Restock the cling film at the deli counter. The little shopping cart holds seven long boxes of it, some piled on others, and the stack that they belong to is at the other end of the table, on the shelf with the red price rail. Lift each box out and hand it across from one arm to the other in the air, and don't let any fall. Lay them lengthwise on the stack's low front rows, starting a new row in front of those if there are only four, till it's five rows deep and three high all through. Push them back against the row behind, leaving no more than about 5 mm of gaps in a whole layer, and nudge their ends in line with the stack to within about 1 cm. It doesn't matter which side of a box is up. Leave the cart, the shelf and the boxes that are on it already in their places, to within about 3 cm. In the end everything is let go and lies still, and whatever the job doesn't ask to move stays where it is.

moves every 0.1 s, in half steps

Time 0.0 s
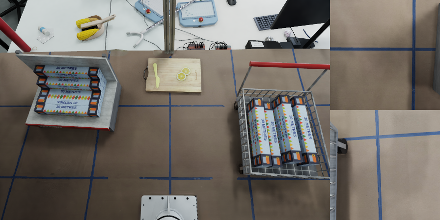C568 R711709316493600501600507495088 L282708339496600503600504499088

R490476501500500500477 L510476503
R482452501500500500477 L520450505
R464406504500500500477 L539406512
R450368507 L557368516
R427344511500500500485 L582350525500496500500
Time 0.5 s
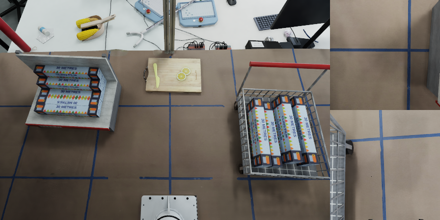C568 R708700316493600501600507494065 L286699340496600502600504500088

R406330510 L604344529500492500500
R373350512 L614370531500470500500
R345372514500500498500 L618396530502450498500
R321414518 L620426532502432498500
R303448519500500496500 L624450532502420498500
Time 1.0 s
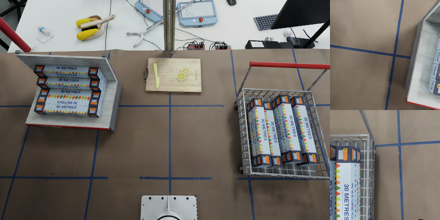C568 R688679319493600501600507494065 L302681345496600502598504517088

R291476520500500494500 L633470535502414496500
R285492520 L639482537500412496500
R281500520 L643490537500410496500
R281504522500500496500 L645494539500410496500
R279506522500500496500 L645498539500410496500
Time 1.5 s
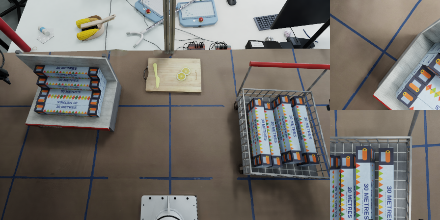C568 R657678322496600500600504494065 L322678350497600501580502559088

R279506522500500494500 L645498539502408498500
R279508522 L647498539502408498500
R279508520 L647498539502408498500
R291522518500500496500 L641498537500412496500
R303536517500500496500 L635500535500416496500
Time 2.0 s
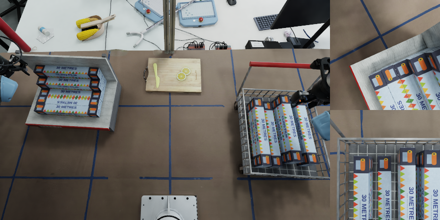C568 R624679326499600500600501494065 L343678356498600500544501590088

R340568512 L620500530500426496500
R372594510 L606500527500434498500
R414614508 L584500521500448498500
R446624503 L565500516500460498500
R470614502 L545500511500472500500
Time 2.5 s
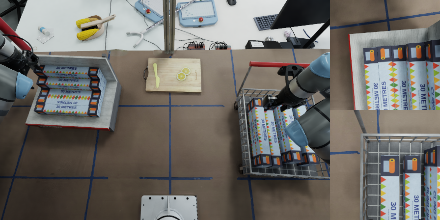C568 R607693327500600500600500494065 L358678360500600500513500599088

R486600501 L531500508500482500500
R494572500 L518500505500490500500
R498548500 L510500503
R500528498 L506500502
R500516498 L504500502
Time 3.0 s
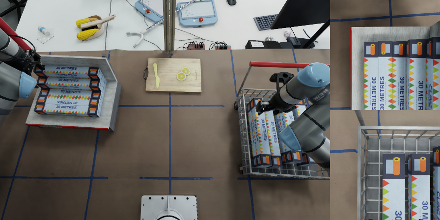C568 R606703327500600500600500494065 L361678361500600500508500600088

R500508498
R498506500
R498504500
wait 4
R500512500
R502526500
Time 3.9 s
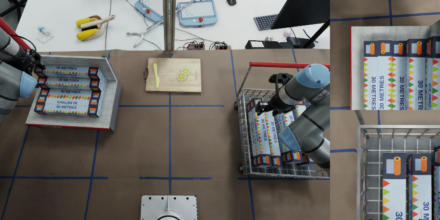C568 R605704327500600500600500494065 L361678361500600500507500600088

R502534500
R504540500500502498500
R504558500
R504574500
R502578498
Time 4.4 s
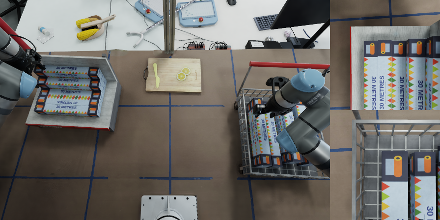C568 R606712327500600500600500493065 L361678361500600500508500600088

R502574498
R502562498
R502550500
R502536500
R502524500
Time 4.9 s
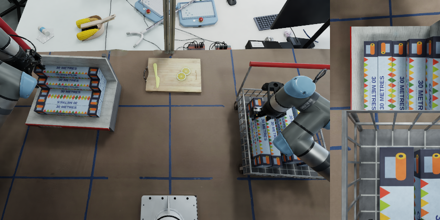C568 R606720327501600500600499493065 L361678361500600500508500600088

R502514500500500500460
R500508500500500500460
R500502500500500500460
R500498500
R502494500500500500460
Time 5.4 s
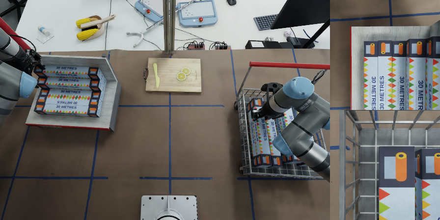C568 R606722327501600500600499493039 L361678361500600500507500600088

R502492500500500500460
R502462498500500500463
R500434500500500500463
R500402500500500502463
R500380500
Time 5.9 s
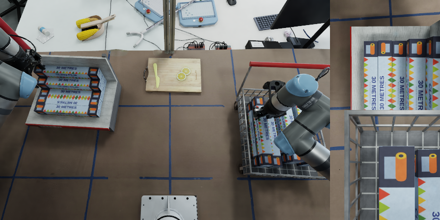C568 R606716327501600500600499493037 L361678361500600500508500600088

R500384500
R500394500
R500420500
R500446500
R500466500
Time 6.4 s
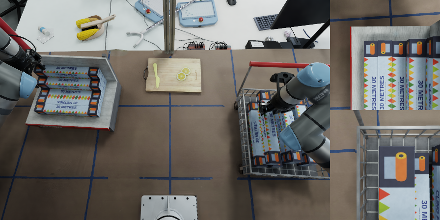C568 R606702327500600500600500493037 L361678361500600500508500600088

R500480500
R500488500
R500492500
R500494500
R500496502
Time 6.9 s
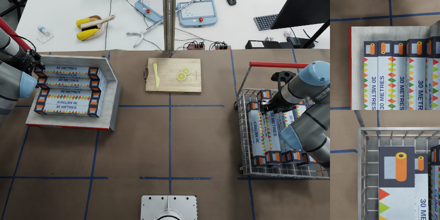C568 R606700327500600500600500493037 L361678361500600500508500600088

hold
hold
hold
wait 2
R480498501500510500490 L524500494500500500479
R460496503500520500490 L548500491500498500479
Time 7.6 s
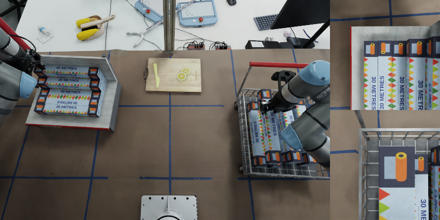C568 R605700327500600500600500492037 L361678361500600500507500600088

R420490505498538500490 L597500480500498500479
R384486508498554500490 L638500471
R352482510498568500490 L676500463500498500494
R332478511498578500490 L702500457
R318476512498584500490 L717500454
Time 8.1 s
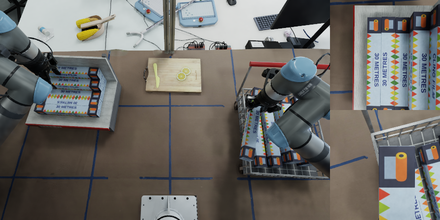C568 R588697329499600500593500465037 L382678357500600500506500600067

R312476512498588500490 L725500451
R308476512498590500490 L729498449500498500500
R306476513498590500490 L731498449
R306474511498592500490 L731498449
R304474511498592500490 L731498449500498500500
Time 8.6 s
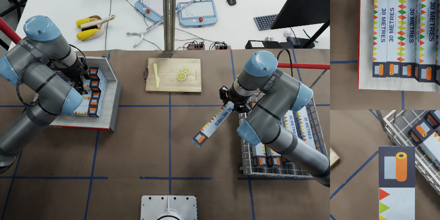C568 R560693331499600499567500426037 L416678350500600500505500600067

R304474511500592502490 L731498449
R304474511500590502490 L731498449500496500500
R312476510500586502490 L731500449
R320476510498582500490 L731500449
R340480508498574500490 L723500449
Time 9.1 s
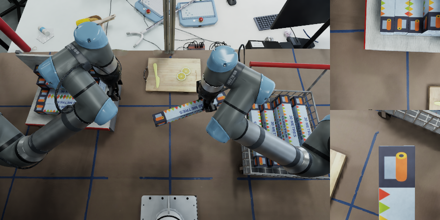C568 R531690333498600500527500404037 L450677343500600500504500600067

R358482507498566500490 L715500450
R388486505498552500490 L690500456498498500500
R412490504500540500490 L670500461
R440494502500528500490 L634500469
R460496501500518500490 L607500475
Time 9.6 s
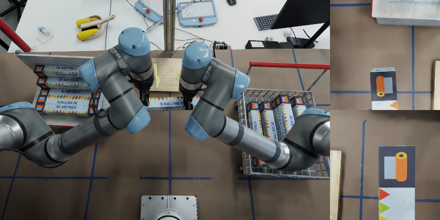C568 R515687335498600500501500400037 L478677337500600500503500600067

R476498500500510500490 L573500481
R486500499 L549500487
R490500499 L530502492
R494502498 L518502495
R496502498 L510502497
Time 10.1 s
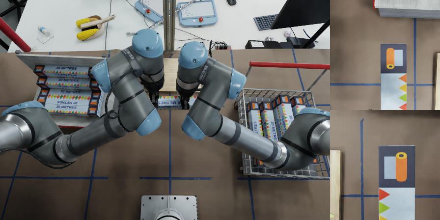C568 R513687335498600500498500400037 L485677335500600500502500600067

R496502498 L506502498
R496502498 L504502498
R496502498 L504502498
R498502498
hold
hold
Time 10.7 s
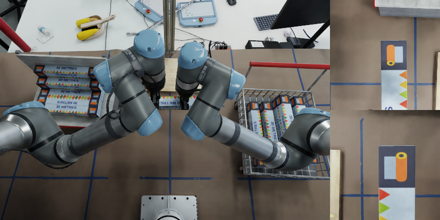C568 R513687335498600500498500400037 L485677335500600499503501600067

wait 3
L502520502502498500500
L504542502
L504560502
L500574500
L500566500
L498554500
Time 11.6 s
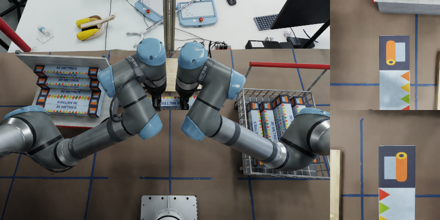C568 R513687335498600500498500400037 L486685335500600500502500600067

L498538500498500500460
L498524500498500500460
L498516500498500500460
L498510500
L498506498500500500460
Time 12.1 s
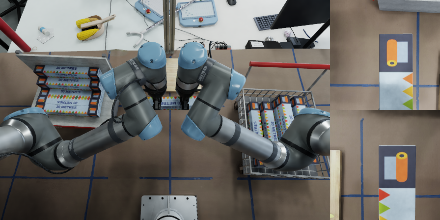C568 R513687335498600500498500400037 L487688335500600500502500600037

L496504500500500500463
L496504500500498500463
L496504500500498500463
L496502500
L496502500
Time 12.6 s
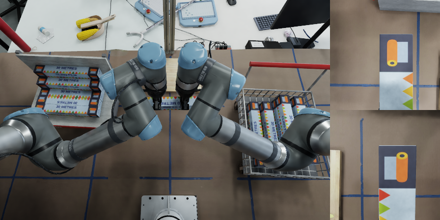C568 R513687335498600500498500400037 L487688335500600500502500600037

L496502500
L496502500
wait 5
R500498500500500500521
R500498500500500500521
R516478501500500500521 L496500502
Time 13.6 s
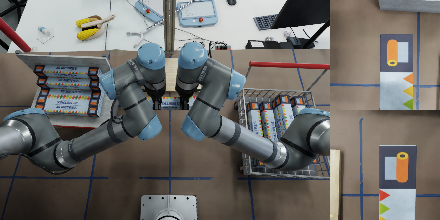C568 R513687334498600500498500400037 L486688335501600500501500600037

R532456500500500500521 L494500502
R578450499500488500521 L468500502
R618450498500474500507 L444498504
R658474498502456500500 L400498508
R686496496502442498500 L365500515
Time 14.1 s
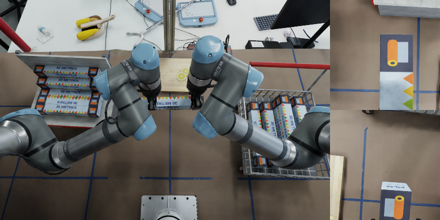C568 R525681334498600500508500400058 L480689335500600500501500600037

R702514495502432498500 L333502525500504500490
R710526492502426498500 L314506534
R716532492500424498500 L302508541
R716534492500422500500 L298508545
R716536492500422500500 L295508547500504500490
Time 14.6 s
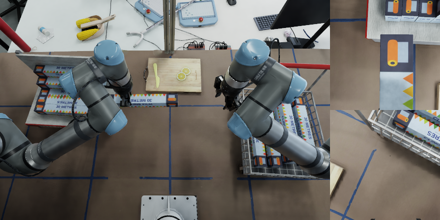C568 R556685333499600499544500410058 L452691341499600500502500600037

R716536492502422500500 L295508549
R716536492502422500500 L293510550500504498490
R718536492502422500500 L293510550500506498490
R718536492502422498500 L293510550
R718536492502422498500 L293510550
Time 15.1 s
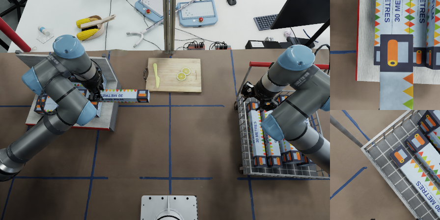C568 R588690332499600499576500435058 L420693348499600500504500600037

R718536492502422498500 L293510550
R716536492500422498500 L293512552500504500490
R712534492500422500500 L293512552
R708534491500424500500 L293512552500504500490
R688536492500430500500 L299514549
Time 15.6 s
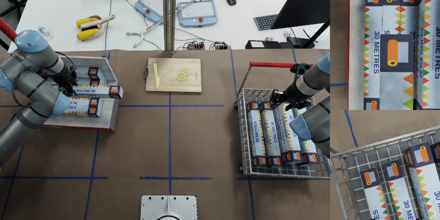C568 R619696331500600500596500471058 L389695356499600500506501600037

R668538493502436500500 L303518547502504498490
R626544494502454500500 L326530539
R590550494500470500500 L346540532
R556542496500484498500 L379546524
R534534498500492498500 L407546516
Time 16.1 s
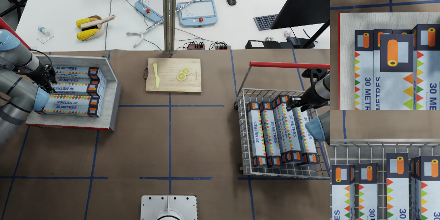C568 R637702331500600500600500493058 L364700361500600500507500600037

R520522499 L439536510
R512514499 L462524506
R506508498 L480514505
R504506498 L490506505
R502504498 L496502502
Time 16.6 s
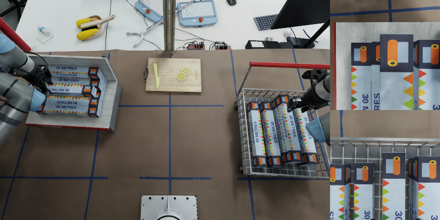C568 R639704331500600500600500495058 L357703362500600500507500600037

hold
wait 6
R502512500 L504506504
R500526500 L506512506
R500534502 L506530504
R500538502 L506548502
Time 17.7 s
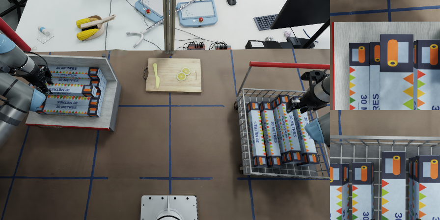C568 R639706331501600500600499495058 L358705363500600501508499600037

R500556500 L504558500
R500572500 L502562498
R500576500 L500554498
R500574500 L500546498
R500562500 L500534498498500502514
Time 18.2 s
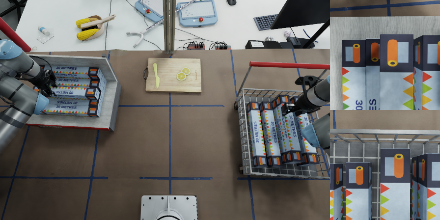C568 R639716331501600500600499495058 L358712363500600501508499600037

R500550500 L500524498498500502513
R500536500 L500498496498500502513
R500524500 L500474498498500500513
R498514500500500502460 L505458492500500500510
R498506500500500502460 L511444489
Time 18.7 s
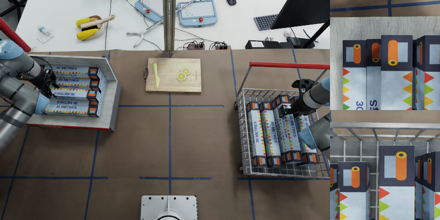C568 R639721331500600500600500494058 L358711363500600500508500600050

R498502500500500502460 L532452466500500500460
R498498500 L551464445500500500460
R500494500500500500460 L560484434500500500460
R500492500500500500463 L561504428
R500472500500500500463 L546532443500500502466
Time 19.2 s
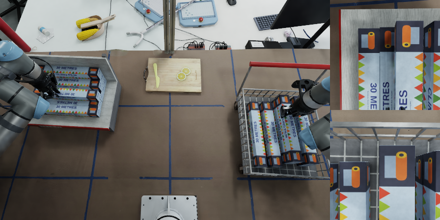C568 R639721330500600500600500494037 L365707356500600500508500600014

R500454500500500500463 L531554460500500502482
R498428502 L519556483500500502490
R498406502 L510552501500500500490
R498400502 L505538520
R498398502 L504526534
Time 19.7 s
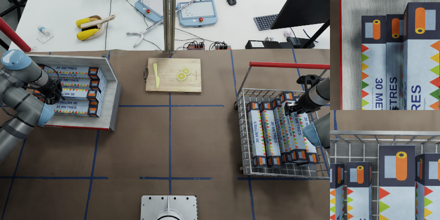C568 R639711330500600500600500494037 L368713354500600500508500600000

R498410502 L504514536
R498424502 L504508532
R498444502 L504504524
R498460500 L501502518
R498476500 L501502510
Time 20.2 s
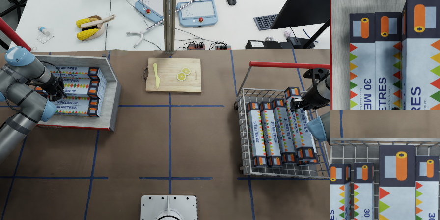C568 R639702330500600500600500494037 L368715358500600500508500600000

R498484500 L500500506
R498490502
R498494502
R498494502
R498496502
R498496502
R498496502
R498496502
R498496502
R498496502
hold
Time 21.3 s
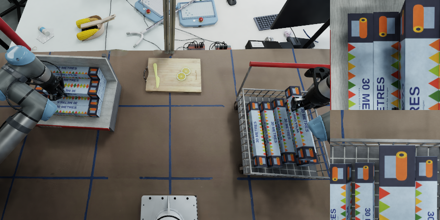C568 R639700331500600500600500494037 L368715359500600500508500600000

hold
hold
R476496500500510500490 L499498492
R452496499500518500490 L499494484
R404490502500534500490 L506466476
R362488503498548500490 L512442471
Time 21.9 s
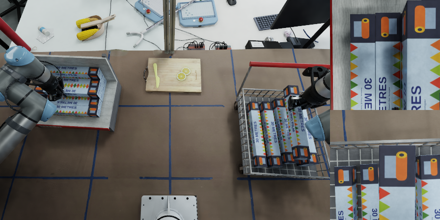C568 R633699331500600500599500488037 L368713357500600500508500600000

R324484503498562500490 L552416465498500500540
R298482503498570500490 L586400460500498500540
R282480504498576500490 L634404459500498500540
R274480503498578500490 L668414459500498500540
R270478503498580502490 L692430458500498500540
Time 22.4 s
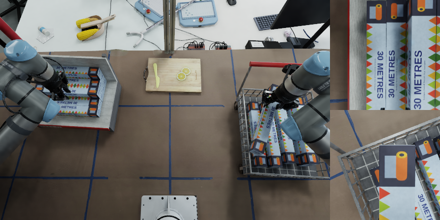C568 R604696332500600499589500453037 L382700352500600500507500600036

R268478503500580502490 L706438459500498500540
R266478503500580502490 L714442458500496500532
R268480503498582500490 L716444460500496500532
R268480503498582500490 L718446460500496500518
R268478503498582500490 L718446460
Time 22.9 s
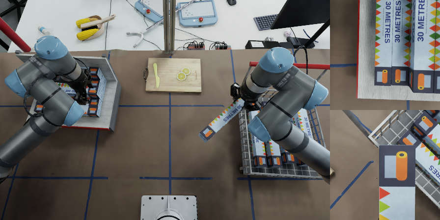C568 R569692333498600500562501421037 L414691347499600500505500600073

R268478503498582500490 L718446458
R266478503498580500490 L718446458500498498500
R274480503498578500490 L718446458
R284480502498574500490 L718446460498496498500
R308482502498566500490 L716448460
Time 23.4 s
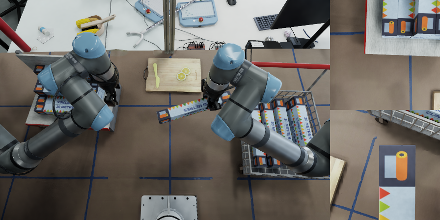C568 R535689334498600500525500403037 L446683341500600500504500600073

R330486501498560500490 L712448460
R364490501500548500490 L696466463
R392492499500538500490 L682482466500498500500
R426496499500526500490 L653514474
R450498499500516500490 L629542480
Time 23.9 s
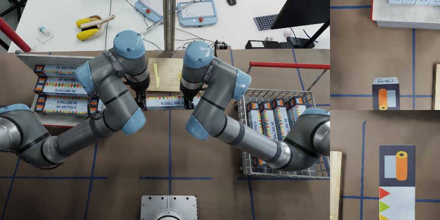C568 R516687335498600500501500400037 L474679337500600500502500600073

R470500498500508500490 L599558486
R484502499 L578568491
R492504499 L552556493
R494504498 L532544496
R496504498 L518528497498500500460
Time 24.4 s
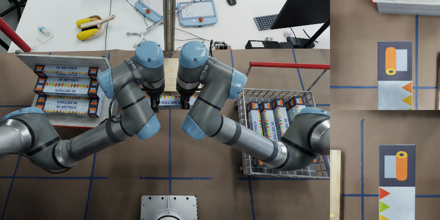C568 R513686335498600500499500400037 L485687336500600500502500600073

R496504498 L510518497498500500460
R498504498 L506512498498500500460
R498504498 L504506498
R498504498 L504504496500500500460
R498504498 L504502498500500500460
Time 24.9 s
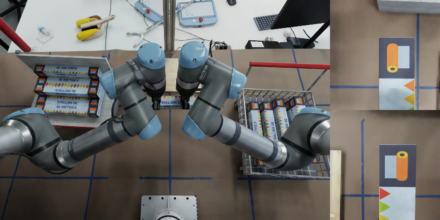C568 R513686335498600500498500400037 L486689335500600500502500600037

R498502498 L504502498500500500463
R498502498 L504502498500500500463
R498502498 L504500498500500500463
R498502496 L504500498
R498502496
R498502496
R498502498
R498502498
R498502498
R498502498500500500528
R498500498500500500528 L504500498
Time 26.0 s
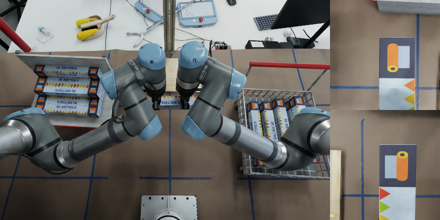C568 R513687335498600500498500400037 L485689335499600500502500600037

R514478497500500500528 L502500498
R532456498500500500528 L500500498
R580450495500488500527 L470500498
R626450498500476500512 L440500500
R666476495500458500500 L386502505
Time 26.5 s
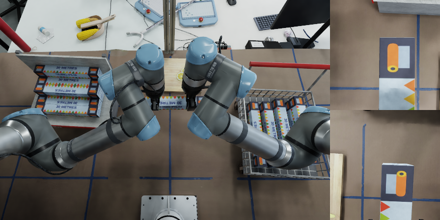C568 R520682334498600500503500400065 L483689335499600500502500600037

R694498493500446500500 L342502512
R710516490500438500500 L309506518
R718526490502434498500 L289508524500502500490
R722532490502432498500 L277510526
R724534489502432498500 L271510529500504498490
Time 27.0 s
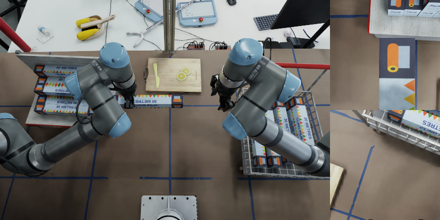C568 R551684333498600499534500406065 L455691338499600500502500600037

R724536489502430498500 L270512531
R724536487502430500500 L268512531500506498490
R724536487502430500500 L268512531
R724536487502430500500 L268512531
R724534487500430498500 L268512531500504500490
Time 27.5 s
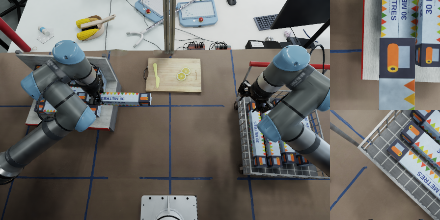C568 R584690332498600500566501425065 L421693344500600500505500600037

R724534487500430498500 L268512531
R724534487500430498500 L268512531500504500490
R724536487502430500500 L268512531
R724536487502430500500 L272514531500504498490
R726538487502430500500 L276516531
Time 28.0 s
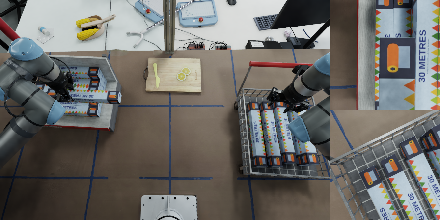C568 R617695330499600499589501453065 L386695349499600500507500600037

R722538486502432498500 L297530525500504498490
R716536486502432498500 L319542520
R692544488500440498500 L357548513
R670550489500446498500 L388550509
R626558492500462500500 L426540505
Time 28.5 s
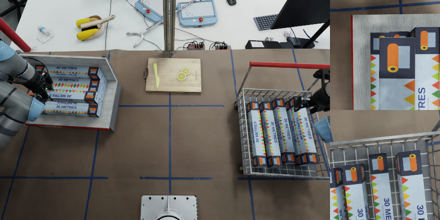C568 R646701329500600500599500485065 L361701352500600500508500600037

R586562492500474500500 L452528503
R554550495500486500500 L472516502
R532538496500494500500 L484508501
R518524497 L492504501
R510514497 L496502498
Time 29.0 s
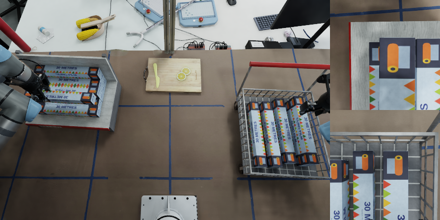C568 R655708328500600500600500494065 L357703352500600500508500600037

R506508498
R504504498
R504502498
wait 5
R500512502 L496514500
R498524504 L492530501500498500490
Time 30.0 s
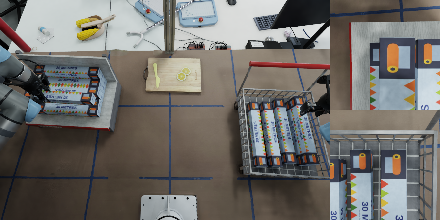C568 R655709328500600500600500493065 L357704352500600500508500600037

R498542504 L492548501
R498556502 L494562500
R498562500 L496566500
R498564500 L498566500
R500556500 L498556500
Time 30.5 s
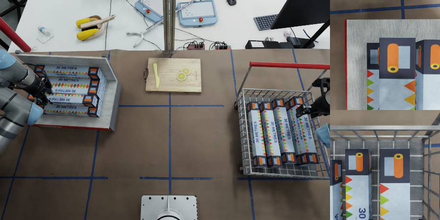C568 R655716328500600500600500493065 L356712352501600500507500600037

R500548500 L500546500
R500534500 L500534500500500502514
R498524500 L500524498500500502513
R498516500500500500460 L500490498500500502513
R498508500500500500460 L500458498498500500513
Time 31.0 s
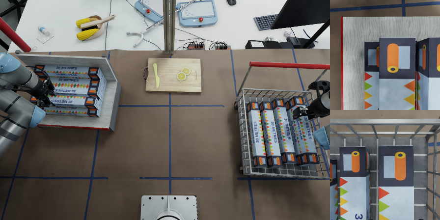C568 R655721328500600500600500493065 L356715352500600500507500600045

R498504500500500500460 L506440494498500500510
R498500500 L511430491
R500496500500498500460 L536444468500500500460
R500494500500498500460 L557460446500500500460
R500480500500498500463 L568484435500500500460
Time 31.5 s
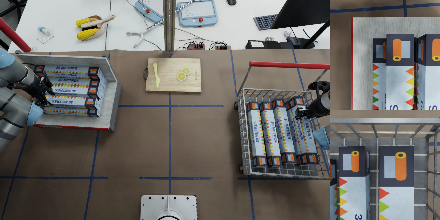C568 R655721328500600500600500494037 L359707349500600500507500600042

R498466500500500500463 L572504429
R498444502500500500463 L555532446500500500466
R496428502 L538554463500500500482
R496418502 L521556487500500500490
R496412502 L512552503500500500490
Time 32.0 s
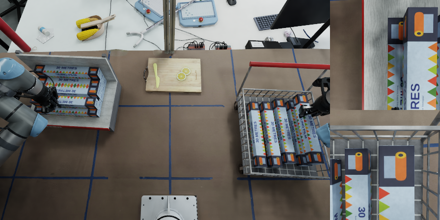C568 R656713328500600499600500493037 L367711342501600500507500600001

R496416500 L505538522
R498422500 L504526536
R498436500 L504514538
R498446502 L504508534
R498462502 L502504526
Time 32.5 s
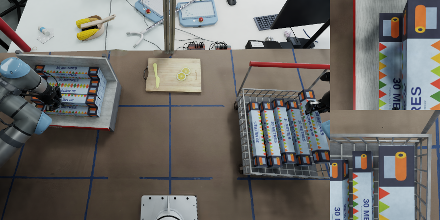C568 R656703328500600499600500493037 L368714346500600500507500600000

R496472502 L501502520
R496482502 L501502512
R496488502 L501502508
R498492502 L500502504
R498494502
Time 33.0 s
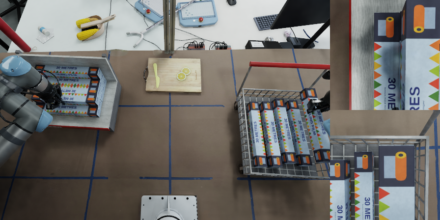C568 R656700328500600499600500493037 L368714348500600500507500600000

R498496502
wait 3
R478498501502506500490 L500498494
R456496501500512500490 L497494486
R412494504500526500490 L503472480
R374490504500538500490 L508452475
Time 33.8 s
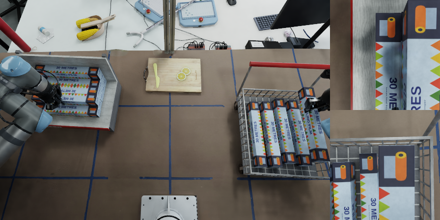C568 R651699328500600500599500489037 L368713347500600500507500600000

R338488506500550500490 L534426472500500502540
R314486506500558500490 L558406468500500500540
R298484507498562502490 L598408472500498500540
R288482506498566502490 L633416475500498500540
R284482506498566502490 L657430478500498500540
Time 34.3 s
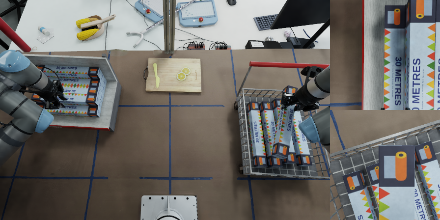C568 R623697330499600500592500460037 L378701343500600500506500600036

R282482504498568500490 L673442481500498500540
R280482504498568500490 L681448482500498500532
R280482504498568500490 L685450482500498500532
R280482506500568500490 L687452482500498500518
R280482506500568500490 L687452482
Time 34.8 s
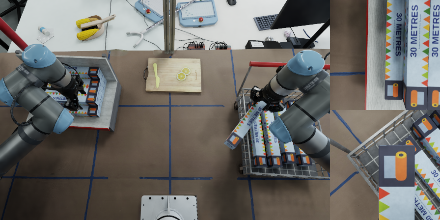C568 R590694331499600500572501431037 L405693341500600500505500600072

R282482506500568500490 L687452482
R280482506498568500490 L687452482500498500500
R280482506498568502490 L687452484
R280482506498568502490 L687454484
R280482506498566500490 L687454484500496500500
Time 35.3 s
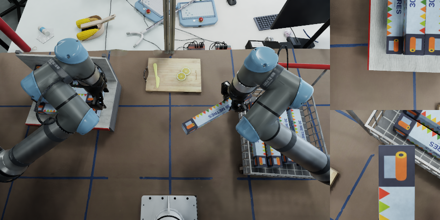C568 R557691333498600500544501410037 L433686339500600500504500600072

R282482504498566500490 L687454484
R292484503498564500490 L687454484
R302484505498560500490 L687454482
R326486503500554500490 L679458482
R348488504500548500490 L673464483500498500500
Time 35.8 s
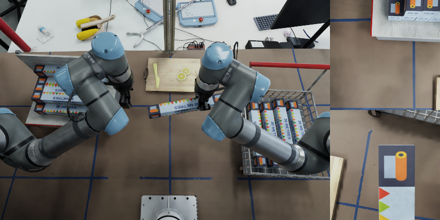C568 R527688334498600500513500401037 L460679337500600500503500600072

R380492502500538500490 L653486486
R406494500500530500490 L637506487
R436498500500520500490 L614532491
R456500499500512500490 L596552492
R474502500500506500490 L574560495
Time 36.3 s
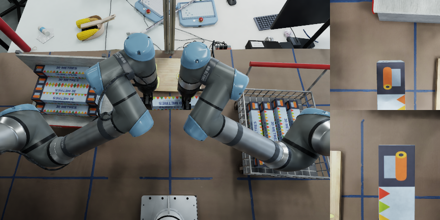C568 R514687334498600500499500400037 L480681336500600500502500600072

R486502499 L558560496
R492502499 L538550496
R496502498 L524538496
R496502498 L514526497500498500460
R498504498 L508516497500498500460
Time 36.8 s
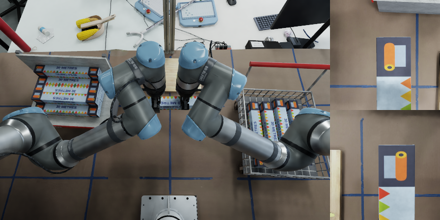C568 R513686334497600500498500400037 L486688336500600500502500600072

R498504500 L504510498500498500460
L500508498
L500506498500500500460
L498504498500500500460
R498502498 L498504500500500502463
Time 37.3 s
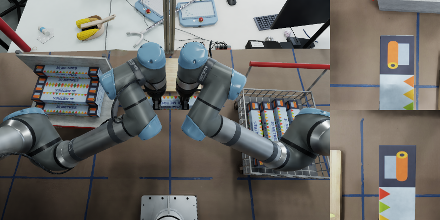C568 R513687335498600501498501400037 L486688335500600500501500600037

R498502498 L498502500500500502463
R498502498 L498502500500500502463
R498500498
hold
hold
R498500498498500500519
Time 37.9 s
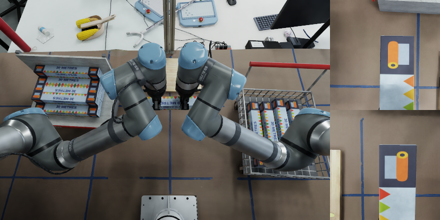C568 R513687335498600500498500400037 L486689335500600500501500600037

R500500498498500500519
R516478499500500500519 L498500500
R532456498500500500519 L496498500
R576450495500486500519 L468498500
R616452498502472500505 L438498500
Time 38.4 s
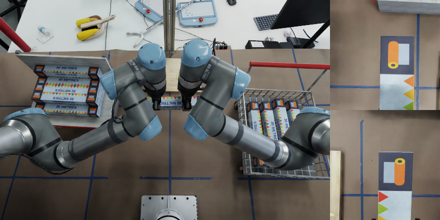C568 R516683334497600500500500400056 L485689335499600500501500600037

R656478494502452498500 L386500503
R682502492502436498500 L344502506
R700522489502424498500 L310506508500502498490
R708534487502418498500 L288508510
R712540486502414498500 L276510511500504498490
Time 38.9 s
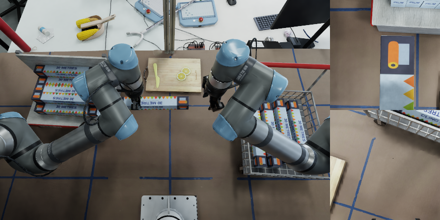C568 R542684332498600500532500405056 L462690336499600500502500600037

R714542486502412498500 L270510511
R714542486502412498500 L268510511500506500490
R714544486502410498500 L266510511
R714544486502412498500 L266510511
R713544484502410498500 L266510511
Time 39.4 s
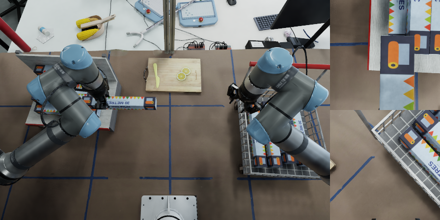C568 R573691330499600499572501430056 L427692339499600500504500600037

R715544484502412498500 L266510511500504500490
R715544484502412498500 L266510511
R709546484502412498500 L266510511500504498490
R703550485502412498500 L266510511
R676564487502422498500 L270512511500504498490
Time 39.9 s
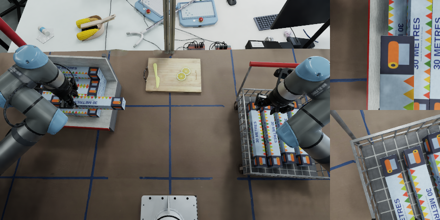C568 R604698328499600500595500470056 L392694341500600500506500600037

R652578488502432498500 L274516511
R616596490500452498500 L298530509500504500490
R586610494500470500500 L320540508
R556604496500484500500 L358546505
R534594498500492500500 L390550505
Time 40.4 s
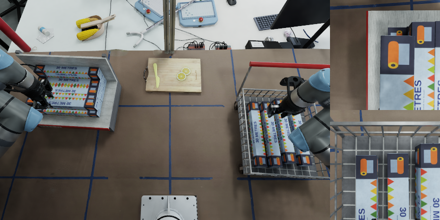C568 R620712327499600500600501494056 L363699342500600500507500600037

R520570497 L426538503
R512548497 L452528501
R508528499 L474516500
R508516499 L486508499
R506508500 L492504501
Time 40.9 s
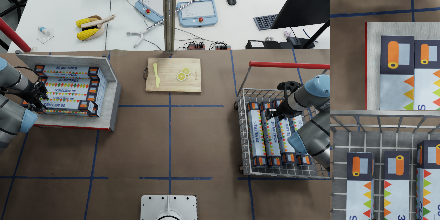C568 R621719327499600500600501495056 L356703343500600500507500600037

R506504500 L496500500
R506502500
R506502500
R506502500
R504502500
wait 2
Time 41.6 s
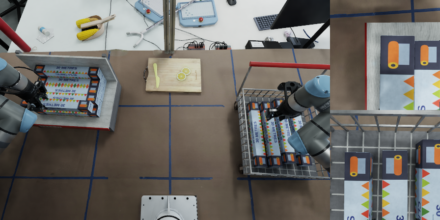C568 R622719327500600500600500495056 L356703343500600500507500600037

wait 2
R500512502 L500510498
R502526502 L500520496500498500490
R502542502 L500538496
R502556502 L502556496
R502560500 L500562498
R500562500 L500562498
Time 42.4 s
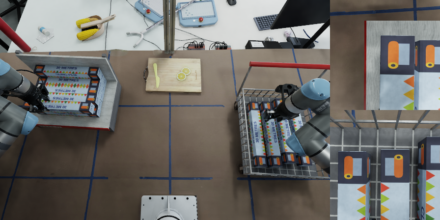C568 R622725327500600500600500495056 L356709342500600500507500600037

R500554500 L500554500
R500546500 L500544500
R500534500 L502532500500500500514
R500524500 L502524500500500500511
R500514500500502500460 L502494500500500500511
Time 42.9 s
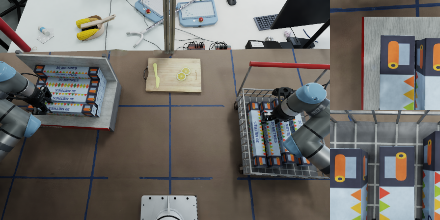C568 R622732327500600500600500495056 L356714342500600500507500600039

R500506500500502500460 L502468500500500500511
R500500500500502500460 L506450494500500500507
L511438489
R500494500500500500460 L534448468500500500460
R500492500500500500463 L555462446500500500460
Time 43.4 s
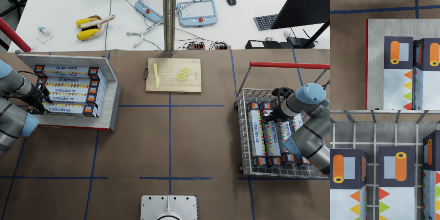C568 R622732327500600500600500494037 L357708341500600500506500600048

R500472500500500500463 L564484436500500500460
R500452500500500500463 L568504431
R500418500 L551532447500500500468
R500392500 L536554464500500500484
R498372502 L521556487500500500492
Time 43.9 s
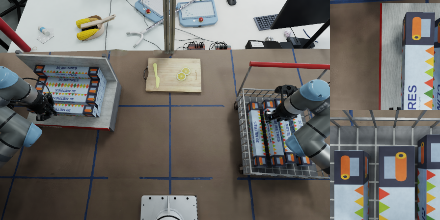C568 R622724327500600500600500494037 L365709332500600500506500600005

R498364502 L512550503500500500492
R498370502 L507536520
R498378500 L506524532
R498398500 L506514532
R498416500 L504508530
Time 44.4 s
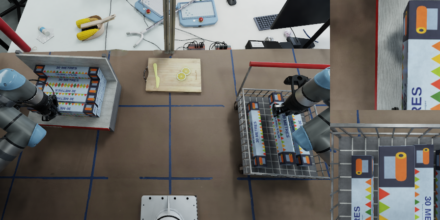C568 R622706327500600500600500494037 L366714335500600500506500600000

R498440500 L504504524
R498458500 L501502518
R500474500 L501502512
R500484500 L501500508
R500490502 L500500504
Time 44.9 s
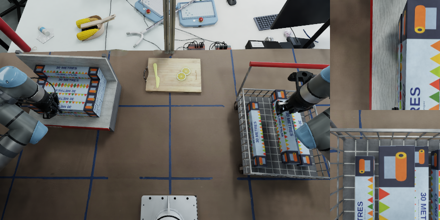C568 R622701327500600500600500494037 L366715337500600500506500600000

R498492502
R498494502
R498494502
R498496500
R498496500
R498496500
R498496500
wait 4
R476496504500508500490 L499498492
R452494505500518500490 L499492484
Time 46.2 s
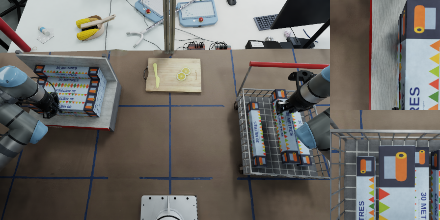C568 R621700327500600500600500493037 L366714337500600500506500600000

R406490508500538500490 L507466478
R364486509498554500490 L514442471
R328482511498570500490 L552416473500500500540
R302478511498580500490 L589398474500500500540
R286476512498586500490 L635404481500500500540
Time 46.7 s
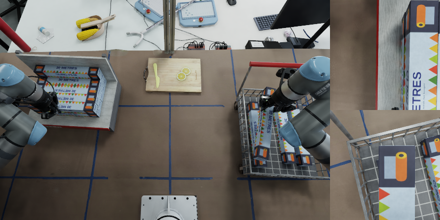C568 R601697329500600500594500465037 L372706334500600500506500600008

R278476512498588500490 L672414489500498500540
R276476513498590500490 L694428493500498500540
R274476513498590500490 L708436497500498500540
R272476511498590500490 L714440498500498500532
R272476511498590500490 L718442500500498500532
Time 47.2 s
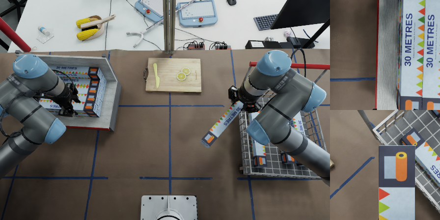C568 R568693331499600499568500427037 L400695334500600500505500600062

R272476511500592502490 L720444500500498500518
R272476513500592502490 L720444500
R280476512500588502490 L720446500498496500500
R288478512498584500490 L720444500
R312480508498574500490 L720444500
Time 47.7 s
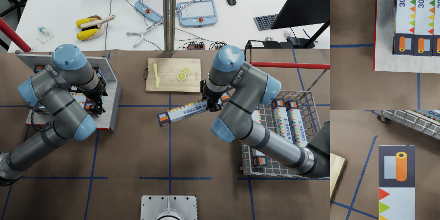C568 R535689334498600500528501404037 L433686335500600500504500600073

R332482507498566500490 L720444500
R366488505498554500490 L718446500
R394490505498542500490 L714446500500498500500
R426496503500528500490 L698464501
R452498501500518500490 L684480500
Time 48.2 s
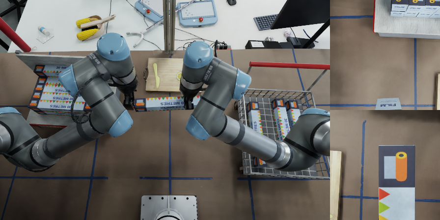C568 R516687335498600500501500400037 L465679335500600500503500600073

R470500500500510500490 L654514498
R484502499 L630542498
R490502499 L600558496
R494504498 L576568495
R496504498 L550556495
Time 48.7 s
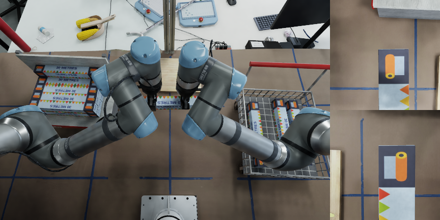C568 R513686335498600500498500400037 L483684336500600500502500600073

R496504498 L532544496
R496504498 L518528497500498500460
R496504498 L510518497500498500460
R498504498 L506510498500498500460
R498502500 L502506496
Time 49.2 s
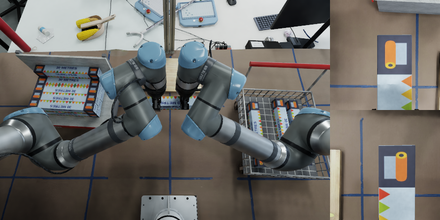C568 R513687335498600500498500400037 L486688335500600500502500600049

L502504496498500500460
L500504498498500500460
L500504498498500500463
L500504498498500500463
L500502498500500500463
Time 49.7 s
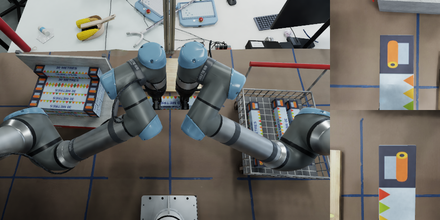C568 R513687335498600500498500400037 L486688335499600500501500600037

R500498498500500500522
R500498498500500500522
R516476499500500500522 L498500498
R532456498500500500522 L496500498
R570450495500486500522 L470500500
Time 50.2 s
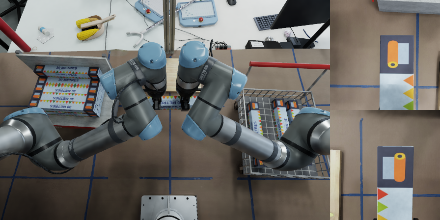C568 R514685334497600500499500400055 L486688335500600500501500600037

R606454497502472500507 L442502500
R638480495502452500500 L396500509
R660506492504436500500 L359498517
R674524489504424500500 L330496531498502500490
R680536488504418500500 L310496544
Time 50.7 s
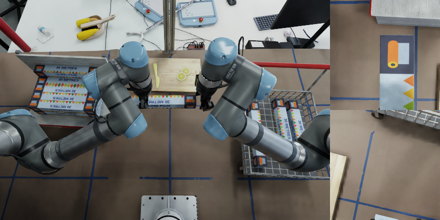C568 R533682333497600500524501403059 L470688338499600500502500600037

R682542488504414500500 L299494553498504500490
R683544486504414500500 L295494559
R683546486504412500500 L294492563
R685546486504412502500 L292492566500504498490
R685546486504412502500 L292492566
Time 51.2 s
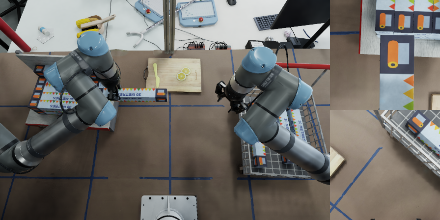C568 R559689331496600500565503424059 L440688347499600500503500600037

R685546486504412502500 L292492566
R685546486504412500500 L292492566500504498490
R683546484504412500500 L292492566
R677550484504414500500 L290492566500504500490
R671554485504414500500 L290494566
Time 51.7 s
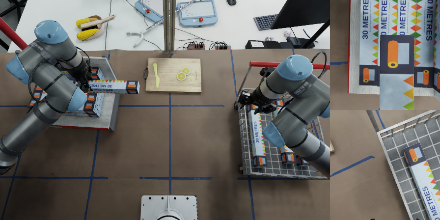C568 R586696329495600500592505461059 L409687357500600500505500600037

R649568486504424500500 L290494566500504500490
R630580490504434500500 L290494566
R600596492502454500500 L296498563
R576608495502472500500 L302502561500504500490
R552602497500486500500 L323516550
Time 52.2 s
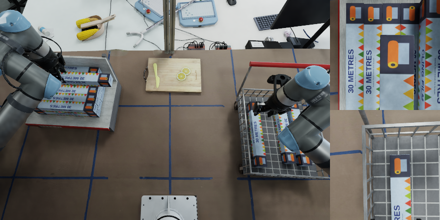C568 R603708328494600501599506491059 L378686367499600500507500600037

R532596496500494500500 L342530540
R520570497 L374540528
R514550497 L401544518
R510530497 L433536510
R508518499 L456526505
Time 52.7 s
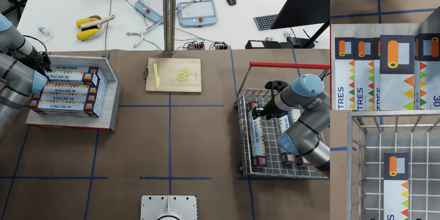C568 R605718327494600500600506494059 L360691372499600500508500600037

R508510499 L476516502
R506506500 L486510499
R506504500 L494504498
R506504500 L496502498
R506504500
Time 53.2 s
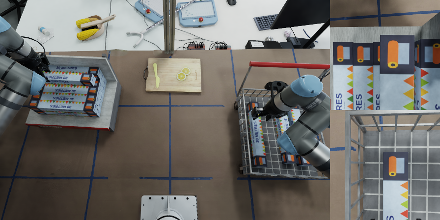C568 R606719327494600500600506493059 L358693372499600500508500600037

R506502500
R504502500
hold
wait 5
R500512498 L500512502
R500524498 L502522502500498498490
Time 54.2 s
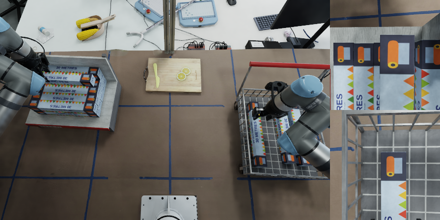C568 R606719327494600500600506493059 L358693372500600500508500600037

R500542498 L502540502
R502556500 L502556502
R502562500 L504560500
R502564500 L502562500
R500556500 L502554500
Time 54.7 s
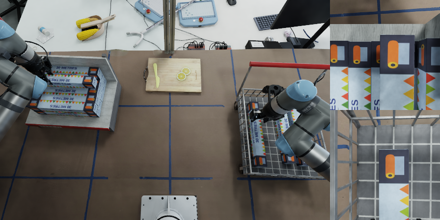C568 R606727327494600500600506493059 L358700372500600500507500600037

R500546500 L502544500
R500534500 L502532500500500502514
R500524500 L502522498500500502513
R502514500500500498460 L502494498500500502513
R502508500500500498460 L502468498500500500513
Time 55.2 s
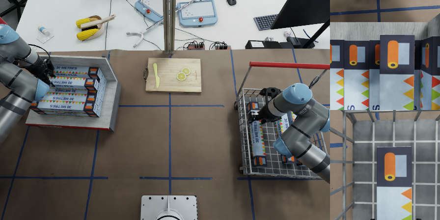C568 R606732327495600500600505493059 L358704372500600500507500600045

R502502500500500500460 L508450493498500500510
L511438491
R500496500500500500460 L536446468500502500460
R500492500500500500462 L555460446500502500460
R500478500500500500462 L564482436500502500460
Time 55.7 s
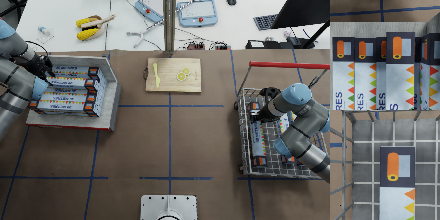C568 R606732327495600500600505493038 L361696369500600500507500600042

R500462500500500500462 L568502429
R500436500 L553530444500500500466
R500416500 L536554462500500500482
R500396500 L521556485500500500490
R500384502 L512550503500500500490
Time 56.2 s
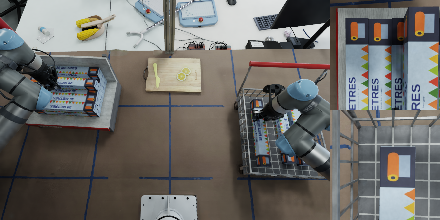C568 R606723327495600500600505493038 L368700362500600500507500600001

R500382502 L509536517
R500386502 L506524528
R500396500 L506514534
R500406500 L508506538
R500424500 L506504534
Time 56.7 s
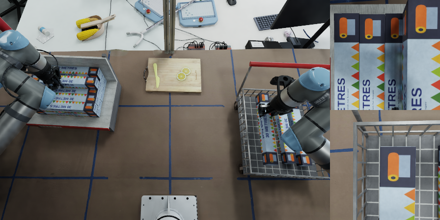C568 R606707327495600500600505493037 L368704366500600499507501600000

R500438500 L506500530
R500454500 L503500522
R498468500 L503498518
R498480500 L503498512
R498486502 L503498508
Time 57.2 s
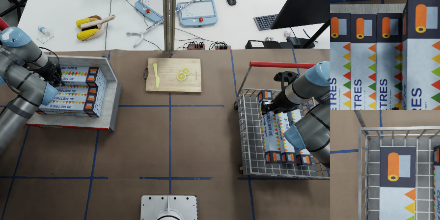C568 R606701327495600500600505493037 L369704369500600499507501600000

R500492502 L502498506
R500494502 L502498504
R500496502
R500496500
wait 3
R480494501500510500490 L501496492
R458492505500518500490 L499492484
R418488507498538500490 L506466476
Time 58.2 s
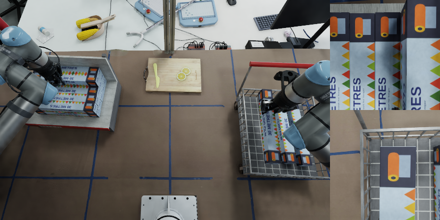C568 R605699327495600501599505490037 L369703369500600500507500600000

R382484510498552498490 L512444469
R350480510496568498490 L547422459500498500540
R330476511496578498490 L585408450500498500540
R316476512496584498490 L631418445500498500540
R310476512496588498490 L667432441500498500540
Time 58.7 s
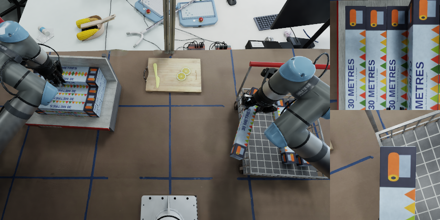C568 R583696329496600501590504457037 L378692363500600500507500600024

R306476513496590498490 L690448440500498500540
R304474513496590498490 L704458439500498500540
R302474513496590498490 L710464438500496500532
R302474513496590498490 L714466436500496500532
R302474513496590498490 L714468436500496500518
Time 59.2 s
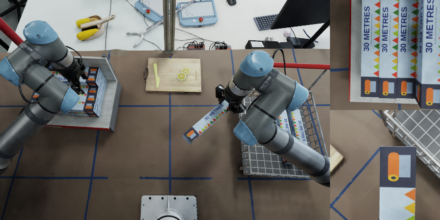C568 R554692332497600500561502421037 L408686355500600500505500600071

R302474513496590498490 L714468436
R312476510496586498490 L714468436
R320476510498584498490 L714468436500496500500
R340480508498574498490 L716468436
R358482507498566500490 L716468436
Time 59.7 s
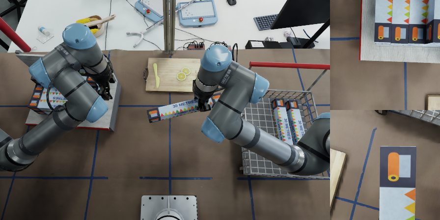C568 R527689334497600500521501402037 L441680346500600500504499600072

R386486505498552500490 L712470438
R410488504498540500490 L708472438498496500500
R438492502498528500490 L691486446
R458496501498518500490 L675502451
R474498500500510500490 L646530462
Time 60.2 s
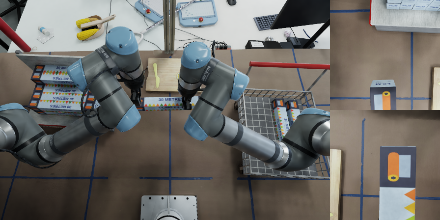C568 R514687334497600500501500400037 L471677338500600500502500600072

R486500499 L622554472
R492502501 L595566482
R494502500 L573572487
R496502500 L550560491
R496502498 L530546494
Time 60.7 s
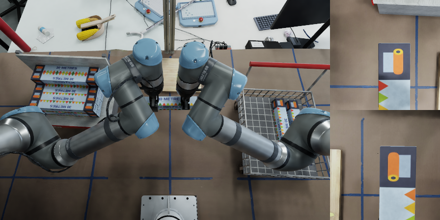C568 R513687335497600500499500400037 L484686335500600500502500600072

R496502498 L516530495500500502460
R496502498 L508520495500500502460
R496502498 L504512496500500502460
L502508498
L502506498500500500460
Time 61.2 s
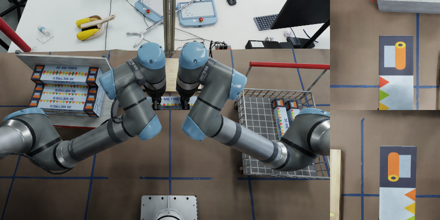C568 R513687335498600500499500400037 L486688335500600500502500600039

L502504498500500500460
L500504498500500500463
L502504498500500500463
L502504498500500500463
L502504498
L502504498
L502504498
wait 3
R498498498498500500520
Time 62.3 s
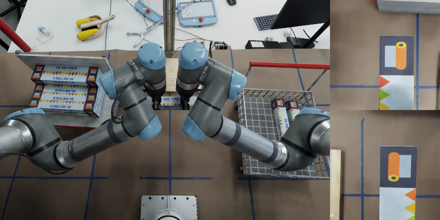C568 R513687335498600500499500400037 L486688335500600500502500600037

R498498498498500500520
R516474497498500500520 L500502498
R534450498498500500520 L498502496
R586448496500484500520 L466502498
R636454499502468500505 L436502500
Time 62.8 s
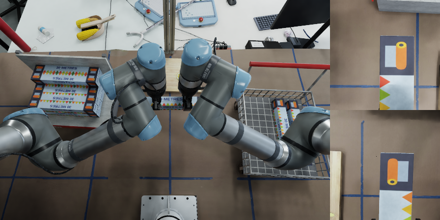C568 R517683334498600500501500400057 L485688335500600500502500600037

R678482496502448500500 L384502508
R706506495502434498500 L341500516
R722522494500424498500 L309498528
R730534493500420498500 L288496538500502500490
R734538493500418498500 L279494546
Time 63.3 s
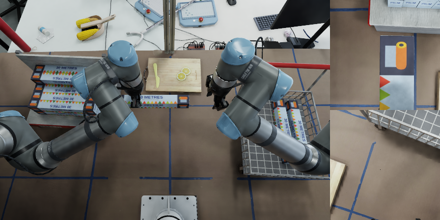C568 R546684334498600499534500406057 L462688339500600500502500600037

R736540493502418500500 L273494551500504500490
R736540493502416500500 L271494553
R736540491502416500500 L269494553498504500490
R736540491502416500500 L269492553
R736540491502416498500 L269492553498504500490
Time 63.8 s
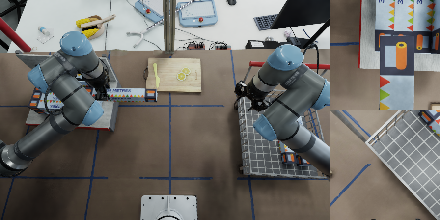C568 R581690333499600500571501429057 L428687347500600500504500600037

R736542491500416498500 L269492553
R736542491500416498500 L269492553500504500490
R734542491500416498500 L269494553
R734544489500416500500 L267494553500504500490
R714560490502420500500 L271498551
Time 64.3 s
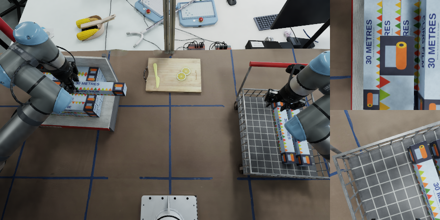C568 R615697332500600499594500466057 L394686356500600500507500600037

R694576489502424500500 L275500549
R650598492502444500500 L296516541500504498490
R614614493500464500500 L318530534
R574610495500480500500 L355542523
R546602495500490500500 L387548515
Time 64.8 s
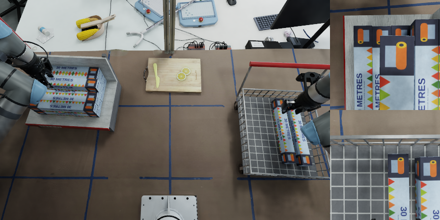C568 R636711331500600500600500493057 L365688362500600500508500600037

R526576496 L422540509
R514552497 L450530503
R508530497 L470520500
R506516498 L484512499
R506508498 L490506499
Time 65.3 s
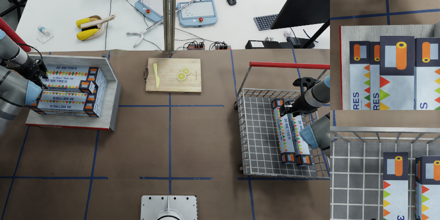C568 R638718331500600500600500495057 L358693363500600500509500600037

R504504498 L494504498
R504502498 L496502498
L496502498
L498502498
L498502498
L498502498
L498502498
L498502498
L498502498
L498502498
L498502498
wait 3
R500514502 L500510500500496502490
R500526502 L500520500
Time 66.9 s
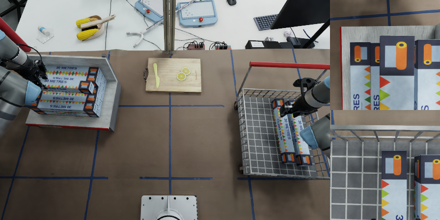C568 R639719331500600500600500494057 L357693363500600500508500600037

R500544502 L500538500
R500560500 L502554500
R500566500 L502558500
R500566498 L502560500
R502558498 L502552500
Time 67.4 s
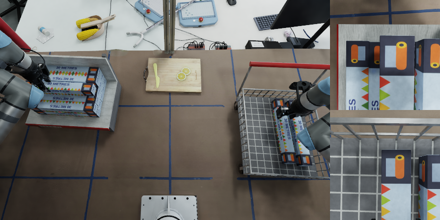C568 R639727331500600500600500495057 L357700363500600500507500600037

R502550498 L502542500
R502538498 L502530500500498500514
R502528498 L502522500500498500513
R500518498498502498460 L502492500500500500513
R500510498498502498460 L502466500500500500513
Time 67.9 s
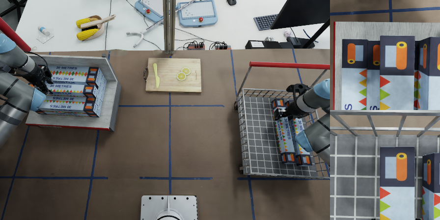C568 R639732331500600500600500494057 L357704363500600500506500600046

R500506498500502498460 L506448494500500500509
R500502500 L513436491
R500498500500500500460 L536446468500500500460
R500494498500500500463 L557458448500502500460
R500474498500500500463 L568480437500502500460
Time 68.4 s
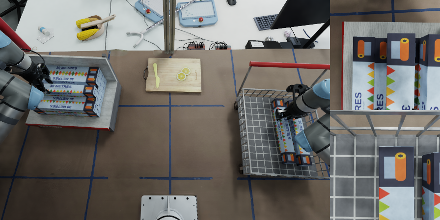C568 R639732331500600500600500494037 L360697360500600500506500600042

R500456498500500500463 L572500431
R500422500 L555530446500500500466
R500396500 L538552463500500500482
R500378500 L523554486500500500490
R500368500 L514550503500500500490
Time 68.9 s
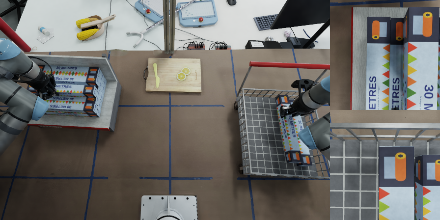C568 R639720331501600500600499494037 L368700353500600500506500600001

R500374500 L508536524
R500382498 L506522536
R500402498 L506512538
R500420498 L506506534
R500444500 L506502526
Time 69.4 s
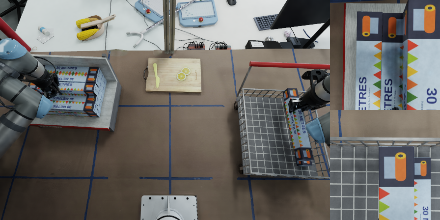C568 R639703331501600500600499494037 L368704357500600499505501600000

R498462500 L503500520
R498478500 L503498514
R498488500 L503498510
R498494500 L502498506
L502498504
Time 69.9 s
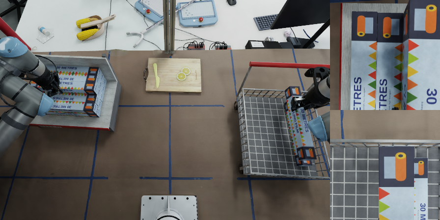C568 R639700331501600500600499494037 L368704358500600499505501600000

L502498504
L502498502
L502498502
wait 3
R478498501500508500490 L502494494
R452496503500516500490 L501490484
R404492502498534500490 L507464478
R362488503498548500490 L512442471
R324484503498562502490 L550422465500500500540
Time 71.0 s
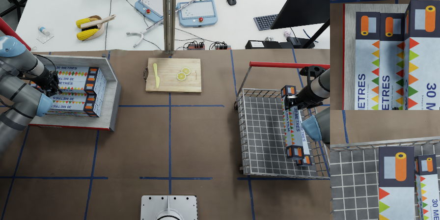C568 R629699331500600500598500482037 L369701357500600500506500600000

R298480503498570502490 L585408458500500500540
R282478504498576502490 L634416457500500500540
R274478503498578500490 L668430457500498500540
R270478503498580500490 L692448458500498500540
R268478501500580500490 L706458459500498500540
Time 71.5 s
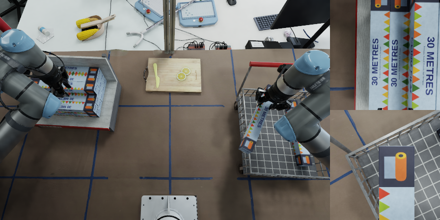C568 R597695332499600499584500446037 L389689351500600500505500600040

R266476501500580500490 L712464458500498500532
R266478503500580500490 L716466458500498500532
R266478503498582500490 L716466458500498500518
R266478503498582502490 L718468458
R268478503498582502490 L718468458
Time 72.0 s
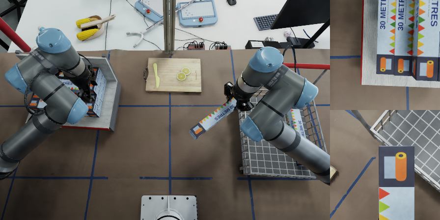C568 R562692334499600500555500416037 L421684346500600500504500600072

R268478501498582502490 L718468458500498500500
R276478503498578500490 L718468458
R284478502498576500490 L718468458500496500500
R308480500498566500490 L714470458
R328482501498560500490 L710470460
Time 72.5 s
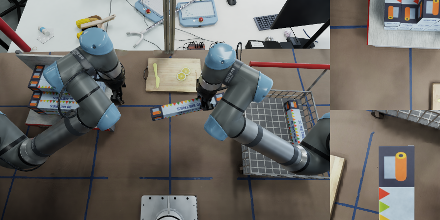C568 R529689334498600500518500402037 L454679340500600500503500600072

R364488499500546500490 L692486463
R392490499500536500490 L676502469
R426494499500524500490 L647530474
R452496499500516500490 L623554480
R472498500500510500490 L595566486
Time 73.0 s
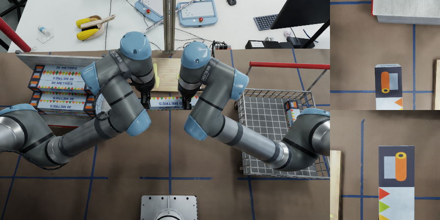C568 R514687335498600500500500400037 L478680336500600500503500600072

R484500499 L574572491
R492502499 L550558493
R494502498 L530546496
R496502498 L518530495498498500460
L510520497498498500460
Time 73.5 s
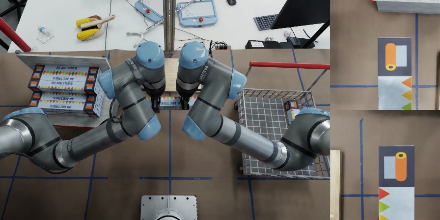C568 R513687335498600500498500400037 L486687335500600500502500600072

L504512496498498500460
L502508496
L502506496500500500460
L500506498500500502460
L500504498500500502463
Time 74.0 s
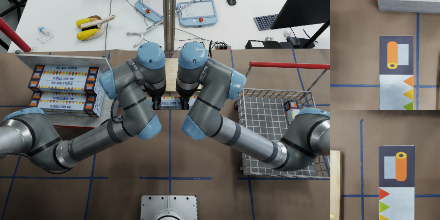C568 R513687335498600500497500400037 L486688335500600500502500600037

L500504498500500502463
L500504498500500500463
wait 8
R498498498500500500522
R498498498500500500522
R516476499500500500522 L500502498
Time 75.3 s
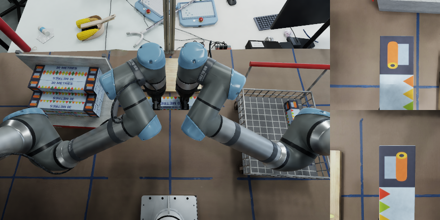C568 R513687335498600500497500400037 L486689335500600500502500600037

R532454498500500500522 L498502498
R578448497498486500522 L468502498
R624448500500474500507 L438502498
R664474497500460498500 L386500505
R692496494500448498500 L342498510
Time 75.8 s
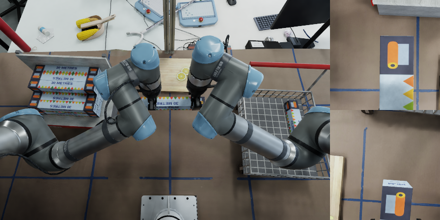C568 R525681334498600499507500400059 L480689335500600500502500600037

R706514493500440498500 L311498518
R716524492498434498500 L289496524500502500490
R720530490498432496500 L277494526
R720532490500432496500 L271492529500504500490
R722534490500430496500 L270492531
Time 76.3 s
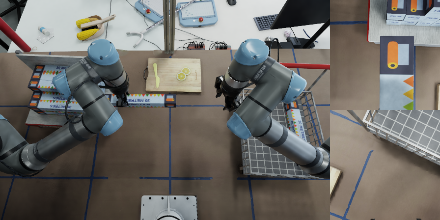C568 R556685333500600498540499408059 L449688339500600500503500600037

R722534490500430498500 L268492531
R722534490500430498500 L268492531500504500490
R722534490500430498500 L268492531
R722534490500432498500 L268490531
R720534490498432498500 L270490531500504500490
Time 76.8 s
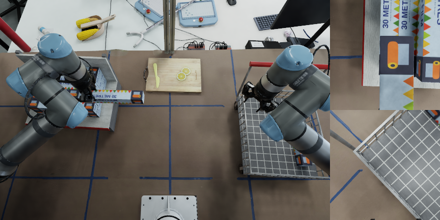C568 R589690331501600498570498429059 L414687345500600500505500600037

R720534490498432496500 L270490531
R720534490498430496500 L270492531
R722534488500430496500 L272494531500504500490
R722534488500430498500 L275500529
R722538488500430498500 L297516525
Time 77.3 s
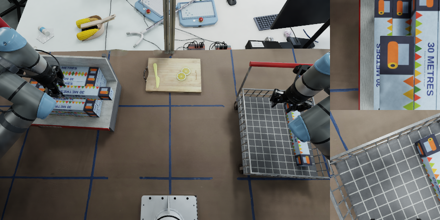C568 R621696330504600498591496458059 L380686350500600500507500600037

R720540488500430498500 L317530520
R698558489498436498500 L357540513
R676576489498440498500 L388546509
R634594491498458498500 L424538505
R600608492500472498500 L452530503
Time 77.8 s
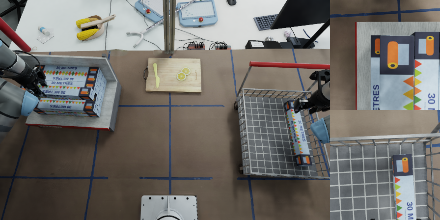C568 R648705329505600499599495489059 L360691352500600501507499600037

R564602494500486498500 L472520500
R540594495500492498500 L484512499
R522570497 L490506499
R514548497 L494504498
R508528497 L496502498
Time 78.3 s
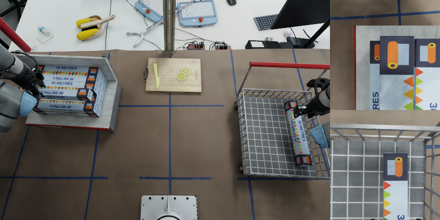C568 R654718329505600499600495494059 L357692353500600501507499600037

R506516498 L498502498
R506508498
R506504498
R506502498
R506502498
R504500498
R504500498
R504500498
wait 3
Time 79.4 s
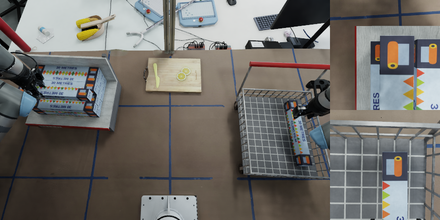C568 R655719328506600499600494494059 L357692352500600500507500600037

hold
R502512498 L498512500
R502526498 L498522498
R500544498 L498540498
R500558498 L498554498
R500564500 L498558498
R498564500 L500560500
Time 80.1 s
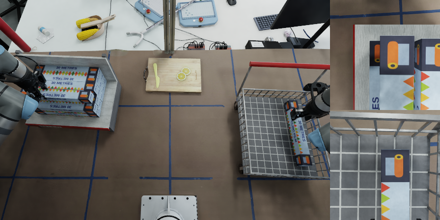C568 R655725328506600499600494494059 L357698352500600500507500600037

R498556500 L500552500
R498548500 L500542500
R498536500 L500530500500502500514
R500526500 L500520500500502500513
R500516500500500502460 L500492500500502500513
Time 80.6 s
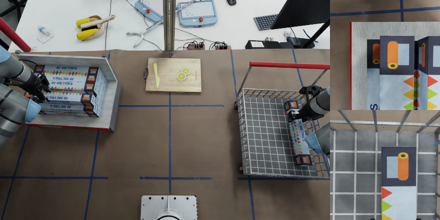C568 R655732328506600499600494494059 L357704352500600500507500600039

R500508500500500502460 L500466500500500500513
R500504500500500502460 L506450494500500500510
R498500500 L511436491
R498496500500500500460 L534446468500500500460
R500494500500500500463 L555460448500502500460
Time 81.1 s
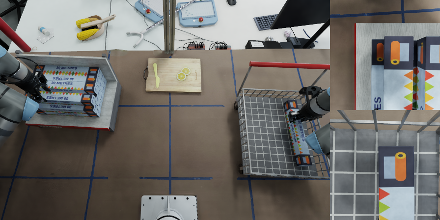C568 R655732328505600500600495494037 L358698350500600500507500600050

R500474500500500500462 L566482438500502500460
R498454500500500500462 L570502431
R498420500 L553530446500500500466
R498394500 L536552464500500500482
R498376500 L521552487500500500490
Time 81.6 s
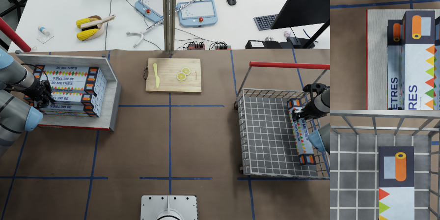C568 R655724328505600499600495494037 L366699342500600500507500600006

R498366502 L512548503500500500490
R498372502 L505534522
R498380502 L504522536
R498400500 L504512538
R498418500 L504506534
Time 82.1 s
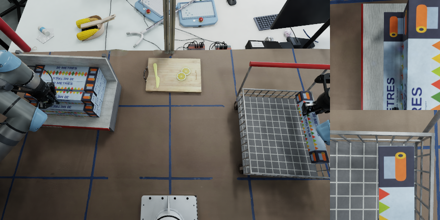C568 R655706328505600499600495494037 L367704345500600499507501600000

R496442500 L504502526
R496462500 L503498520
R496476502 L503498514
R498486502 L503498510
R498492502 L500498506
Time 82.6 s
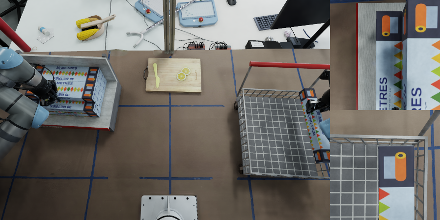C568 R655700328505600499600495494037 L368704347500600499507501600000

R498496502 L500498504
R498498502
R496498502
R496498502
R496498502
R496498502
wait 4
R480498501500506500490 L499496492
R458496501500514500490 L499492484
R414492504500526500490 L503472478
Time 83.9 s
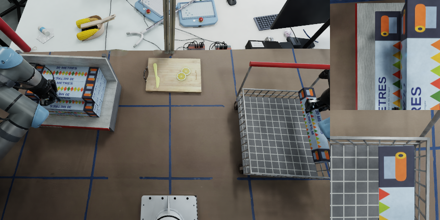C568 R653700328505600499600495492037 L368704347500600500507500600000

R378490504500538500490 L506452474
R342486506500550502490 L534428470500500500540
R316484506500558502490 L558412468500500500540
R300482507500562502490 L600418471500500500540
R290482506500566502490 L635430475500498500540
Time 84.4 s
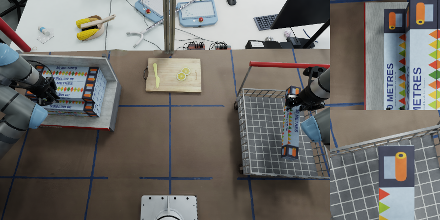C568 R629697330504600498594496467037 L374694344500600500507500600024

R286482506502566502490 L659446478500498500540
R284482506502568502490 L675460479500498500540
R282482506502568502490 L681466480500498500532
R282480506500568502490 L685470480500496500532
R282480506500568502490 L687470482500496500518
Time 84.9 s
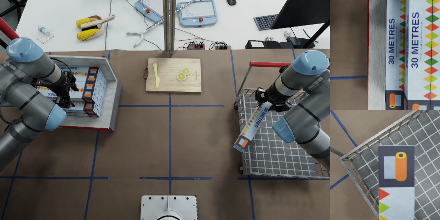C568 R597694331502600498577497437037 L400687341500600500506500600071

R282482506500568502490 L689472482
R284482506500568502490 L689472482
R282482508500568502490 L689472482
R282482508500568502490 L687474482498496502500
R282482508500568502490 L687474482
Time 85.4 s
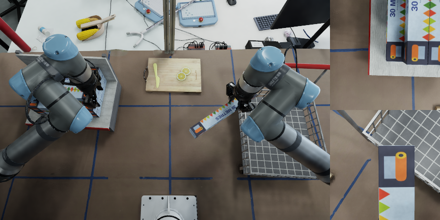C568 R564691332500600498550498414037 L428682339500600500505500600072

R282482508500568502490 L687472482
R284482508502568502490 L689472482
R294482507502564502490 L687472482
R304484507502562502490 L687472482500496500500
R328486505500554502490 L679478482
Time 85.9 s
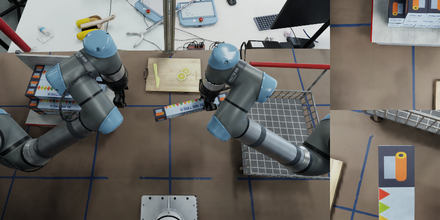C568 R532688334499600499518500402037 L456678337500600500503500600072

R348488504500548502490 L671484483
R380490504500536502490 L649502486
R406494502500528502490 L633520487
R436496502500520500490 L610542491
R458498501500512500490 L592560492
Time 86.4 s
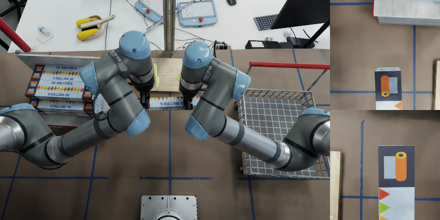C568 R515687334497600500500500400037 L478679336500600500502500600072

R476500502500508500490 L570564493
R486502501 L556564494
R494502500 L536552496
R496502500 L524540496
L514526495500500500460
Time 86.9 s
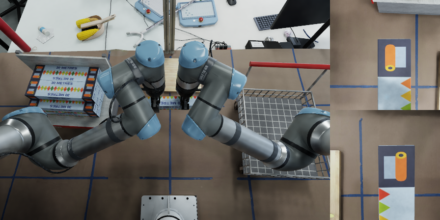C568 R513687334497600500497500400037 L485687335500600500502500600072

L506518496498500500460
L502512496498500500460
L500510496
L500508496498498500460
L498506498500498500460
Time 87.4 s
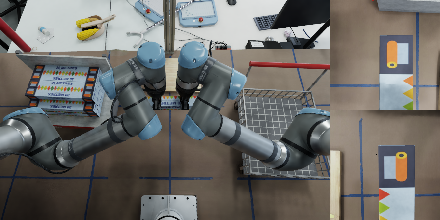C568 R513687335498600500497500400037 L486688335500600500502500600037

L498506498500498502463
L498504498500500502463
L498504498500500502463
hold
hold
R500500500500500500540
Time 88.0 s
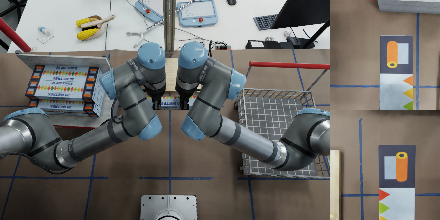C568 R513687334498600500497500400037 L486688335500600500502500600037

R500498500500500500540
R516476499500500500540
R530454500500500500540 L496500498
R572434497500500500540 L468500500
R612420501502500500534 L438500500
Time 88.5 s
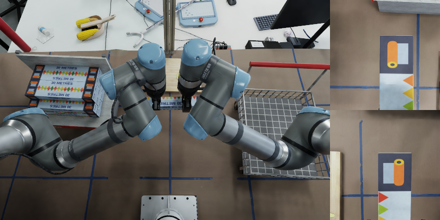C568 R516683334497600500497499400073 L485689335499600500502500600037

R654432500500500500518 L388498501
R684446498500500498511 L344494506
R696460497500500498510 L310492508500502498490
R698468497500502498505 L290492510
R682476496 L278490510
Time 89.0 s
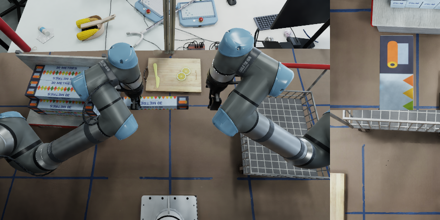C568 R541675334497600500498499400088 L462689336499600500503500600037

R666480497 L272490511500504498490
R636484497 L268488511
R610488497 L268488511
R578490499 L266488511500504500490
R554494499 L268488511
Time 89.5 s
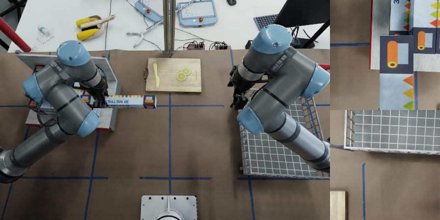C568 R559672333497600500497499400088 L427688338499600500504500600037

R534496500 L268488511500504500490
R522498501 L268488511
R514500501 L268488511500504498490
R510500501 L266488511
R508500501 L272492511502504498490
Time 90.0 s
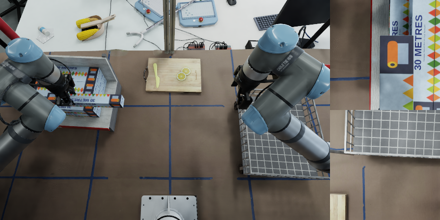C568 R562672333497600500497499400088 L392687340499600499506501600037

R506500502 L276494511
R504500502 L298510509502504500490
L320526510
L358536507
L390542505
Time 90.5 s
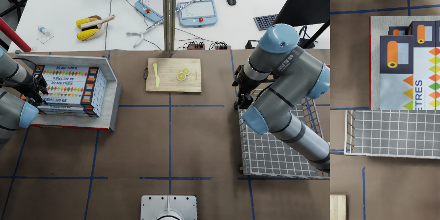C568 R563672333498600500497499400088 L364689342499600500508500600037

L426534503
L452526503
L474514502
L486508501
L492502501
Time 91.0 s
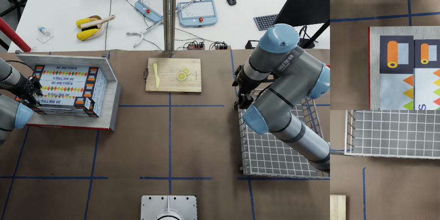C568 R563672333498600500497500400088 L356693342499600500508500600037

hold
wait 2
L500506498
L502514498500498498490
L502532498
L504548498
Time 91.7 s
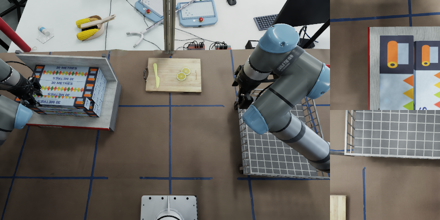C568 R563672333498600500497500400088 L356694342500600500508500600037

L504556498
L502560498
L502552500
L502544500
L502532500500500500514
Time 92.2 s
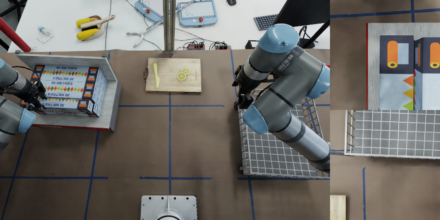C568 R563672333498600500497500400088 L356702342500600500507500600037

L502522498500500500511
L500494498500500500511
L500468498500500500511
L506452494500500500508
L511438489
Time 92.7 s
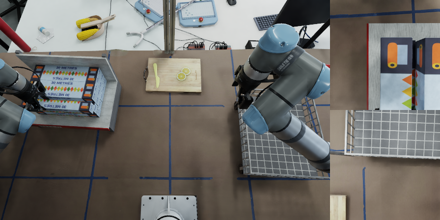C568 R563672333498600500497500400088 L356701342500600500507500600048

L534448468500500500460
L555460446500500500460
L564482436500500500460
L568502429
L553530446500500500467
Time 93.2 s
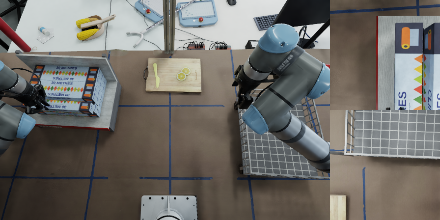C568 R563672333498600500497500400088 L363696335500600500507500600012

L536552464500500500484
L523554486500500500492
L512548503500500500492
L507536520
L506522530
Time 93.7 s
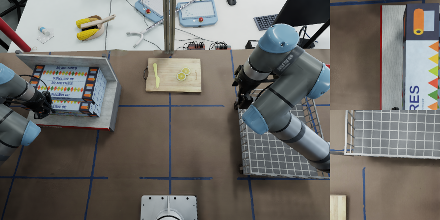C568 R563672333498600500497500400088 L366703333500600500507500600000

L506512532
L506506528
L503502522
L503500518
L501500512
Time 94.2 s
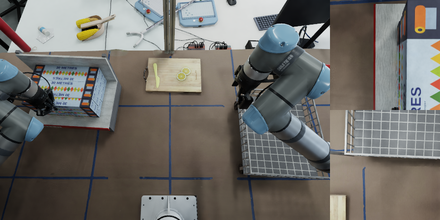C568 R563672333498600500497500400088 L367704337500600500507500600000

L501500508
L500500504
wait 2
L502494494
L501490486
L505466480
L508444475
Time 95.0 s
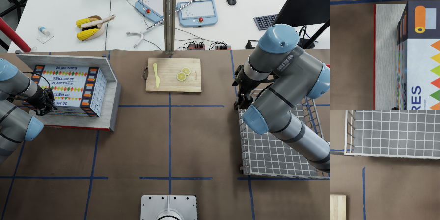C568 R563672333498600500497500400088 L367702336500600500507500600000

L510410497500500500540
L509382519500500500540
L504374558500500500540
L498376586500500500540
L492390599500500500540
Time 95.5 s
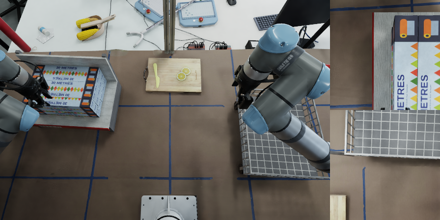C568 R563672333498600500497500400088 L368687341500600500507500600036

L489406603500500500540
L490424589500500498540
L493440575500500498540
L495458552500500498533
L496472534500500500518
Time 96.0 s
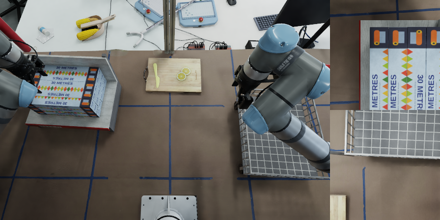C568 R563672333498600500497500400088 L366676354500600500507500600080

L499484520500500500509
L499490510500500500507
L500496506
hold
hold
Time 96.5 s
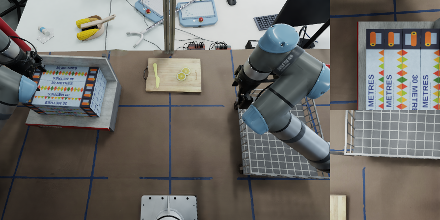C568 R563672333498600500497500400088 L366674356500600500507500600088

hold
hold
hold
hold
hold
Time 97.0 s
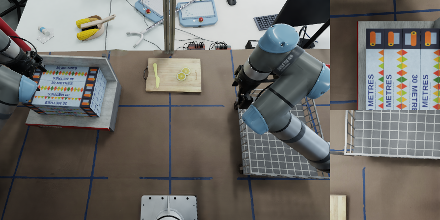C568 R563672333498600500497500400088 L366674356500600500507500600088

hold
hold
hold
hold
hold
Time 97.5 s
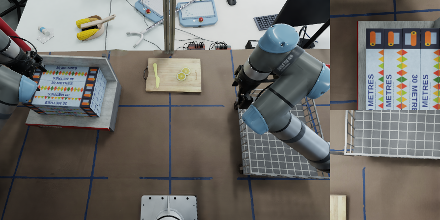C568 R563672333498600500497500400088 L366674356500600500507500600088

done
